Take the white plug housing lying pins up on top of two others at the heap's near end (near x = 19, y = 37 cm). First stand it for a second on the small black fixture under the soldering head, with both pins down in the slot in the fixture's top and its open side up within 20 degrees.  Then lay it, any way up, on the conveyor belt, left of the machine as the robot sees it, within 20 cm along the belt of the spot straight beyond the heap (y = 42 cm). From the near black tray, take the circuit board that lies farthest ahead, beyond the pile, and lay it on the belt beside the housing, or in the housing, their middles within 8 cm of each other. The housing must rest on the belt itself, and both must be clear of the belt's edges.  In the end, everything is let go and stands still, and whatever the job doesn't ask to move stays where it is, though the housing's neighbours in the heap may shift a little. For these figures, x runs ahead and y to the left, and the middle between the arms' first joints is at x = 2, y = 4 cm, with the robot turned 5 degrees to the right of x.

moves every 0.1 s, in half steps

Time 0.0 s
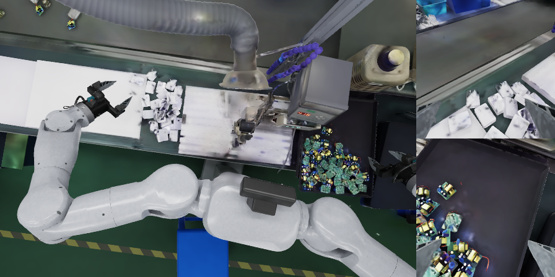C588 R665731245486584553596499528082e631636162 L421728306555555562573503432083e410643212

L500498504498496499500e500496500
L499496517496488500500e502486505
L500494529488478501500e504472511
L504500530481472502500e507460519
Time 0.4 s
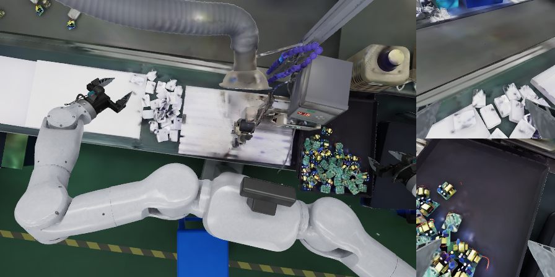C588 R665731245486584553596499528082e631636162 L420728311547559565581500442083e410639213

L511510525474468504500e510452527
L522528510465468508500e513448534
L534544489457472511500e514448542
L545554464451478515500e515452549
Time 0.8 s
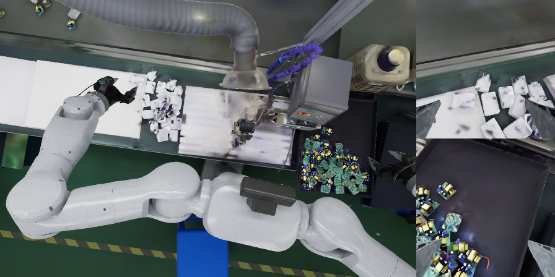C588 R665731245486584553596499528082e631636162 L423734312527578556593494464083e413630220

L550560439450484519500e518456552
L553556423451492520500e518464552
L546548418457498518500e516474547
L537534429467502515500e512482536
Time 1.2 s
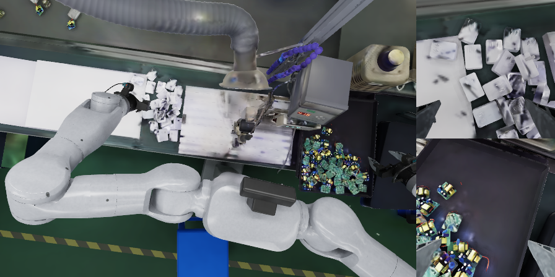C588 R665731245486584553596499528082e631636162 L432744298512595530596496472083e416623229

L522520453478504510500e507490523
L511508481490502502500e504496511
hold
hold
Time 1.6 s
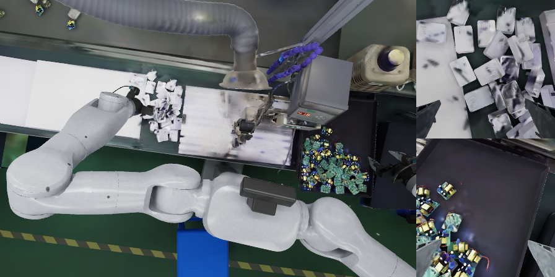C588 R665731245486584553596499528082e631636162 L434746294510597523596497471083e416622232

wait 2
L499500502e501498503
L496500509500496504500e504496511
L493500516501490507500e506494520
L497502521500488509500e509494533
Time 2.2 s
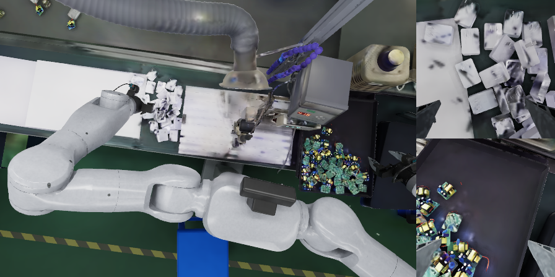C588 R665731245486584553596499528082e631636162 L433746295507597524597499475083e417622234

L499508522497486512500e512496545
L503512521494484513500e514500555
L509518515492482514500e516504560
L515526507489480515500e519510564
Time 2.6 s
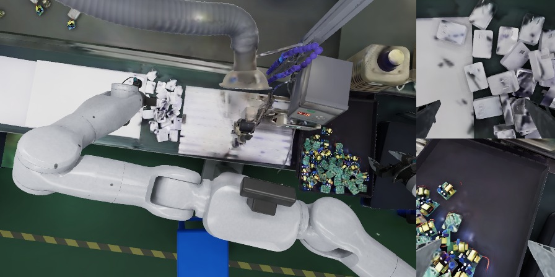C588 R665731245486584553596499528082e631636162 L433748300495598521599507488083e420621244

L523532493485480513500e520516566
L530536478481480513500e520524566
L537538462476478513500e519530564
L544540448473480510500e518536561
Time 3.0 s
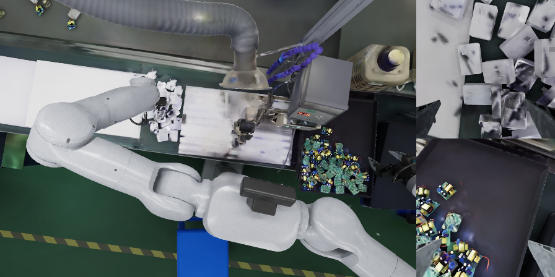C588 R665731245486584553596499528082e631636162 L438754296483598506598517504083e424626257

L546538438472482509500e519540555
L548532429469484510500e515544549
L547526427470486508500e514544542
L543520430473488505500e512540532
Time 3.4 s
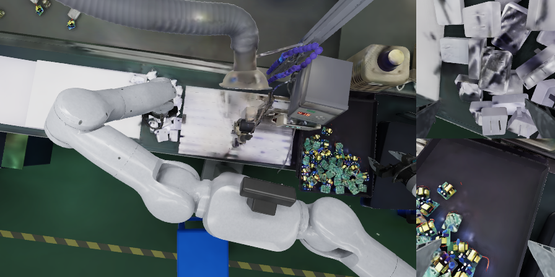C588 R665731245486584553596499528082e631636162 L448761280476595480596526512083e427635267

L536512440476490504500e509534524
L528506453481494502500e506526516
L517504473490498502500e504516511
L508502488e502508505
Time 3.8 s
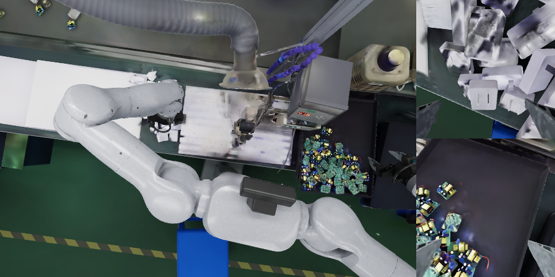C588 R665731245486584553596499528082e631636162 L453762272475592469595530513083e428639270

L503502497
hold
hold
hold
hold
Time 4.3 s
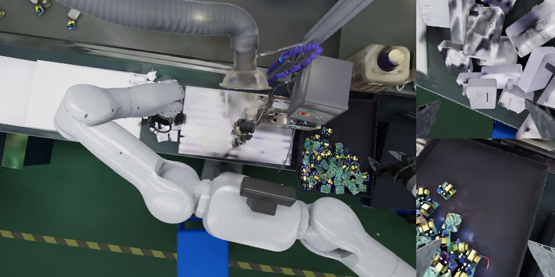C588 R665731245486584553596499528082e631636162 L453762272475592469595530513083e428640270

L499506497499498497482
L495514496499498497482
L492518494499500497472
L491516491499500497481e482522487
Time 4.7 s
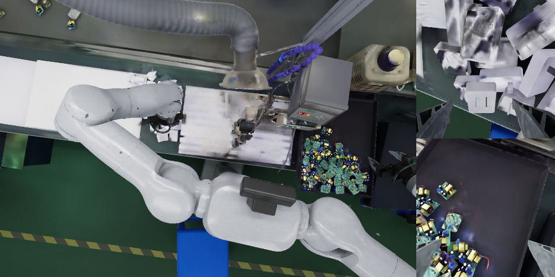C588 R665731245486584553596499528082e631636162 L452765271477592469595528513053e427641270

L493514492498498499490e481524485
L497514492498498499493
L498512495501500498494
L496512494
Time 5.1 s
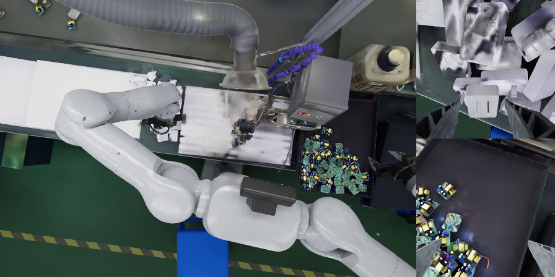C588 R665731245486584553596499528082e631636162 L452767271478592468595528514043e425644268

L496510494
L496508494
L497508497
L497510497
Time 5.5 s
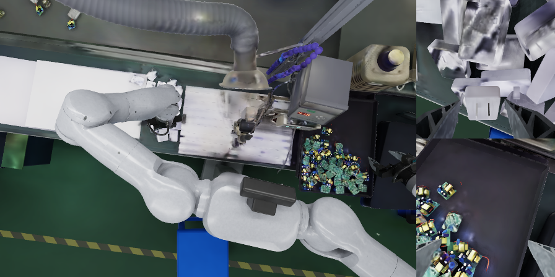C588 R665731245486584553596499528082e631636162 L451769270478592468595527514043e425645268

L497510497e495512498
L497508497e495512496
L497508497
L497508497
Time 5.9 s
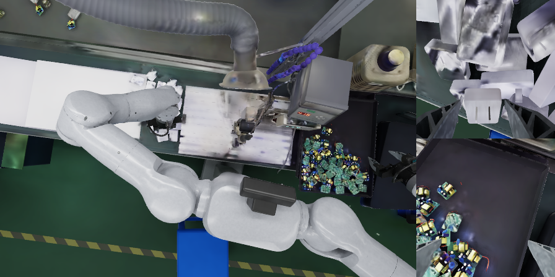C588 R665731245486584553596499528082e631636162 L451770269478592468595528514043e425647268

L498506499
L498506499
L498508499
L499508497
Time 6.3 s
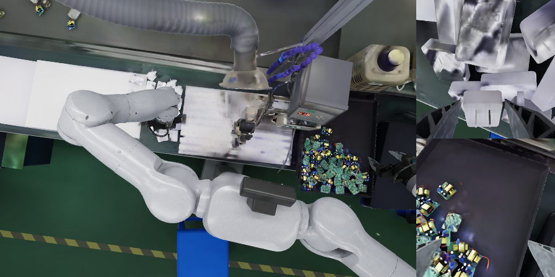C588 R665731245486584553596499528082e631636162 L450772268478592468595528514043e425647268

L499506497
hold
hold
hold
hold
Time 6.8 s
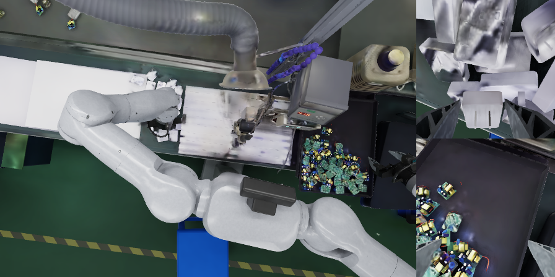C588 R665731245486584553596499528082e631636162 L450772268478592468595528514043e425648269

L499500502500500500481
L499500502500500500481
L500500500500500500487
L500500500500500500487
L500500500500500500487
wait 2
L503492499
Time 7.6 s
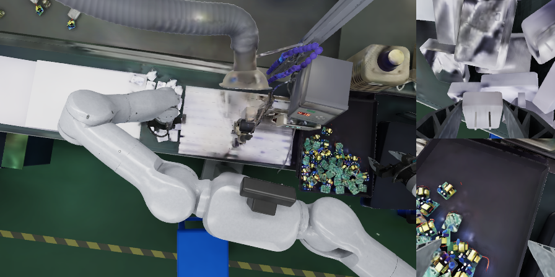C588 R665731245486584553596499528082e631636162 L450772268478592468595528514037e425648269

L506484496
L508480493
L508480493
L507478494
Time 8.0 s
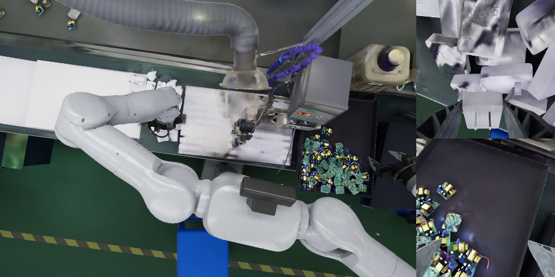C588 R665731245486584553596499528082e631636162 L451768268478592469595528514037e424646267

L506476496
L506476496
L508476497
L509476495
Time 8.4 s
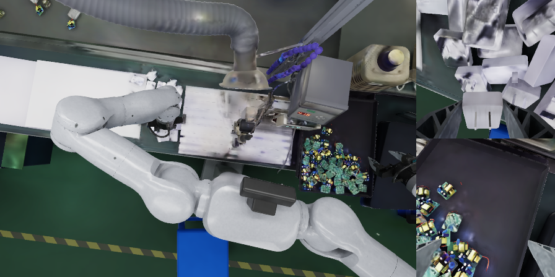C588 R665731245486584553596499528082e631636162 L452764268478592469595528514037e422645264

L508476497e482508476
L506486496e485510480
L507496499
hold
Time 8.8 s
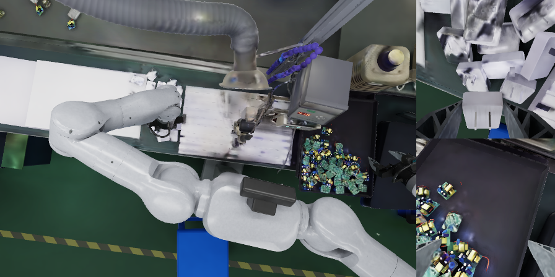C588 R665731245486584553596499528082e631636162 L453761268478592469595528514037e420645261

L500500496
L500500496
hold
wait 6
L512496503506510492490
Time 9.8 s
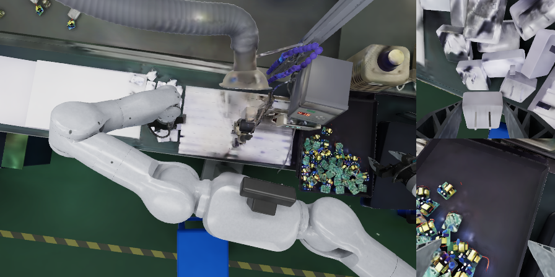C588 R665731245486584553596499528082e631636162 L453761267478592468595528514037e420645261

L523496506512518483490
L533494504514520478490
L532494506515520476490
L534494507515518476490
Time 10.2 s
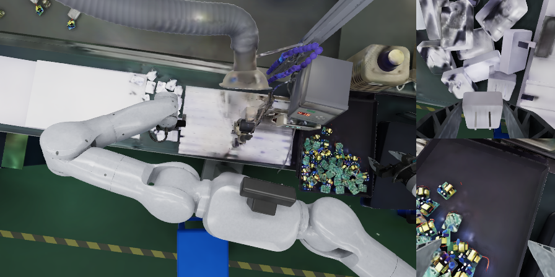C588 R665731245486584553596499528082e631636162 L457760269486597482599514498037e413653246

L539494507517516477490
L547496508519516473490
L539494507516516474490e499544420
L534496502514518478490e501518441
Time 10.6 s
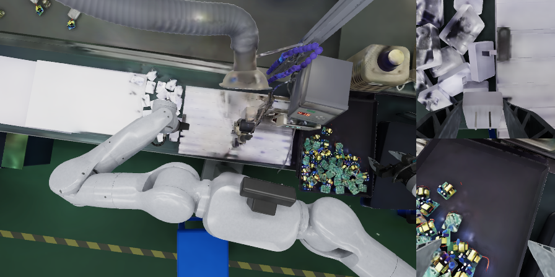C588 R665731245486584553596499528082e631636162 L465759271501600495599498484037e410671224

L528496502514520480490
L530494501514518478490
L529494504514518478490e507510446
L531494503514518478490e500480467
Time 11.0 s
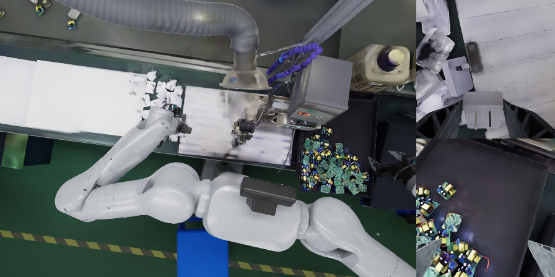C588 R665731245486584553596499528082e631636162 L472758272517598505594486469037e411674213

L524496500514520480490
L526498496514520480490
L527498495514520480490e494462484
L528498495516520479490e491452496
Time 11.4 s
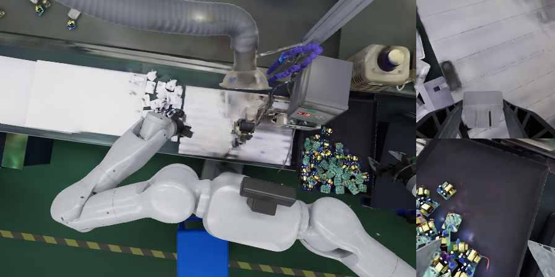C588 R665731245486584553596499528082e631636162 L478757273533593513585477452037e411670208

L525500489515524481490
L524504487514522480490
L522504490514520480490
L521504488514520480490e506506478
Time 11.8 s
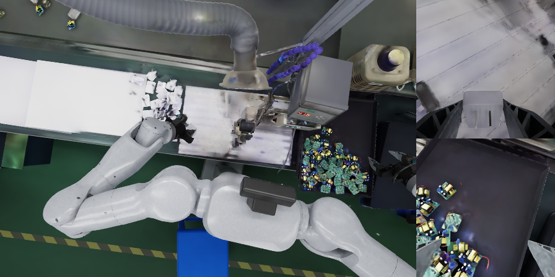C588 R665731245486584553596499528082e631636162 L483757271548586517573472438037e410664207

L521506488514522480490e509516476
L526504492514518480490
L526504492515518481490
L525504489515522481490
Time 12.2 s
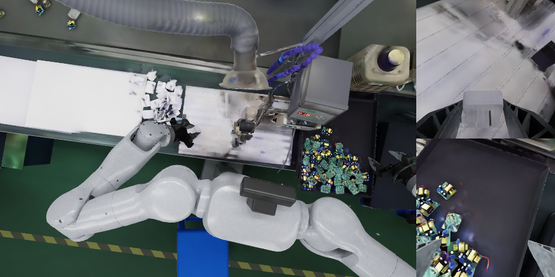C588 R665731245486584553596499528082e631636162 L489757270562576518558470424037e411666204

L522506486514522480490e506526492
L523506488514522480490e509534489
L527502495516518479490
L525502494515520481490
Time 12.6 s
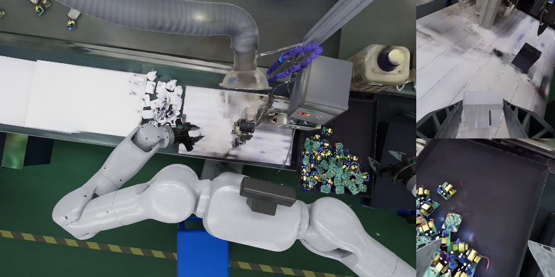C588 R665731245486584553596499528082e631636162 L494757267575564515541472413037e412671204

L525504489514522480490
L524506491515522481490
L524506491515522481490
L527504490516522479490
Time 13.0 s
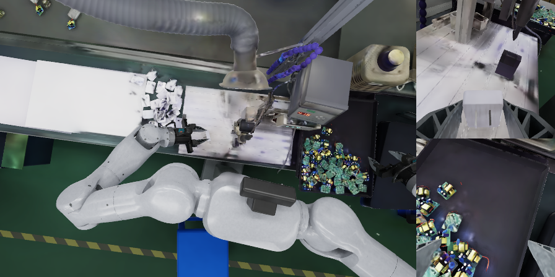C588 R665731245486584553596499528082e631636162 L500758265586551508523477405037e412674210

L526504492516522479490
L526504492515520481490
L525502494515520481490
L525502494516520479490
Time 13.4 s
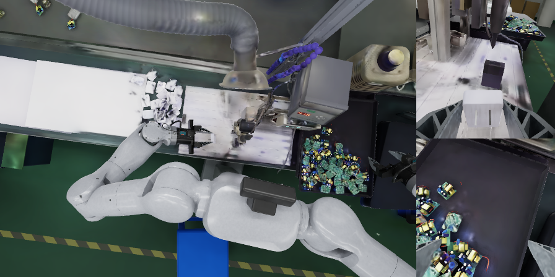C588 R665731245486584553596499528082e631636162 L506758262593537499504486401037e414682213

L526504496516520479490
L526504496515518483490
L528504497514516484490
L528504497509510489490
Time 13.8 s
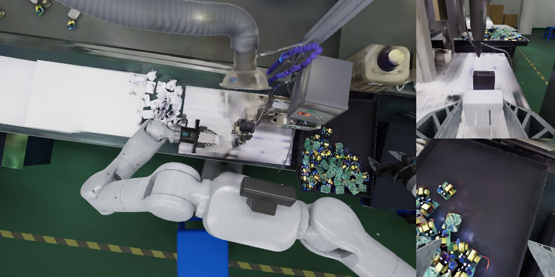C588 R665731245486584553596499528082e631636162 L511758260596525489489497401037e419692215

L527506499505506494490
L525506498
L523506497
L513504500
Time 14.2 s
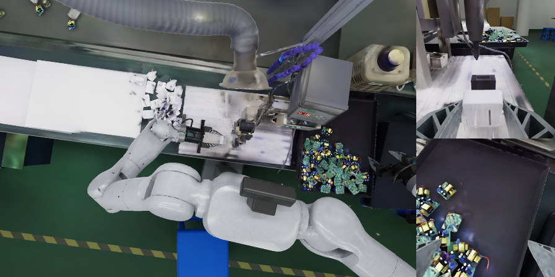C588 R665731245486584553596499528082e631636162 L516760260597523487487500401037e422697216

L513504500
L516506499
L514506498e502504505
L503508499500500500504e499500506
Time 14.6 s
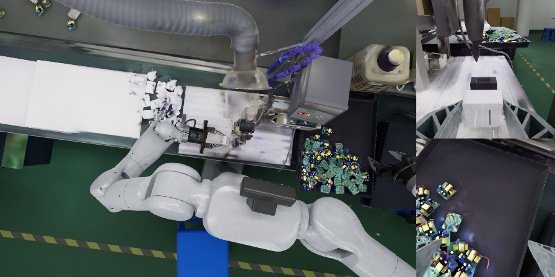C588 R665731245486584553596499528082e631636162 L519760259597522487487500401037e423699216

L493512501
L493510501
L493506501500500500506
L491506500
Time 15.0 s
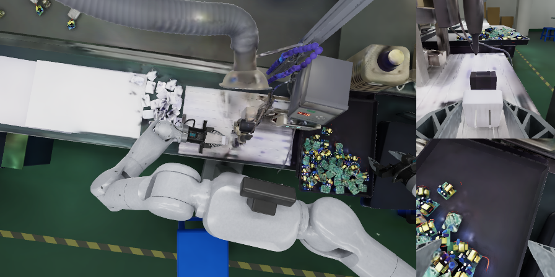C588 R665731245486584553596499528082e631636162 L518762259596523487487500401037e423699216

L488506501
L490506502
L490504502
L490504502
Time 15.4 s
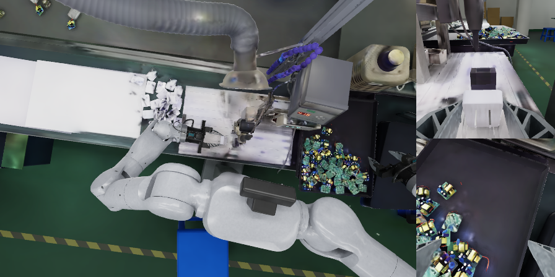C588 R665731245486584553596499528082e631636162 L517763260597522487487500401037e423699217

L488506501
L488508501
L488510503
L486512502500500504500
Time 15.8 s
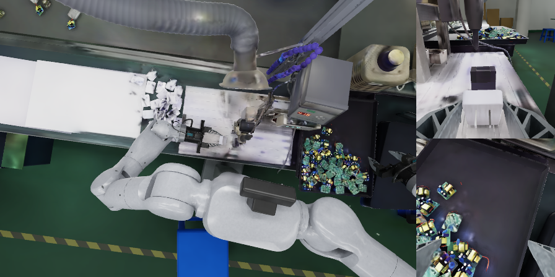C588 R665731245486584553596499528082e631636162 L516763260597522487486500401038e423699217

L486512502
L486514502
L486514502
L487516500
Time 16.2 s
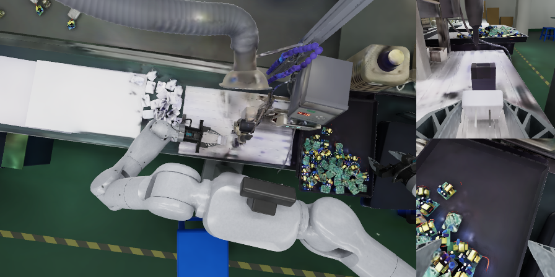C588 R665731245486584553596499528082e631636162 L515764260597522487486501401038e423699217

L489514499498498504514
L491510500498498504509
L496502500499500502505
L497502501
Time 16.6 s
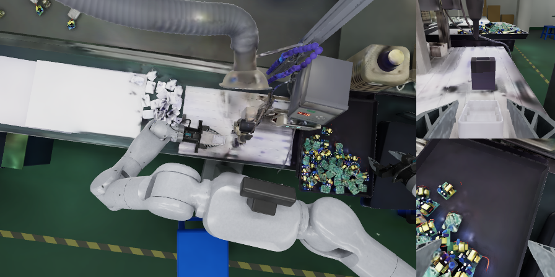C588 R665731245486584553596499528082e631636162 L513766260596524487487500401047e423698217

hold
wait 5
L497502501503500512500
L493504501504502526500
L494500499505502528500
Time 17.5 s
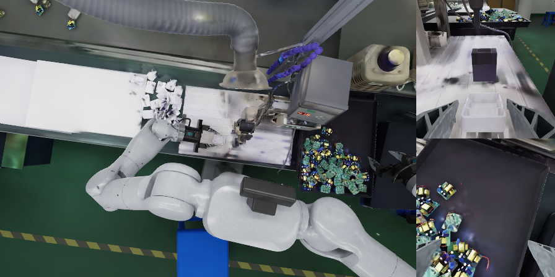C588 R665731245486584553596499528082e631636162 L512767261592536487487500401047e421695217

L494500499505502528500
L495502498503502528500
L495502498505504528500
L497498497503502517476
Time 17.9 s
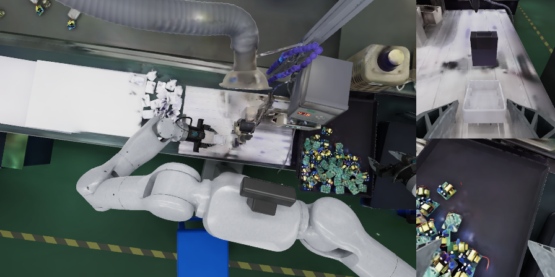C588 R665731245486584553596499528082e631636162 L511768261583554488485500401042e417690219

L502494496501502503476
L502500496498500499487
L503500499500500500487
L503500499500500500487
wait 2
L503488499
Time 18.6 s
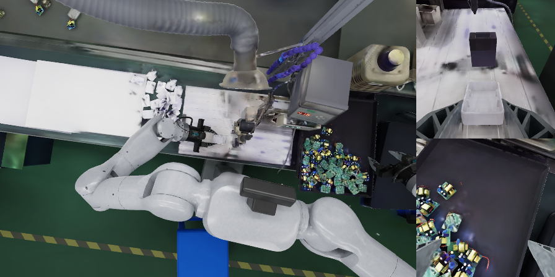C588 R665731245486584553596499528082e631636162 L511767261583555487485500401037e416689219

L503476497
L505468498499498488490
L507470499497498479490
L508476497496498474490e503504499
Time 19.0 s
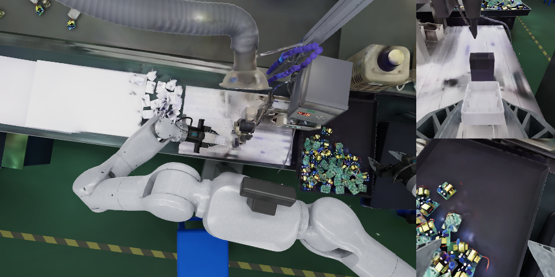C588 R665731245486584553596499528082e631636162 L513761260588545487486500401037e416688218

L511476501496498470490e505512498
L514482498497498472490
L521486498497498477490
L528488497497498479490
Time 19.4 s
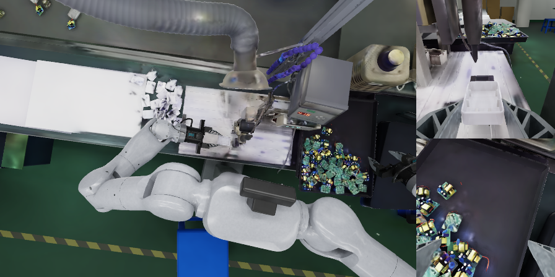C588 R665731245486584553596499528082e631636162 L515758259595529487486500401037e418691218

L529490500498498481490
L529496498499500488490
L528498497
L518498499
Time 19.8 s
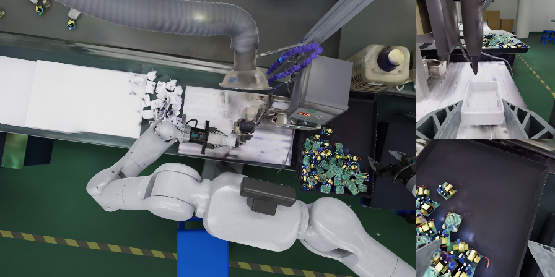C588 R665731245486584553596499528082e631636162 L521757259597521487487500401037e421696217

L518496499
L521498498
L519496498
L521490498
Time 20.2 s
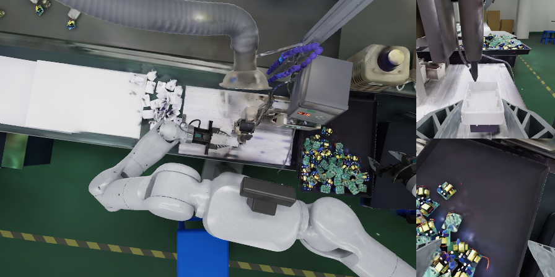C588 R665731245486584553596499528082e631636162 L525756258597521487487500401037e423698217

L523486497
L521486498
L514492498
L512496499
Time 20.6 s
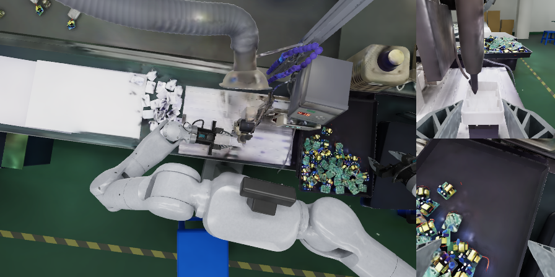C588 R665731245486584553596499528082e631636162 L528754258597521487487500401037e423698216

L510496498
L509496500
L509496500
L511498501
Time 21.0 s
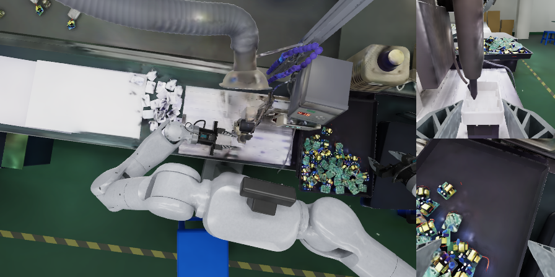C588 R665731245486584553596499528082e631636162 L530754258597521487487500401037e424699216

L511498501
L509498500
L509498500
L510500498
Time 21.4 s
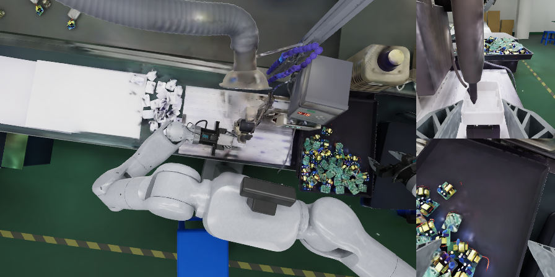C588 R665731245486584553596499528082e631636162 L531754258597521487487500401037e424700216

L512500499
L509498500
L506498501
hold
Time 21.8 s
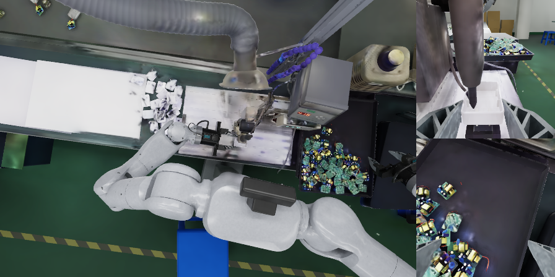C588 R665731245486584553596499528082e631636162 L533754257597521487487500401037e425701216

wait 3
L500502500
L498504499501498498490
L500506500
L498510499
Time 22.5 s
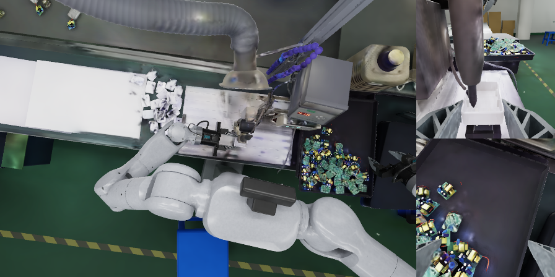C588 R665731245486584553596499528082e631636162 L533754257597520488488501401037e425701216

L500508500
L500508500
L501508498
L498510499
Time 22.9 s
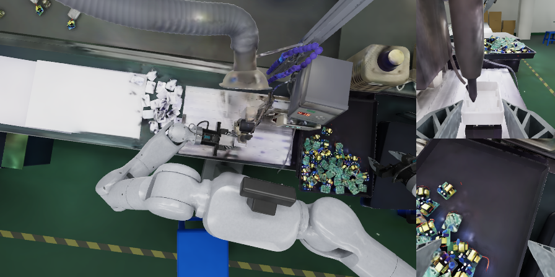C588 R665731245486584553596499528082e631636162 L533756257597520488488501401037e426702216

L498510499
L498506499
L498506499
L498508499
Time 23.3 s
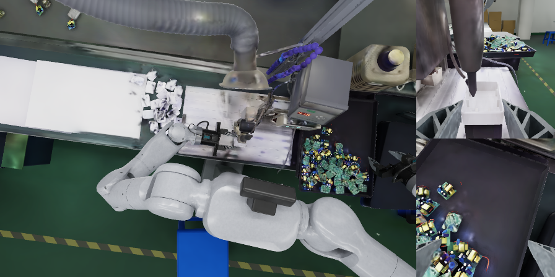C588 R665731245486584553596499528082e631636162 L533757257597520488488501401037e426702216

L500510500
L500506500
hold
hold
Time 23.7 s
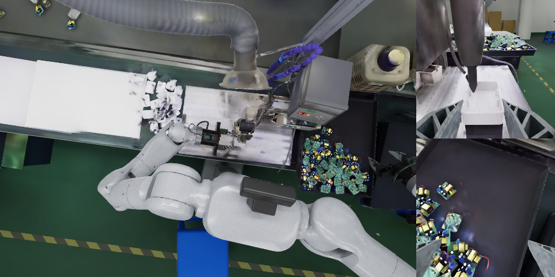C588 R665731245486584553596499528082e631636162 L533758258597520488488501401037e427703216

hold
hold
R500500500500500500460 L500500500500500500514
R500500500500500500460 L500500500500500500513
R500500500500500500473 L500500500500500500510
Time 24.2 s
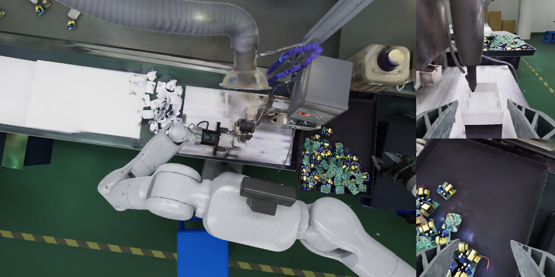C588 R665731245486584553596499528046e631636162 L533758258597520488488501401048e427703216

R500500500500500500492
hold
hold
hold
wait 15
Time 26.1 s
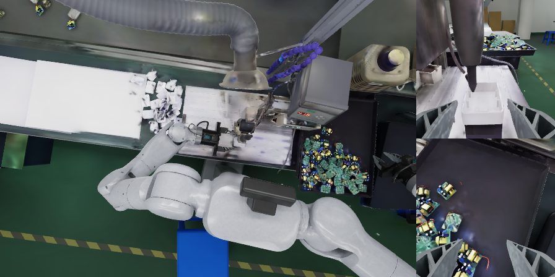C588 R665731245486584553596499528042e631636162 L533758258597520488488501401049e427703216

L500500500500500500475
L500500500500500500475
L500500500500500500485
L500500500500500500487
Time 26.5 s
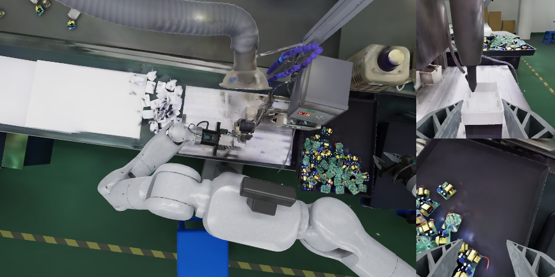C588 R665731245486584553596499528042e631636162 L533758258597520488488501401037e427703216

L500500500500500500487
L500500500500500500487
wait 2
L500490500
L501478498
L493476501
L486480502
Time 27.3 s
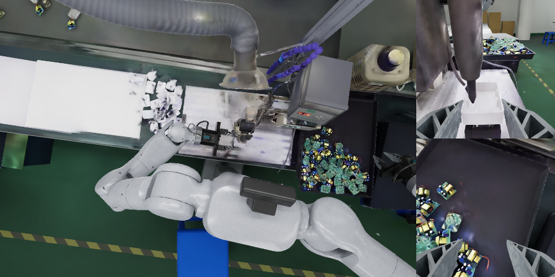C588 R665731245486584553596499528042e631636162 L532755257597520488488501401037e425701216

L479492503
L472498503
L472506503
L472512505
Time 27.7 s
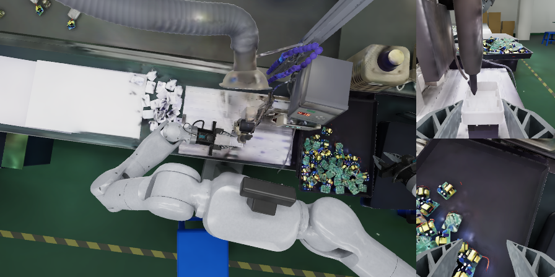C588 R665731245486584553596499528042e631636162 L528754258597520488487501401037e423699216

L483510503
L483508503
L481506502
L480506504
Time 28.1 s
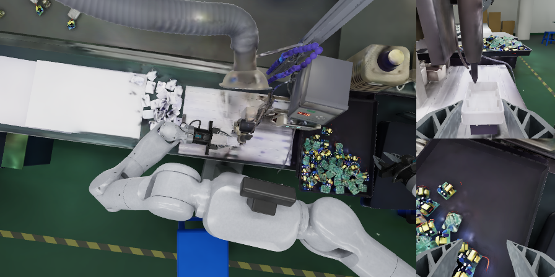C588 R665731245486584553596499528042e631636162 L524756258597520488488501401037e423698216

L483504503
L483500503
L483500503
L484500501
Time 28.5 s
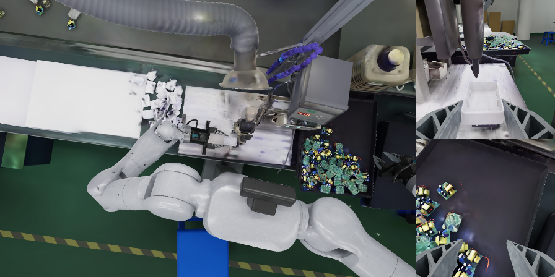C588 R665731245486584553596499528042e631636162 L522756259597520488488501401037e421696217

L481494502
L479488503
L479482503
L479478502e479468512
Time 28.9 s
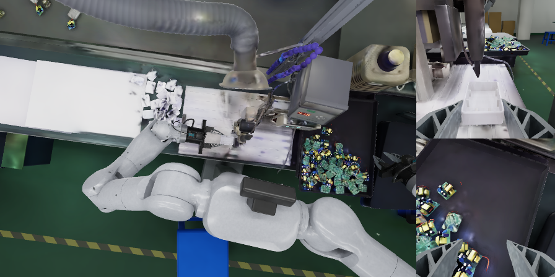C588 R665731245486584553596499528042e631636162 L518754260597520488488501401037e419693217

L487486499e484476510
L496496498
hold
hold
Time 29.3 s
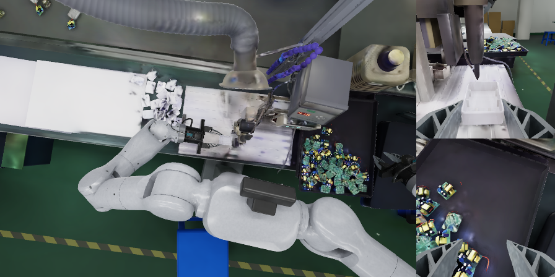C588 R665731245486584553596499528042e631636162 L517753260597520488488501401037e418691219

hold
L495504526504494502490e498498510
L477518599509480509490e496494538
L445526688519462515490e493488567
L408516753528448521490e493476583
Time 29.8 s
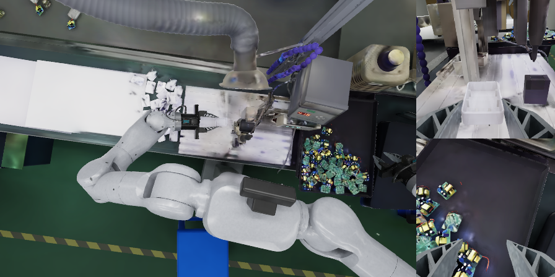C588 R665731245486584553596499528042e631636162 L512756279597525504503507400037e417690225

L378492770532444521490e492466580
L372470741531448519490e492464565
L404468661522464514490e494472541
L457482566510486507490e497486516
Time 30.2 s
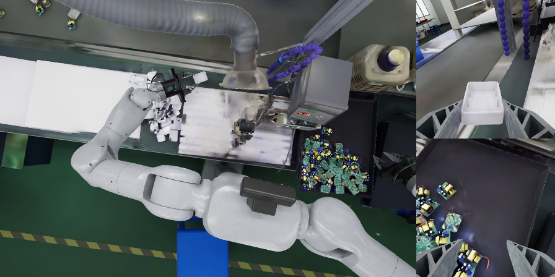C588 R665731245486584553596499528042e631636162 L490752325585532542534528410037e416684238

L490496513
hold
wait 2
L494504513498494499490e501504503
L481512546493480497490e508514510
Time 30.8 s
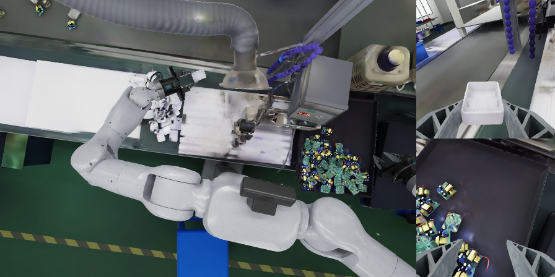C588 R665731245486584553596499528042e631636162 L488751327584532544536528411037e416683238

L464526589488460492490e519526522
L448538619483446490490e528534535
L438552635478440490490e537538548
L434556639476436491490e545536560
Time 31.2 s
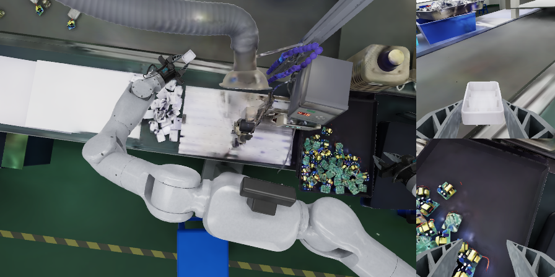C588 R665731245486584553596499528042e631636162 L477759349565535567567514428037e421689245

L438556635474438495490e552530568
L444550622475444497490e554520573
L453534606477452498490e553508572
L463520586479462502490e547498566
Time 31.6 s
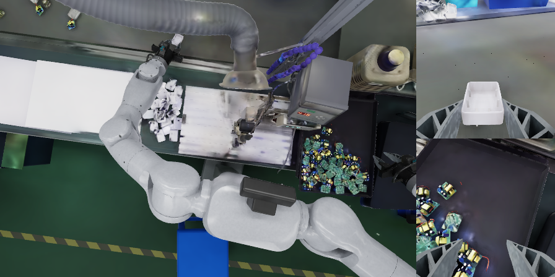C588 R665731245486584553596499528042e631636162 L463771375532550581593500463037e431693259

L474506567488472503490e538494551
L486500540492484503490e525496531
L495500515497494501490e511498514
L500500504
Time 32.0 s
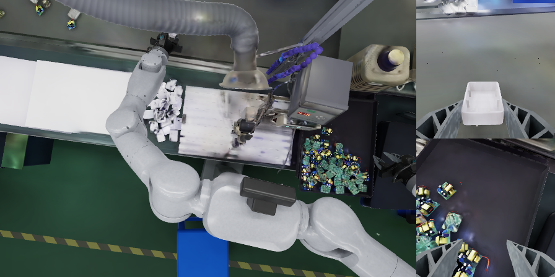C588 R665731245486584553596499528042e631636162 L460771382523554581596500473037e436693265

hold
hold
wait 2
L500508500
L500518500
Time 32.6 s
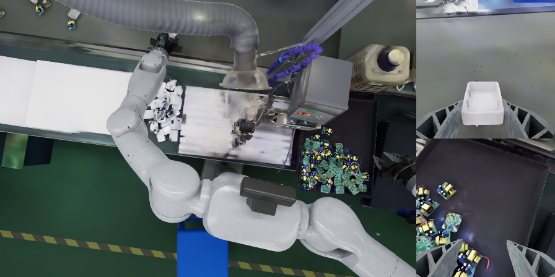C588 R665731245486584553596499528042e631636162 L460772382522553582596500474037e437693265

L501524498
L501522498
L501518498
L501514498
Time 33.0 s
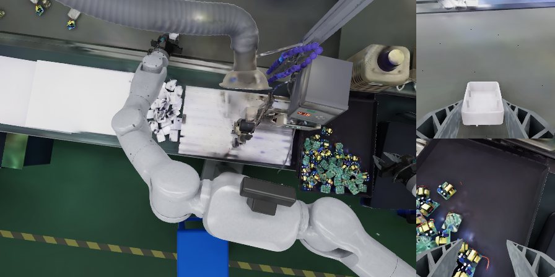C588 R665731245486584553596499528042e631636162 L460776382522553582596500474037e439695266

L501508498
L501504498
L503502499500502500514
L503502499500502500512
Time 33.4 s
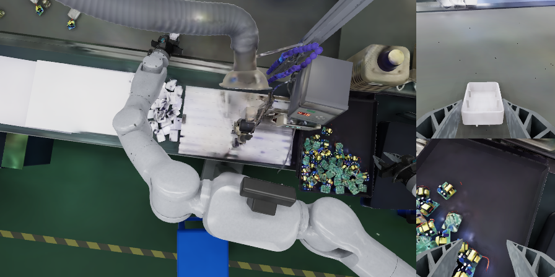C588 R665731245486584553596499528042e631636162 L460777382523553581596500473043e440695266

L500502500499500502509
hold
hold
hold
L498492490
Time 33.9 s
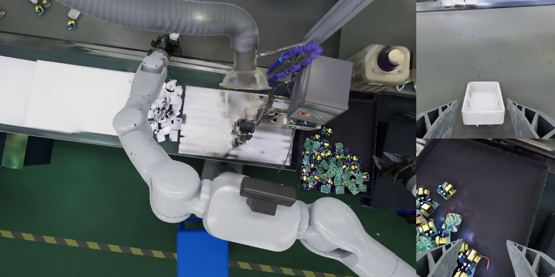C588 R665731245486584553596499528042e631636162 L460777382522554581596500473048e440695267

L497484483
L489480480
L489478480
L492476483
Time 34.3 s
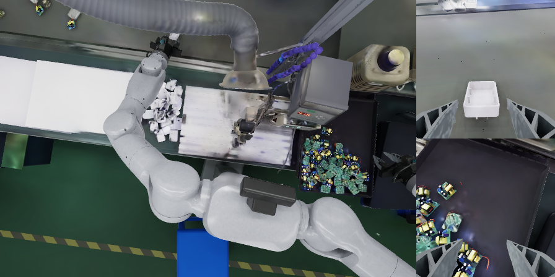C588 R665731245486584553596499528042e631636162 L460773378523554581596501473048e433692263

L494474489
L494470493
L494470495
L495482498
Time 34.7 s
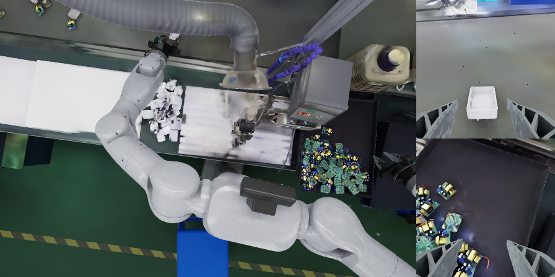C588 R665731245486584553596499528042e631636162 L459768377523554581596501473048e429689261

L496494498
hold
hold
hold
hold
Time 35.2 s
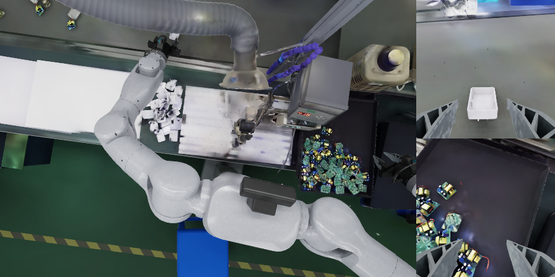C588 R665731245486584553596499528042e631636162 L459767376523554581596501473048e429689261

hold
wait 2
R480516519499490502500e513516510
R435550565501466503500e538550537
R397570605501448503500e554574564
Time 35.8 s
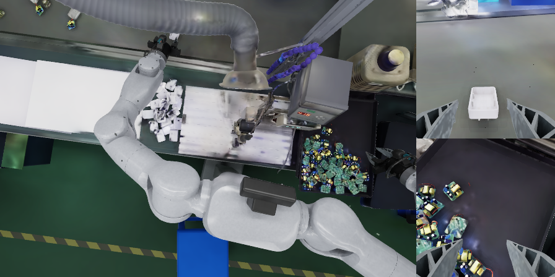C588 R661736249482585550593498537042e634640164 L459767376522554581596500473048e429688261

R402554598503454503500e545564565
R448522555503476503500e523532537
R486506516502494501500
R501500503
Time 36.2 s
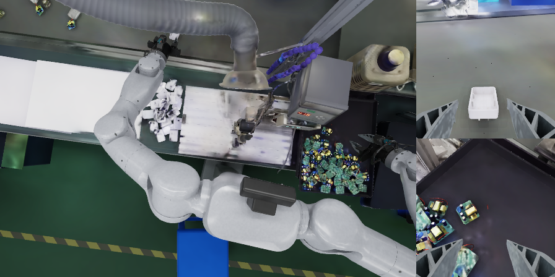C588 R649742262470584546584499555042e640648173 L459767376522554581596500473048e429688261

hold
hold
hold
R493508506498490499500e506508511
R476532518497466497500e520526542
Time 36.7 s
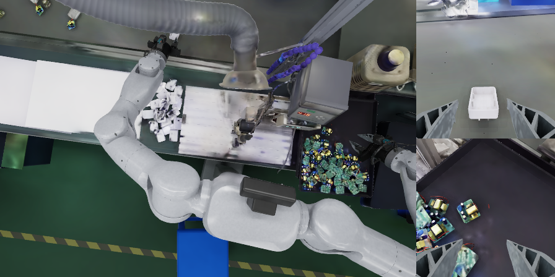C588 R648743261470584545582499557042e640648173 L459767376522554581596500473048e429688261

R456558533496440494500e530544578
R447572535492428494500e531554600
R451570526490430493500e523552599
R466550517493452497500e511538571
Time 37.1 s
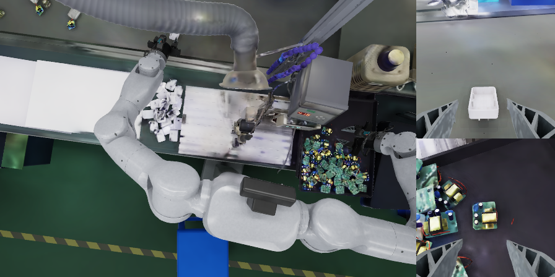C588 R640756266458588522545499589042e645657190 L459767376522554581596500473048e429688261

R482522511496480500500e504518535
R495504506
hold
hold
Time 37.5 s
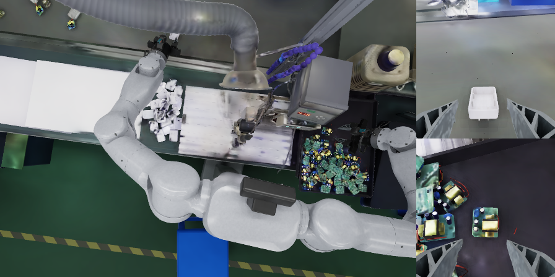C588 R639758267457588519540500592042e646660194 L459767376522554581596500473048e429688261

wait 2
R495516502e501504507
R483542508e502514521
R476550509e500518524
R481530502e500512513
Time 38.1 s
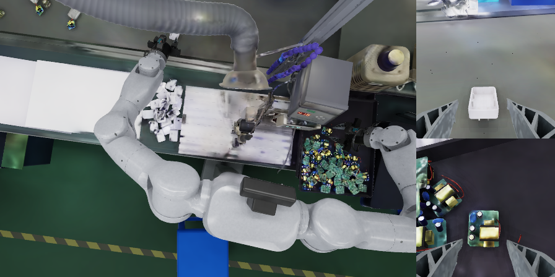C588 R636764269457588519540500591042e646661197 L459767376522554581596500473048e429688261

R494510499
hold
hold
hold
R497504503
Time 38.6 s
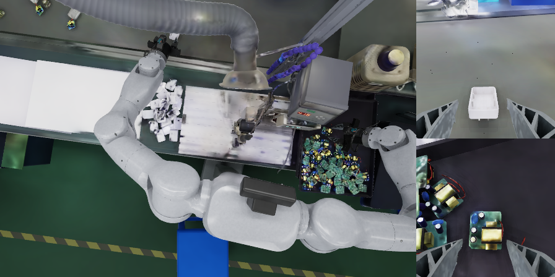C588 R636765268457588518540501592042e646662197 L459767376522554581596500473048e429688261

R494510504
R495508502
R498504499
R500502500500500500474
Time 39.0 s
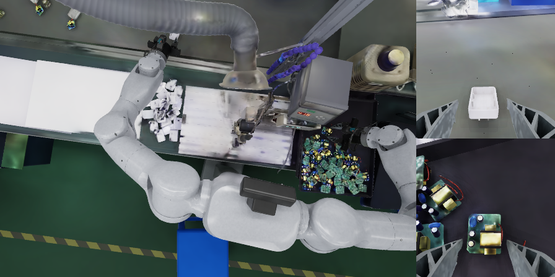C588 R635766269457588518540501592036e646663198 L459767376522554581596500473048e429688261

R500502500500500500474
R500502500500500500485
R500502500500500500488
R500500500500500500488
R500500500500500500488
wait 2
R500488500
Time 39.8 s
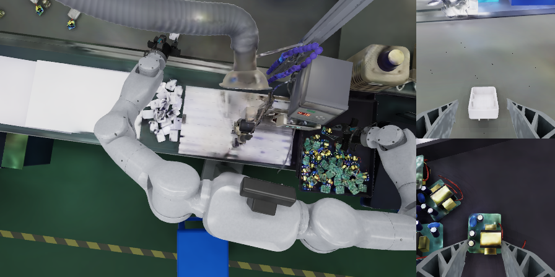C588 R635766269457588518540501592029e646662198 L459767376522554581596500473048e429688261

R500478500
R502468501
R504466502
R504466502
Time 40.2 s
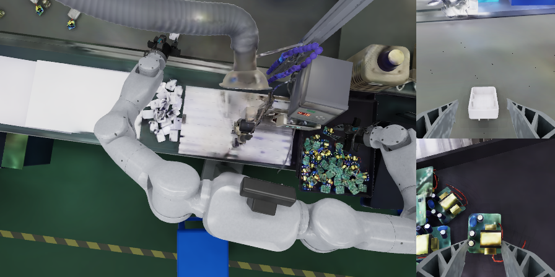C588 R635761269457588518540501592029e646661196 L459767376522554581596500473048e429688261

R502468501
R502478501
R502490501
R502496501
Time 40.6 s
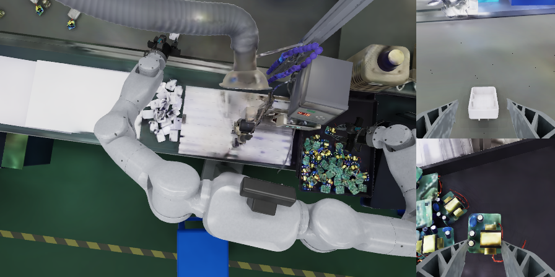C588 R635758269457588518540501592029e646660194 L459767376522554581596500473048e429688261

R502496501
R502496501
R502496501
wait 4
R501482516504506502490e499496497
R506428553507518508490e500490491
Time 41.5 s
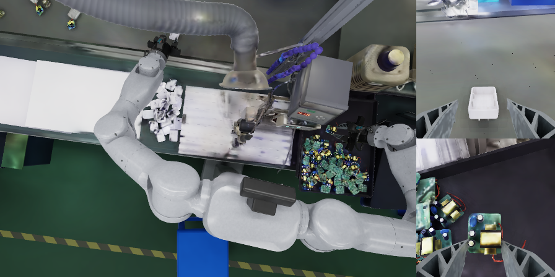C588 R635754271456587521543501590029e646659193 L459767376522554581596500473048e429688261

R507354591514532517490e499482484
R501278617524540529490e496478474
R487218606529540542490e496478465
R468180574533530553490e493484462
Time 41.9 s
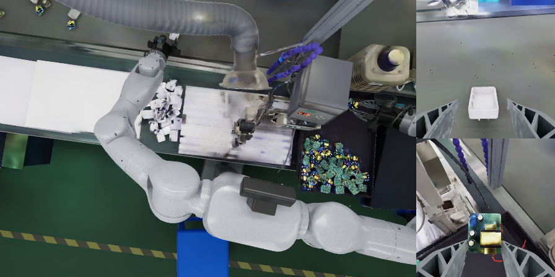C588 R633717289446574541564503577029e645655190 L459767376522554581596500473048e429688261

R454174527534518555490e492492461
R451200486531506552490e493500464
R457258460529496542490e493504473
R473348463520496524490e495504482
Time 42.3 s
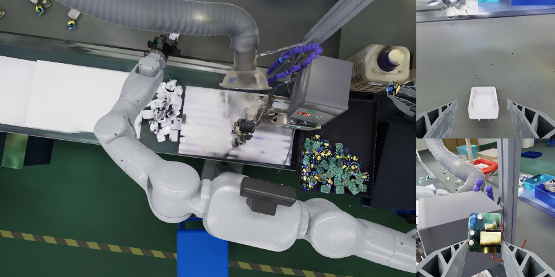C588 R622655288427538556565514575029e644655183 L459767376522554581596500473048e429688261

R490440482509498509490e497502492
R497486497
hold
hold
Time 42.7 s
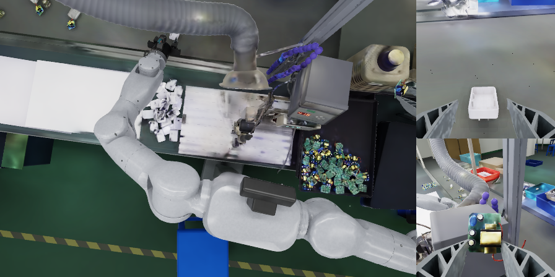C588 R621650286425535557564513576029e644655182 L459767376522554581596500473048e429688261

hold
R489496506500498500490e501500507
R454488519502488501490e506498525
R404472533504476502490e512492552
R352462540504464500490e515482577
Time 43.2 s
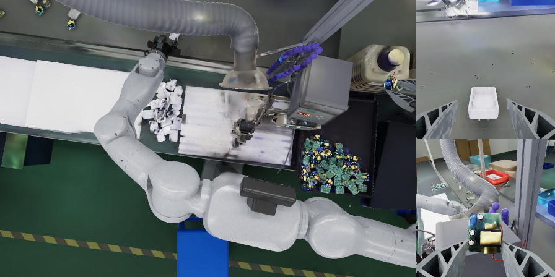C588 R609646291419532549555513582029e645653189 L459767376522554581596500473048e429688261

R311456532503456497490e510466597
R282460515500450491490e503446609
R268468488498448481490e489422611
R268488460494450471490e473400607
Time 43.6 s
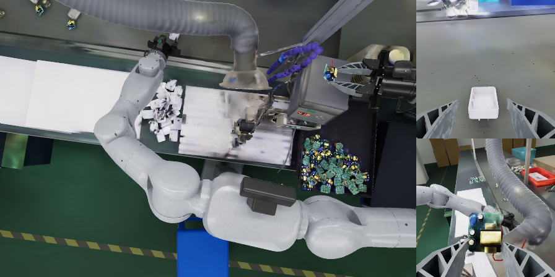C588 R567640292410538521527512596029e644642208 L459767376522554581596500473048e429688261

R285518437492456461490e456384592
R315546424489464453490e438374573
R353572422488472448490e426372552
R396588428490482445490e418378531
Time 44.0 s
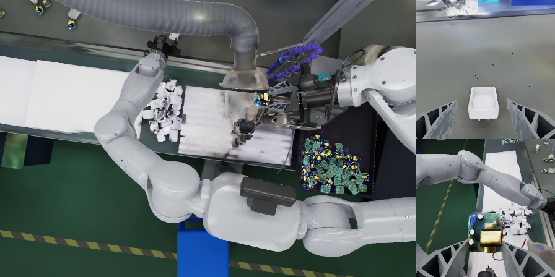C588 R533649278424564497509516598029e633620222 L459767376522554581596500473048e429688261

R437592440491492448490e418392511
R468582455495498454490e424412498
R489566471497500463490e440436492
R499540484499500478490e461462493
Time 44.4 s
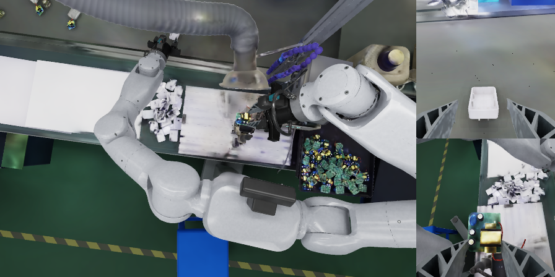C588 R527664270444582492512517598029e620604222 L459767376522554581596500473048e429688261

R502518495501500489490e482484496
R501506498
hold
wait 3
L503494497497502497500e496494500
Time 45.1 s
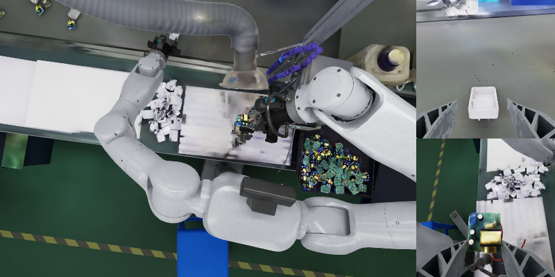C588 R527665270446584493513517598029e618602222 L459767376523554581596500473048e428687260

L514476484490510493500e482476496
L526452462483522490500e464450488
L534426434474530484500e450428479
L540410398464536477500e443412465
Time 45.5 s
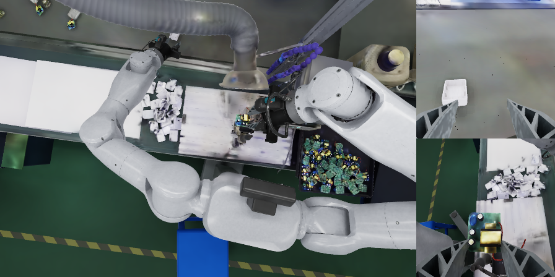C588 R527665270446584493513517598029e618602222 L465760368538562569591487461048e423680258

L546392361458538472500e442400449
L547378326452536469500e445398433
L549368302449534463500e454402417
L549360296448528461500e466412412
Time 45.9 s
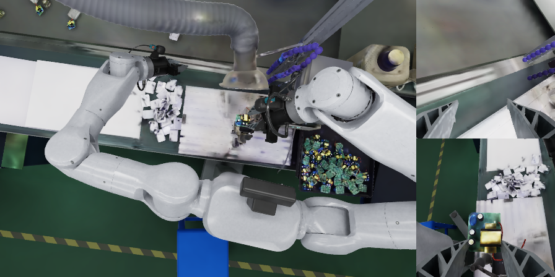C588 R527665270446584493513517598029e618602222 L478733327572565526568445451048e411659244

L545362310451522462500e475428410
L542372337459518464500e486442416
L532398378469512471500e493460433
L518438427482506483500e498476457
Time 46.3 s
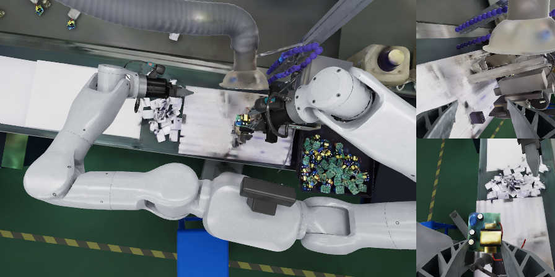C588 R527665270446584493513517598029e618602222 L486709298587550501547420463048e409648230

L507474470493502492500e500490480
L502494492
hold
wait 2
L528464502515510496500e499504502
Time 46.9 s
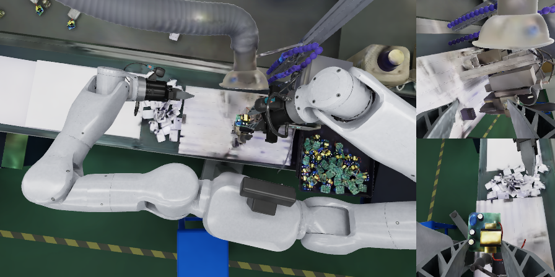C588 R527665270446584493513517598029e618602222 L487706295588548499544418463048e408647228

L593380490552538487500e500512509
L649296449594572482500e500522520
L655276393615590484500e501524527
L615324364612584492500e501516527
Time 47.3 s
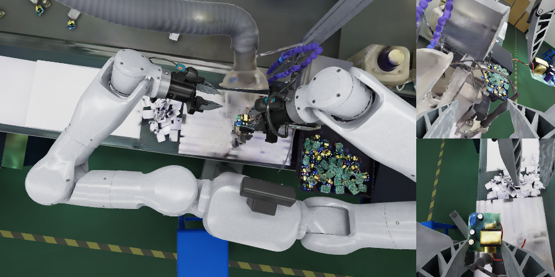C588 R527665270446584493513517598029e618602222 L512671281588544484504458409048e408651231

L563404390580556499500e501508516
L525464450537524501500e501504507
L507492490509506500500
hold
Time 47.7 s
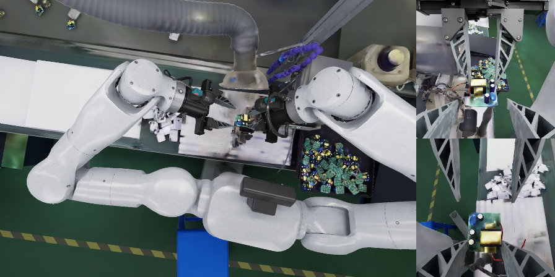C588 R527665270446584493513517598029e618602222 L517663271585549480488482402048e409651233

hold
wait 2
L510506498e501502507
L527520493501502503500e504504520
L533522486e504504524
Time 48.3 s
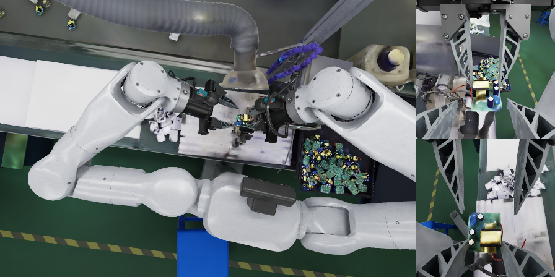C588 R527665270446584493513517598029e618602222 L521665271585549480488482402048e409652235

L518514489e502502514
L504504495
hold
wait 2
L503502497498500499500
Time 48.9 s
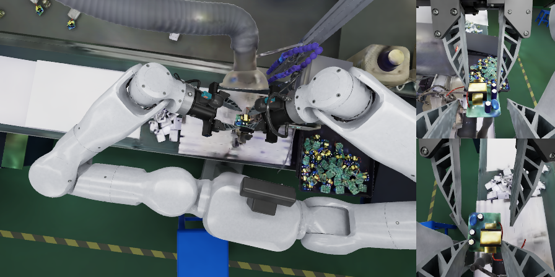C588 R527665270446584493513517598029e618602222 L522666270584550480487482403048e409652237

L508504497497502497500
L508504497
L505504498497500497500
L503502499
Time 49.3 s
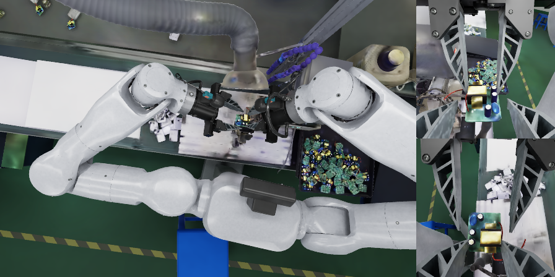C588 R527665270446584493513517598029e618602222 L523667270585547478486481403048e409652237

hold
L500500500500500500467
L500500500500500500467
L500500500500500500479
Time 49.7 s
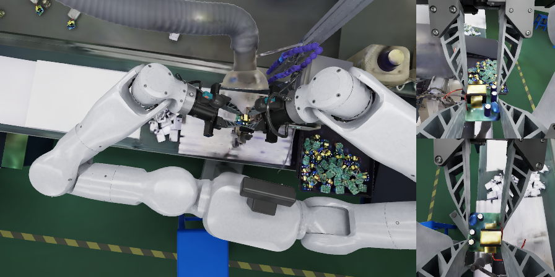C588 R527665270446584493513517598029e618602222 L523667270585547478486480403030e409652237

L500500500500500500485
L500500500500500500486
L500500500500500500486
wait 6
R500500500500500500520
R500500500500500500520
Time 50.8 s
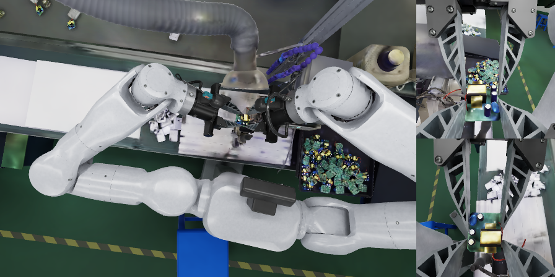C588 R527665270446584493513517598039e618602222 L523667270585547478486480403030e409652237

R500500500500500500515
hold
hold
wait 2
R508490502
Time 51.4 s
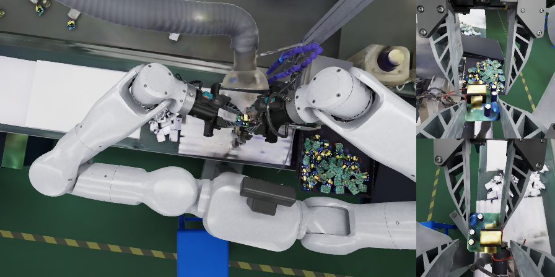C588 R527665270447584492513517598048e618602222 L523667270585547478486480403030e409652237

R517482501
R520474505
R515478505e497490479
R515478505e493486477
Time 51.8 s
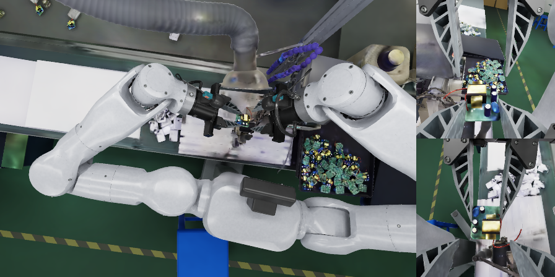C588 R530661270446584492513517598048e619602219 L523667270585547478486480403030e409652237

R518478504
R518476504
R514480504
R507488503
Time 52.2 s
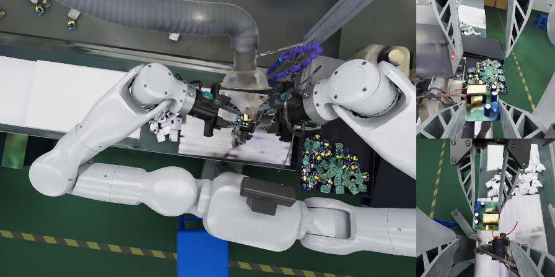C588 R533658270447584492512517598048e619601216 L523667270585547478486480403030e409652237

R504496502e495494491
Re495494491
hold
hold
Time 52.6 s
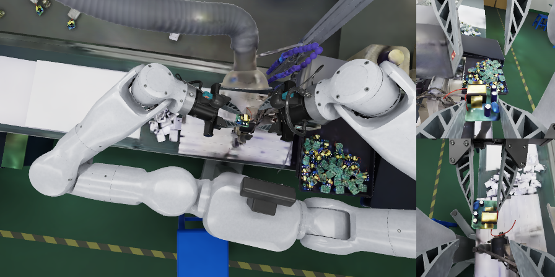C588 R534657270447584493513517598048e618600216 L523667270585547478486480403030e409652236

hold
L492504507486496498490e498498495
L467516529451482491490e496492474
L429536564414462481490e493482448
L387562593393442475490e495468434
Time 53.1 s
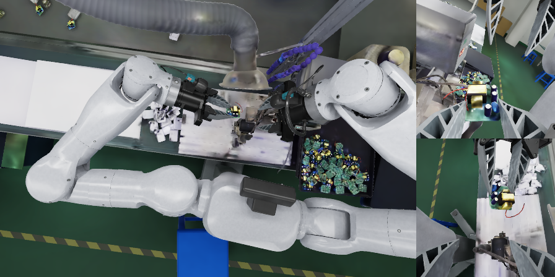C588 R534657270446584493513517598048e618600216 L517669275591532475494451413030e409651232

L357584602394430476490e500456434
L349588585415432483490e503452444
L387568549449452492490e505464465
L448534518478478499490e502484486
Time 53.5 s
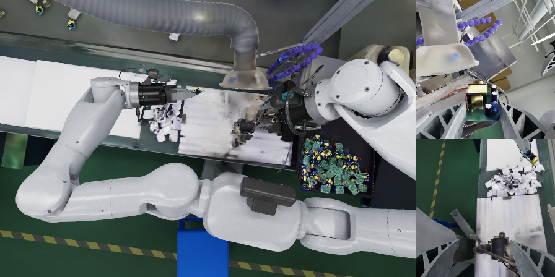C588 R534657270446584493513517598048e618600216 L490684291599512505513410458030e409643221

L488510503496496500490
hold
hold
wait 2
L499508506501500503490e500502504
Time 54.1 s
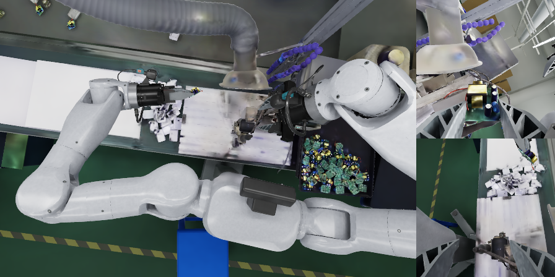C588 R534657270446584493513517598048e618600216 L490685292599512506513410459030e409643222

L498532523504498511490e499510517
L495566548511494520490e498520534
L491596573517492530490e498530552
L489620596521490536490e500542566
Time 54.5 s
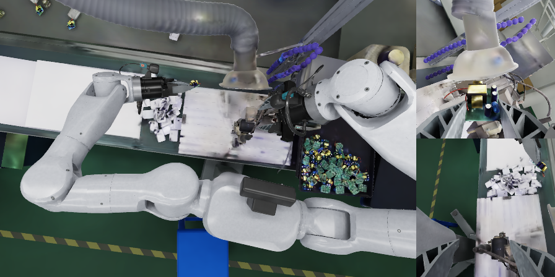C588 R534657270446584493513517598048e618600216 L488701303595528513531418452030e409647229

L487634619524488539490e506554578
L483644637527484541490e514566585
L484644651531480543490e523574585
L485642658531476543490e532580583
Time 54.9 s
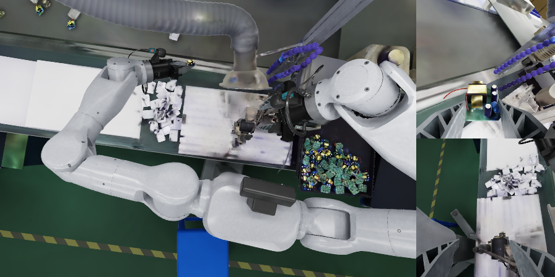C588 R534657270446584493513517598048e618600216 L483727328581550530557441444030e411658244

L487636659533472539490e543588579
L486630650532470535490e552592570
L489618634530468531490e560592561
L493604616525466527490e565590550
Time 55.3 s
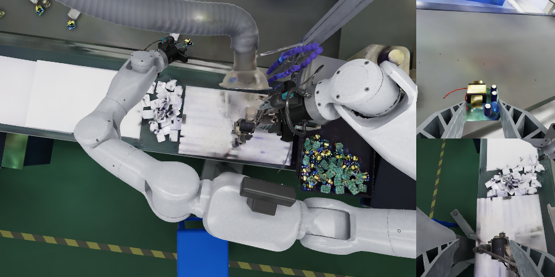C588 R534657270446584493513517598048e618600216 L478755363552559562584477451030e422678259

L495594592522468523490e567584537
L498582572519470520490e566574528
L499570550517474516490e562564519
L501556531512478512490e551552513
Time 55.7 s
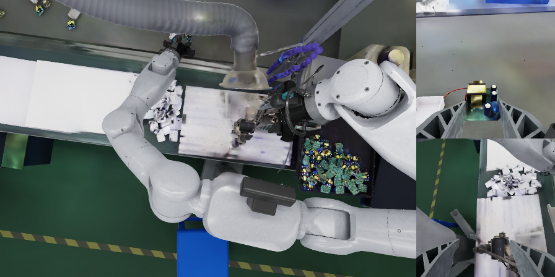C588 R534657270446584493513517598048e618600216 L477769376531555577594495465030e434691264

L499542517507482508490e539538507
L501524507505490504490e523522502
L501510503e511508501
hold
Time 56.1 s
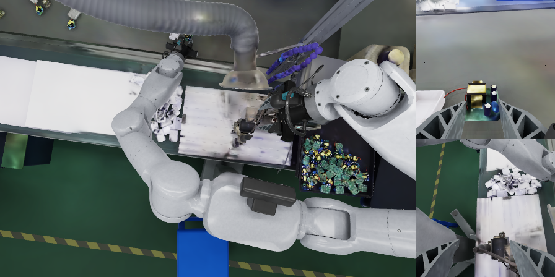C588 R534657270446584493513517598048e618600216 L477775378523553582596500473030e439696265

hold
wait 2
L499508502
L499518502
L501526498
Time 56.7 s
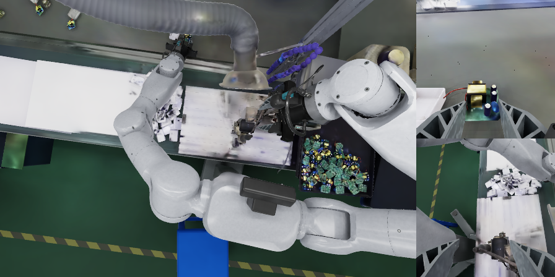C588 R534657270446584493513517598048e618600216 L477777379522553582596500474030e440697265

L501526498
L499522497
L499518497
L501510498
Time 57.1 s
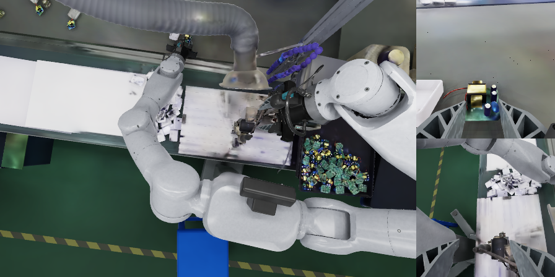C588 R534657270446584493513517598048e618600216 L476780379522553582596500474030e443699266

L502504496
L501502498500502500514
L501502498500500500512
L498502499500500500509
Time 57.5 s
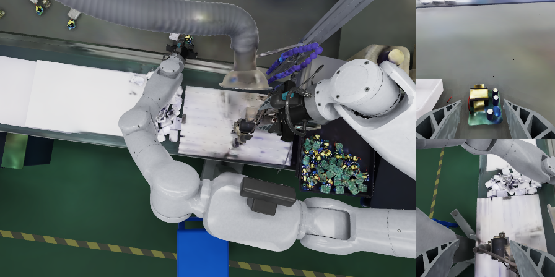C588 R534657270446584493513517598048e618600216 L476780379522553582596500473040e443699266

hold
hold
hold
L497494492
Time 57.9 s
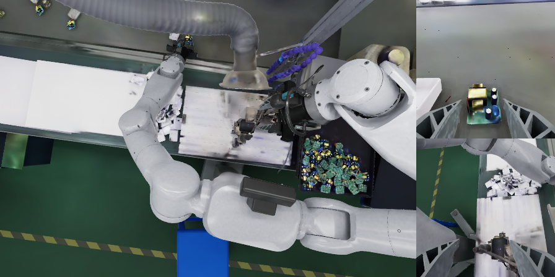C588 R534657270446584493513517598048e618600216 L477780378523553582596500473040e443699266

L496488485
L492482483
L492482483
L494480484
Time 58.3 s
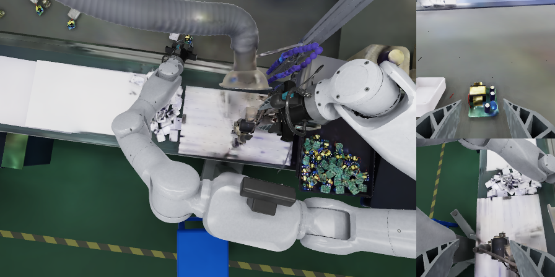C588 R534657270446584493513517598048e618600216 L476777375523553582596500473040e438696263

L496476485
L496472489
L494470493
L495476496
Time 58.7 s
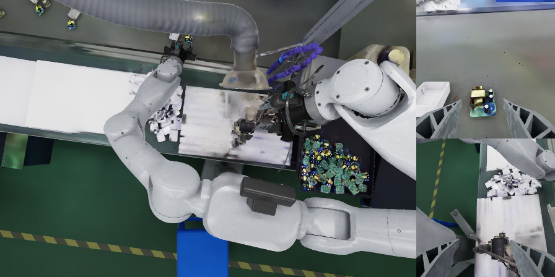C588 R534657270446584493513517598048e618600216 L475772373523553582596500473040e433694261

L497476497
L498474495
L497476497
L496488498
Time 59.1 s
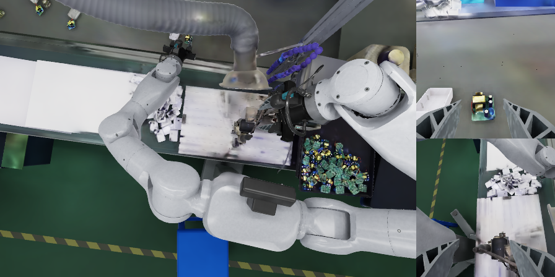C588 R534657270446584493513517598048e618600216 L475768373523553582596500473040e431691260

hold
hold
hold
hold
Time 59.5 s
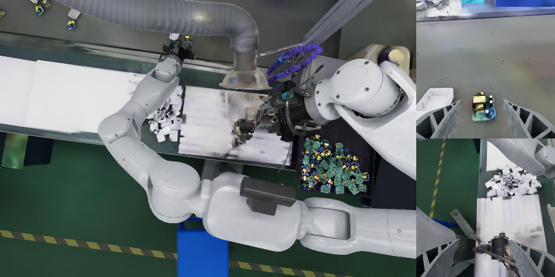C588 R534657270446584493513517598048e618600216 L475768373523553582596500473040e430691260

hold
hold
hold
hold
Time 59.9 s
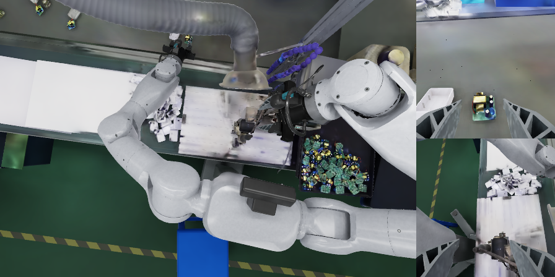C588 R534657270446584493513517598048e618600216 L475767373523553582596500473040e430691260

hold
hold
hold
hold
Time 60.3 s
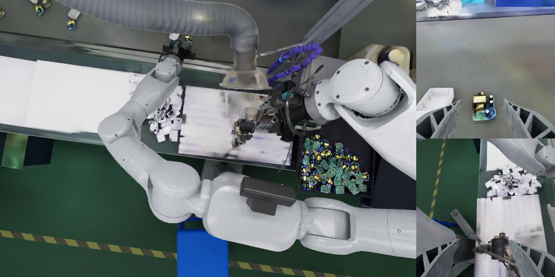C588 R534657270446584493513517598048e618600216 L475767373523553582596500473040e430691260

done
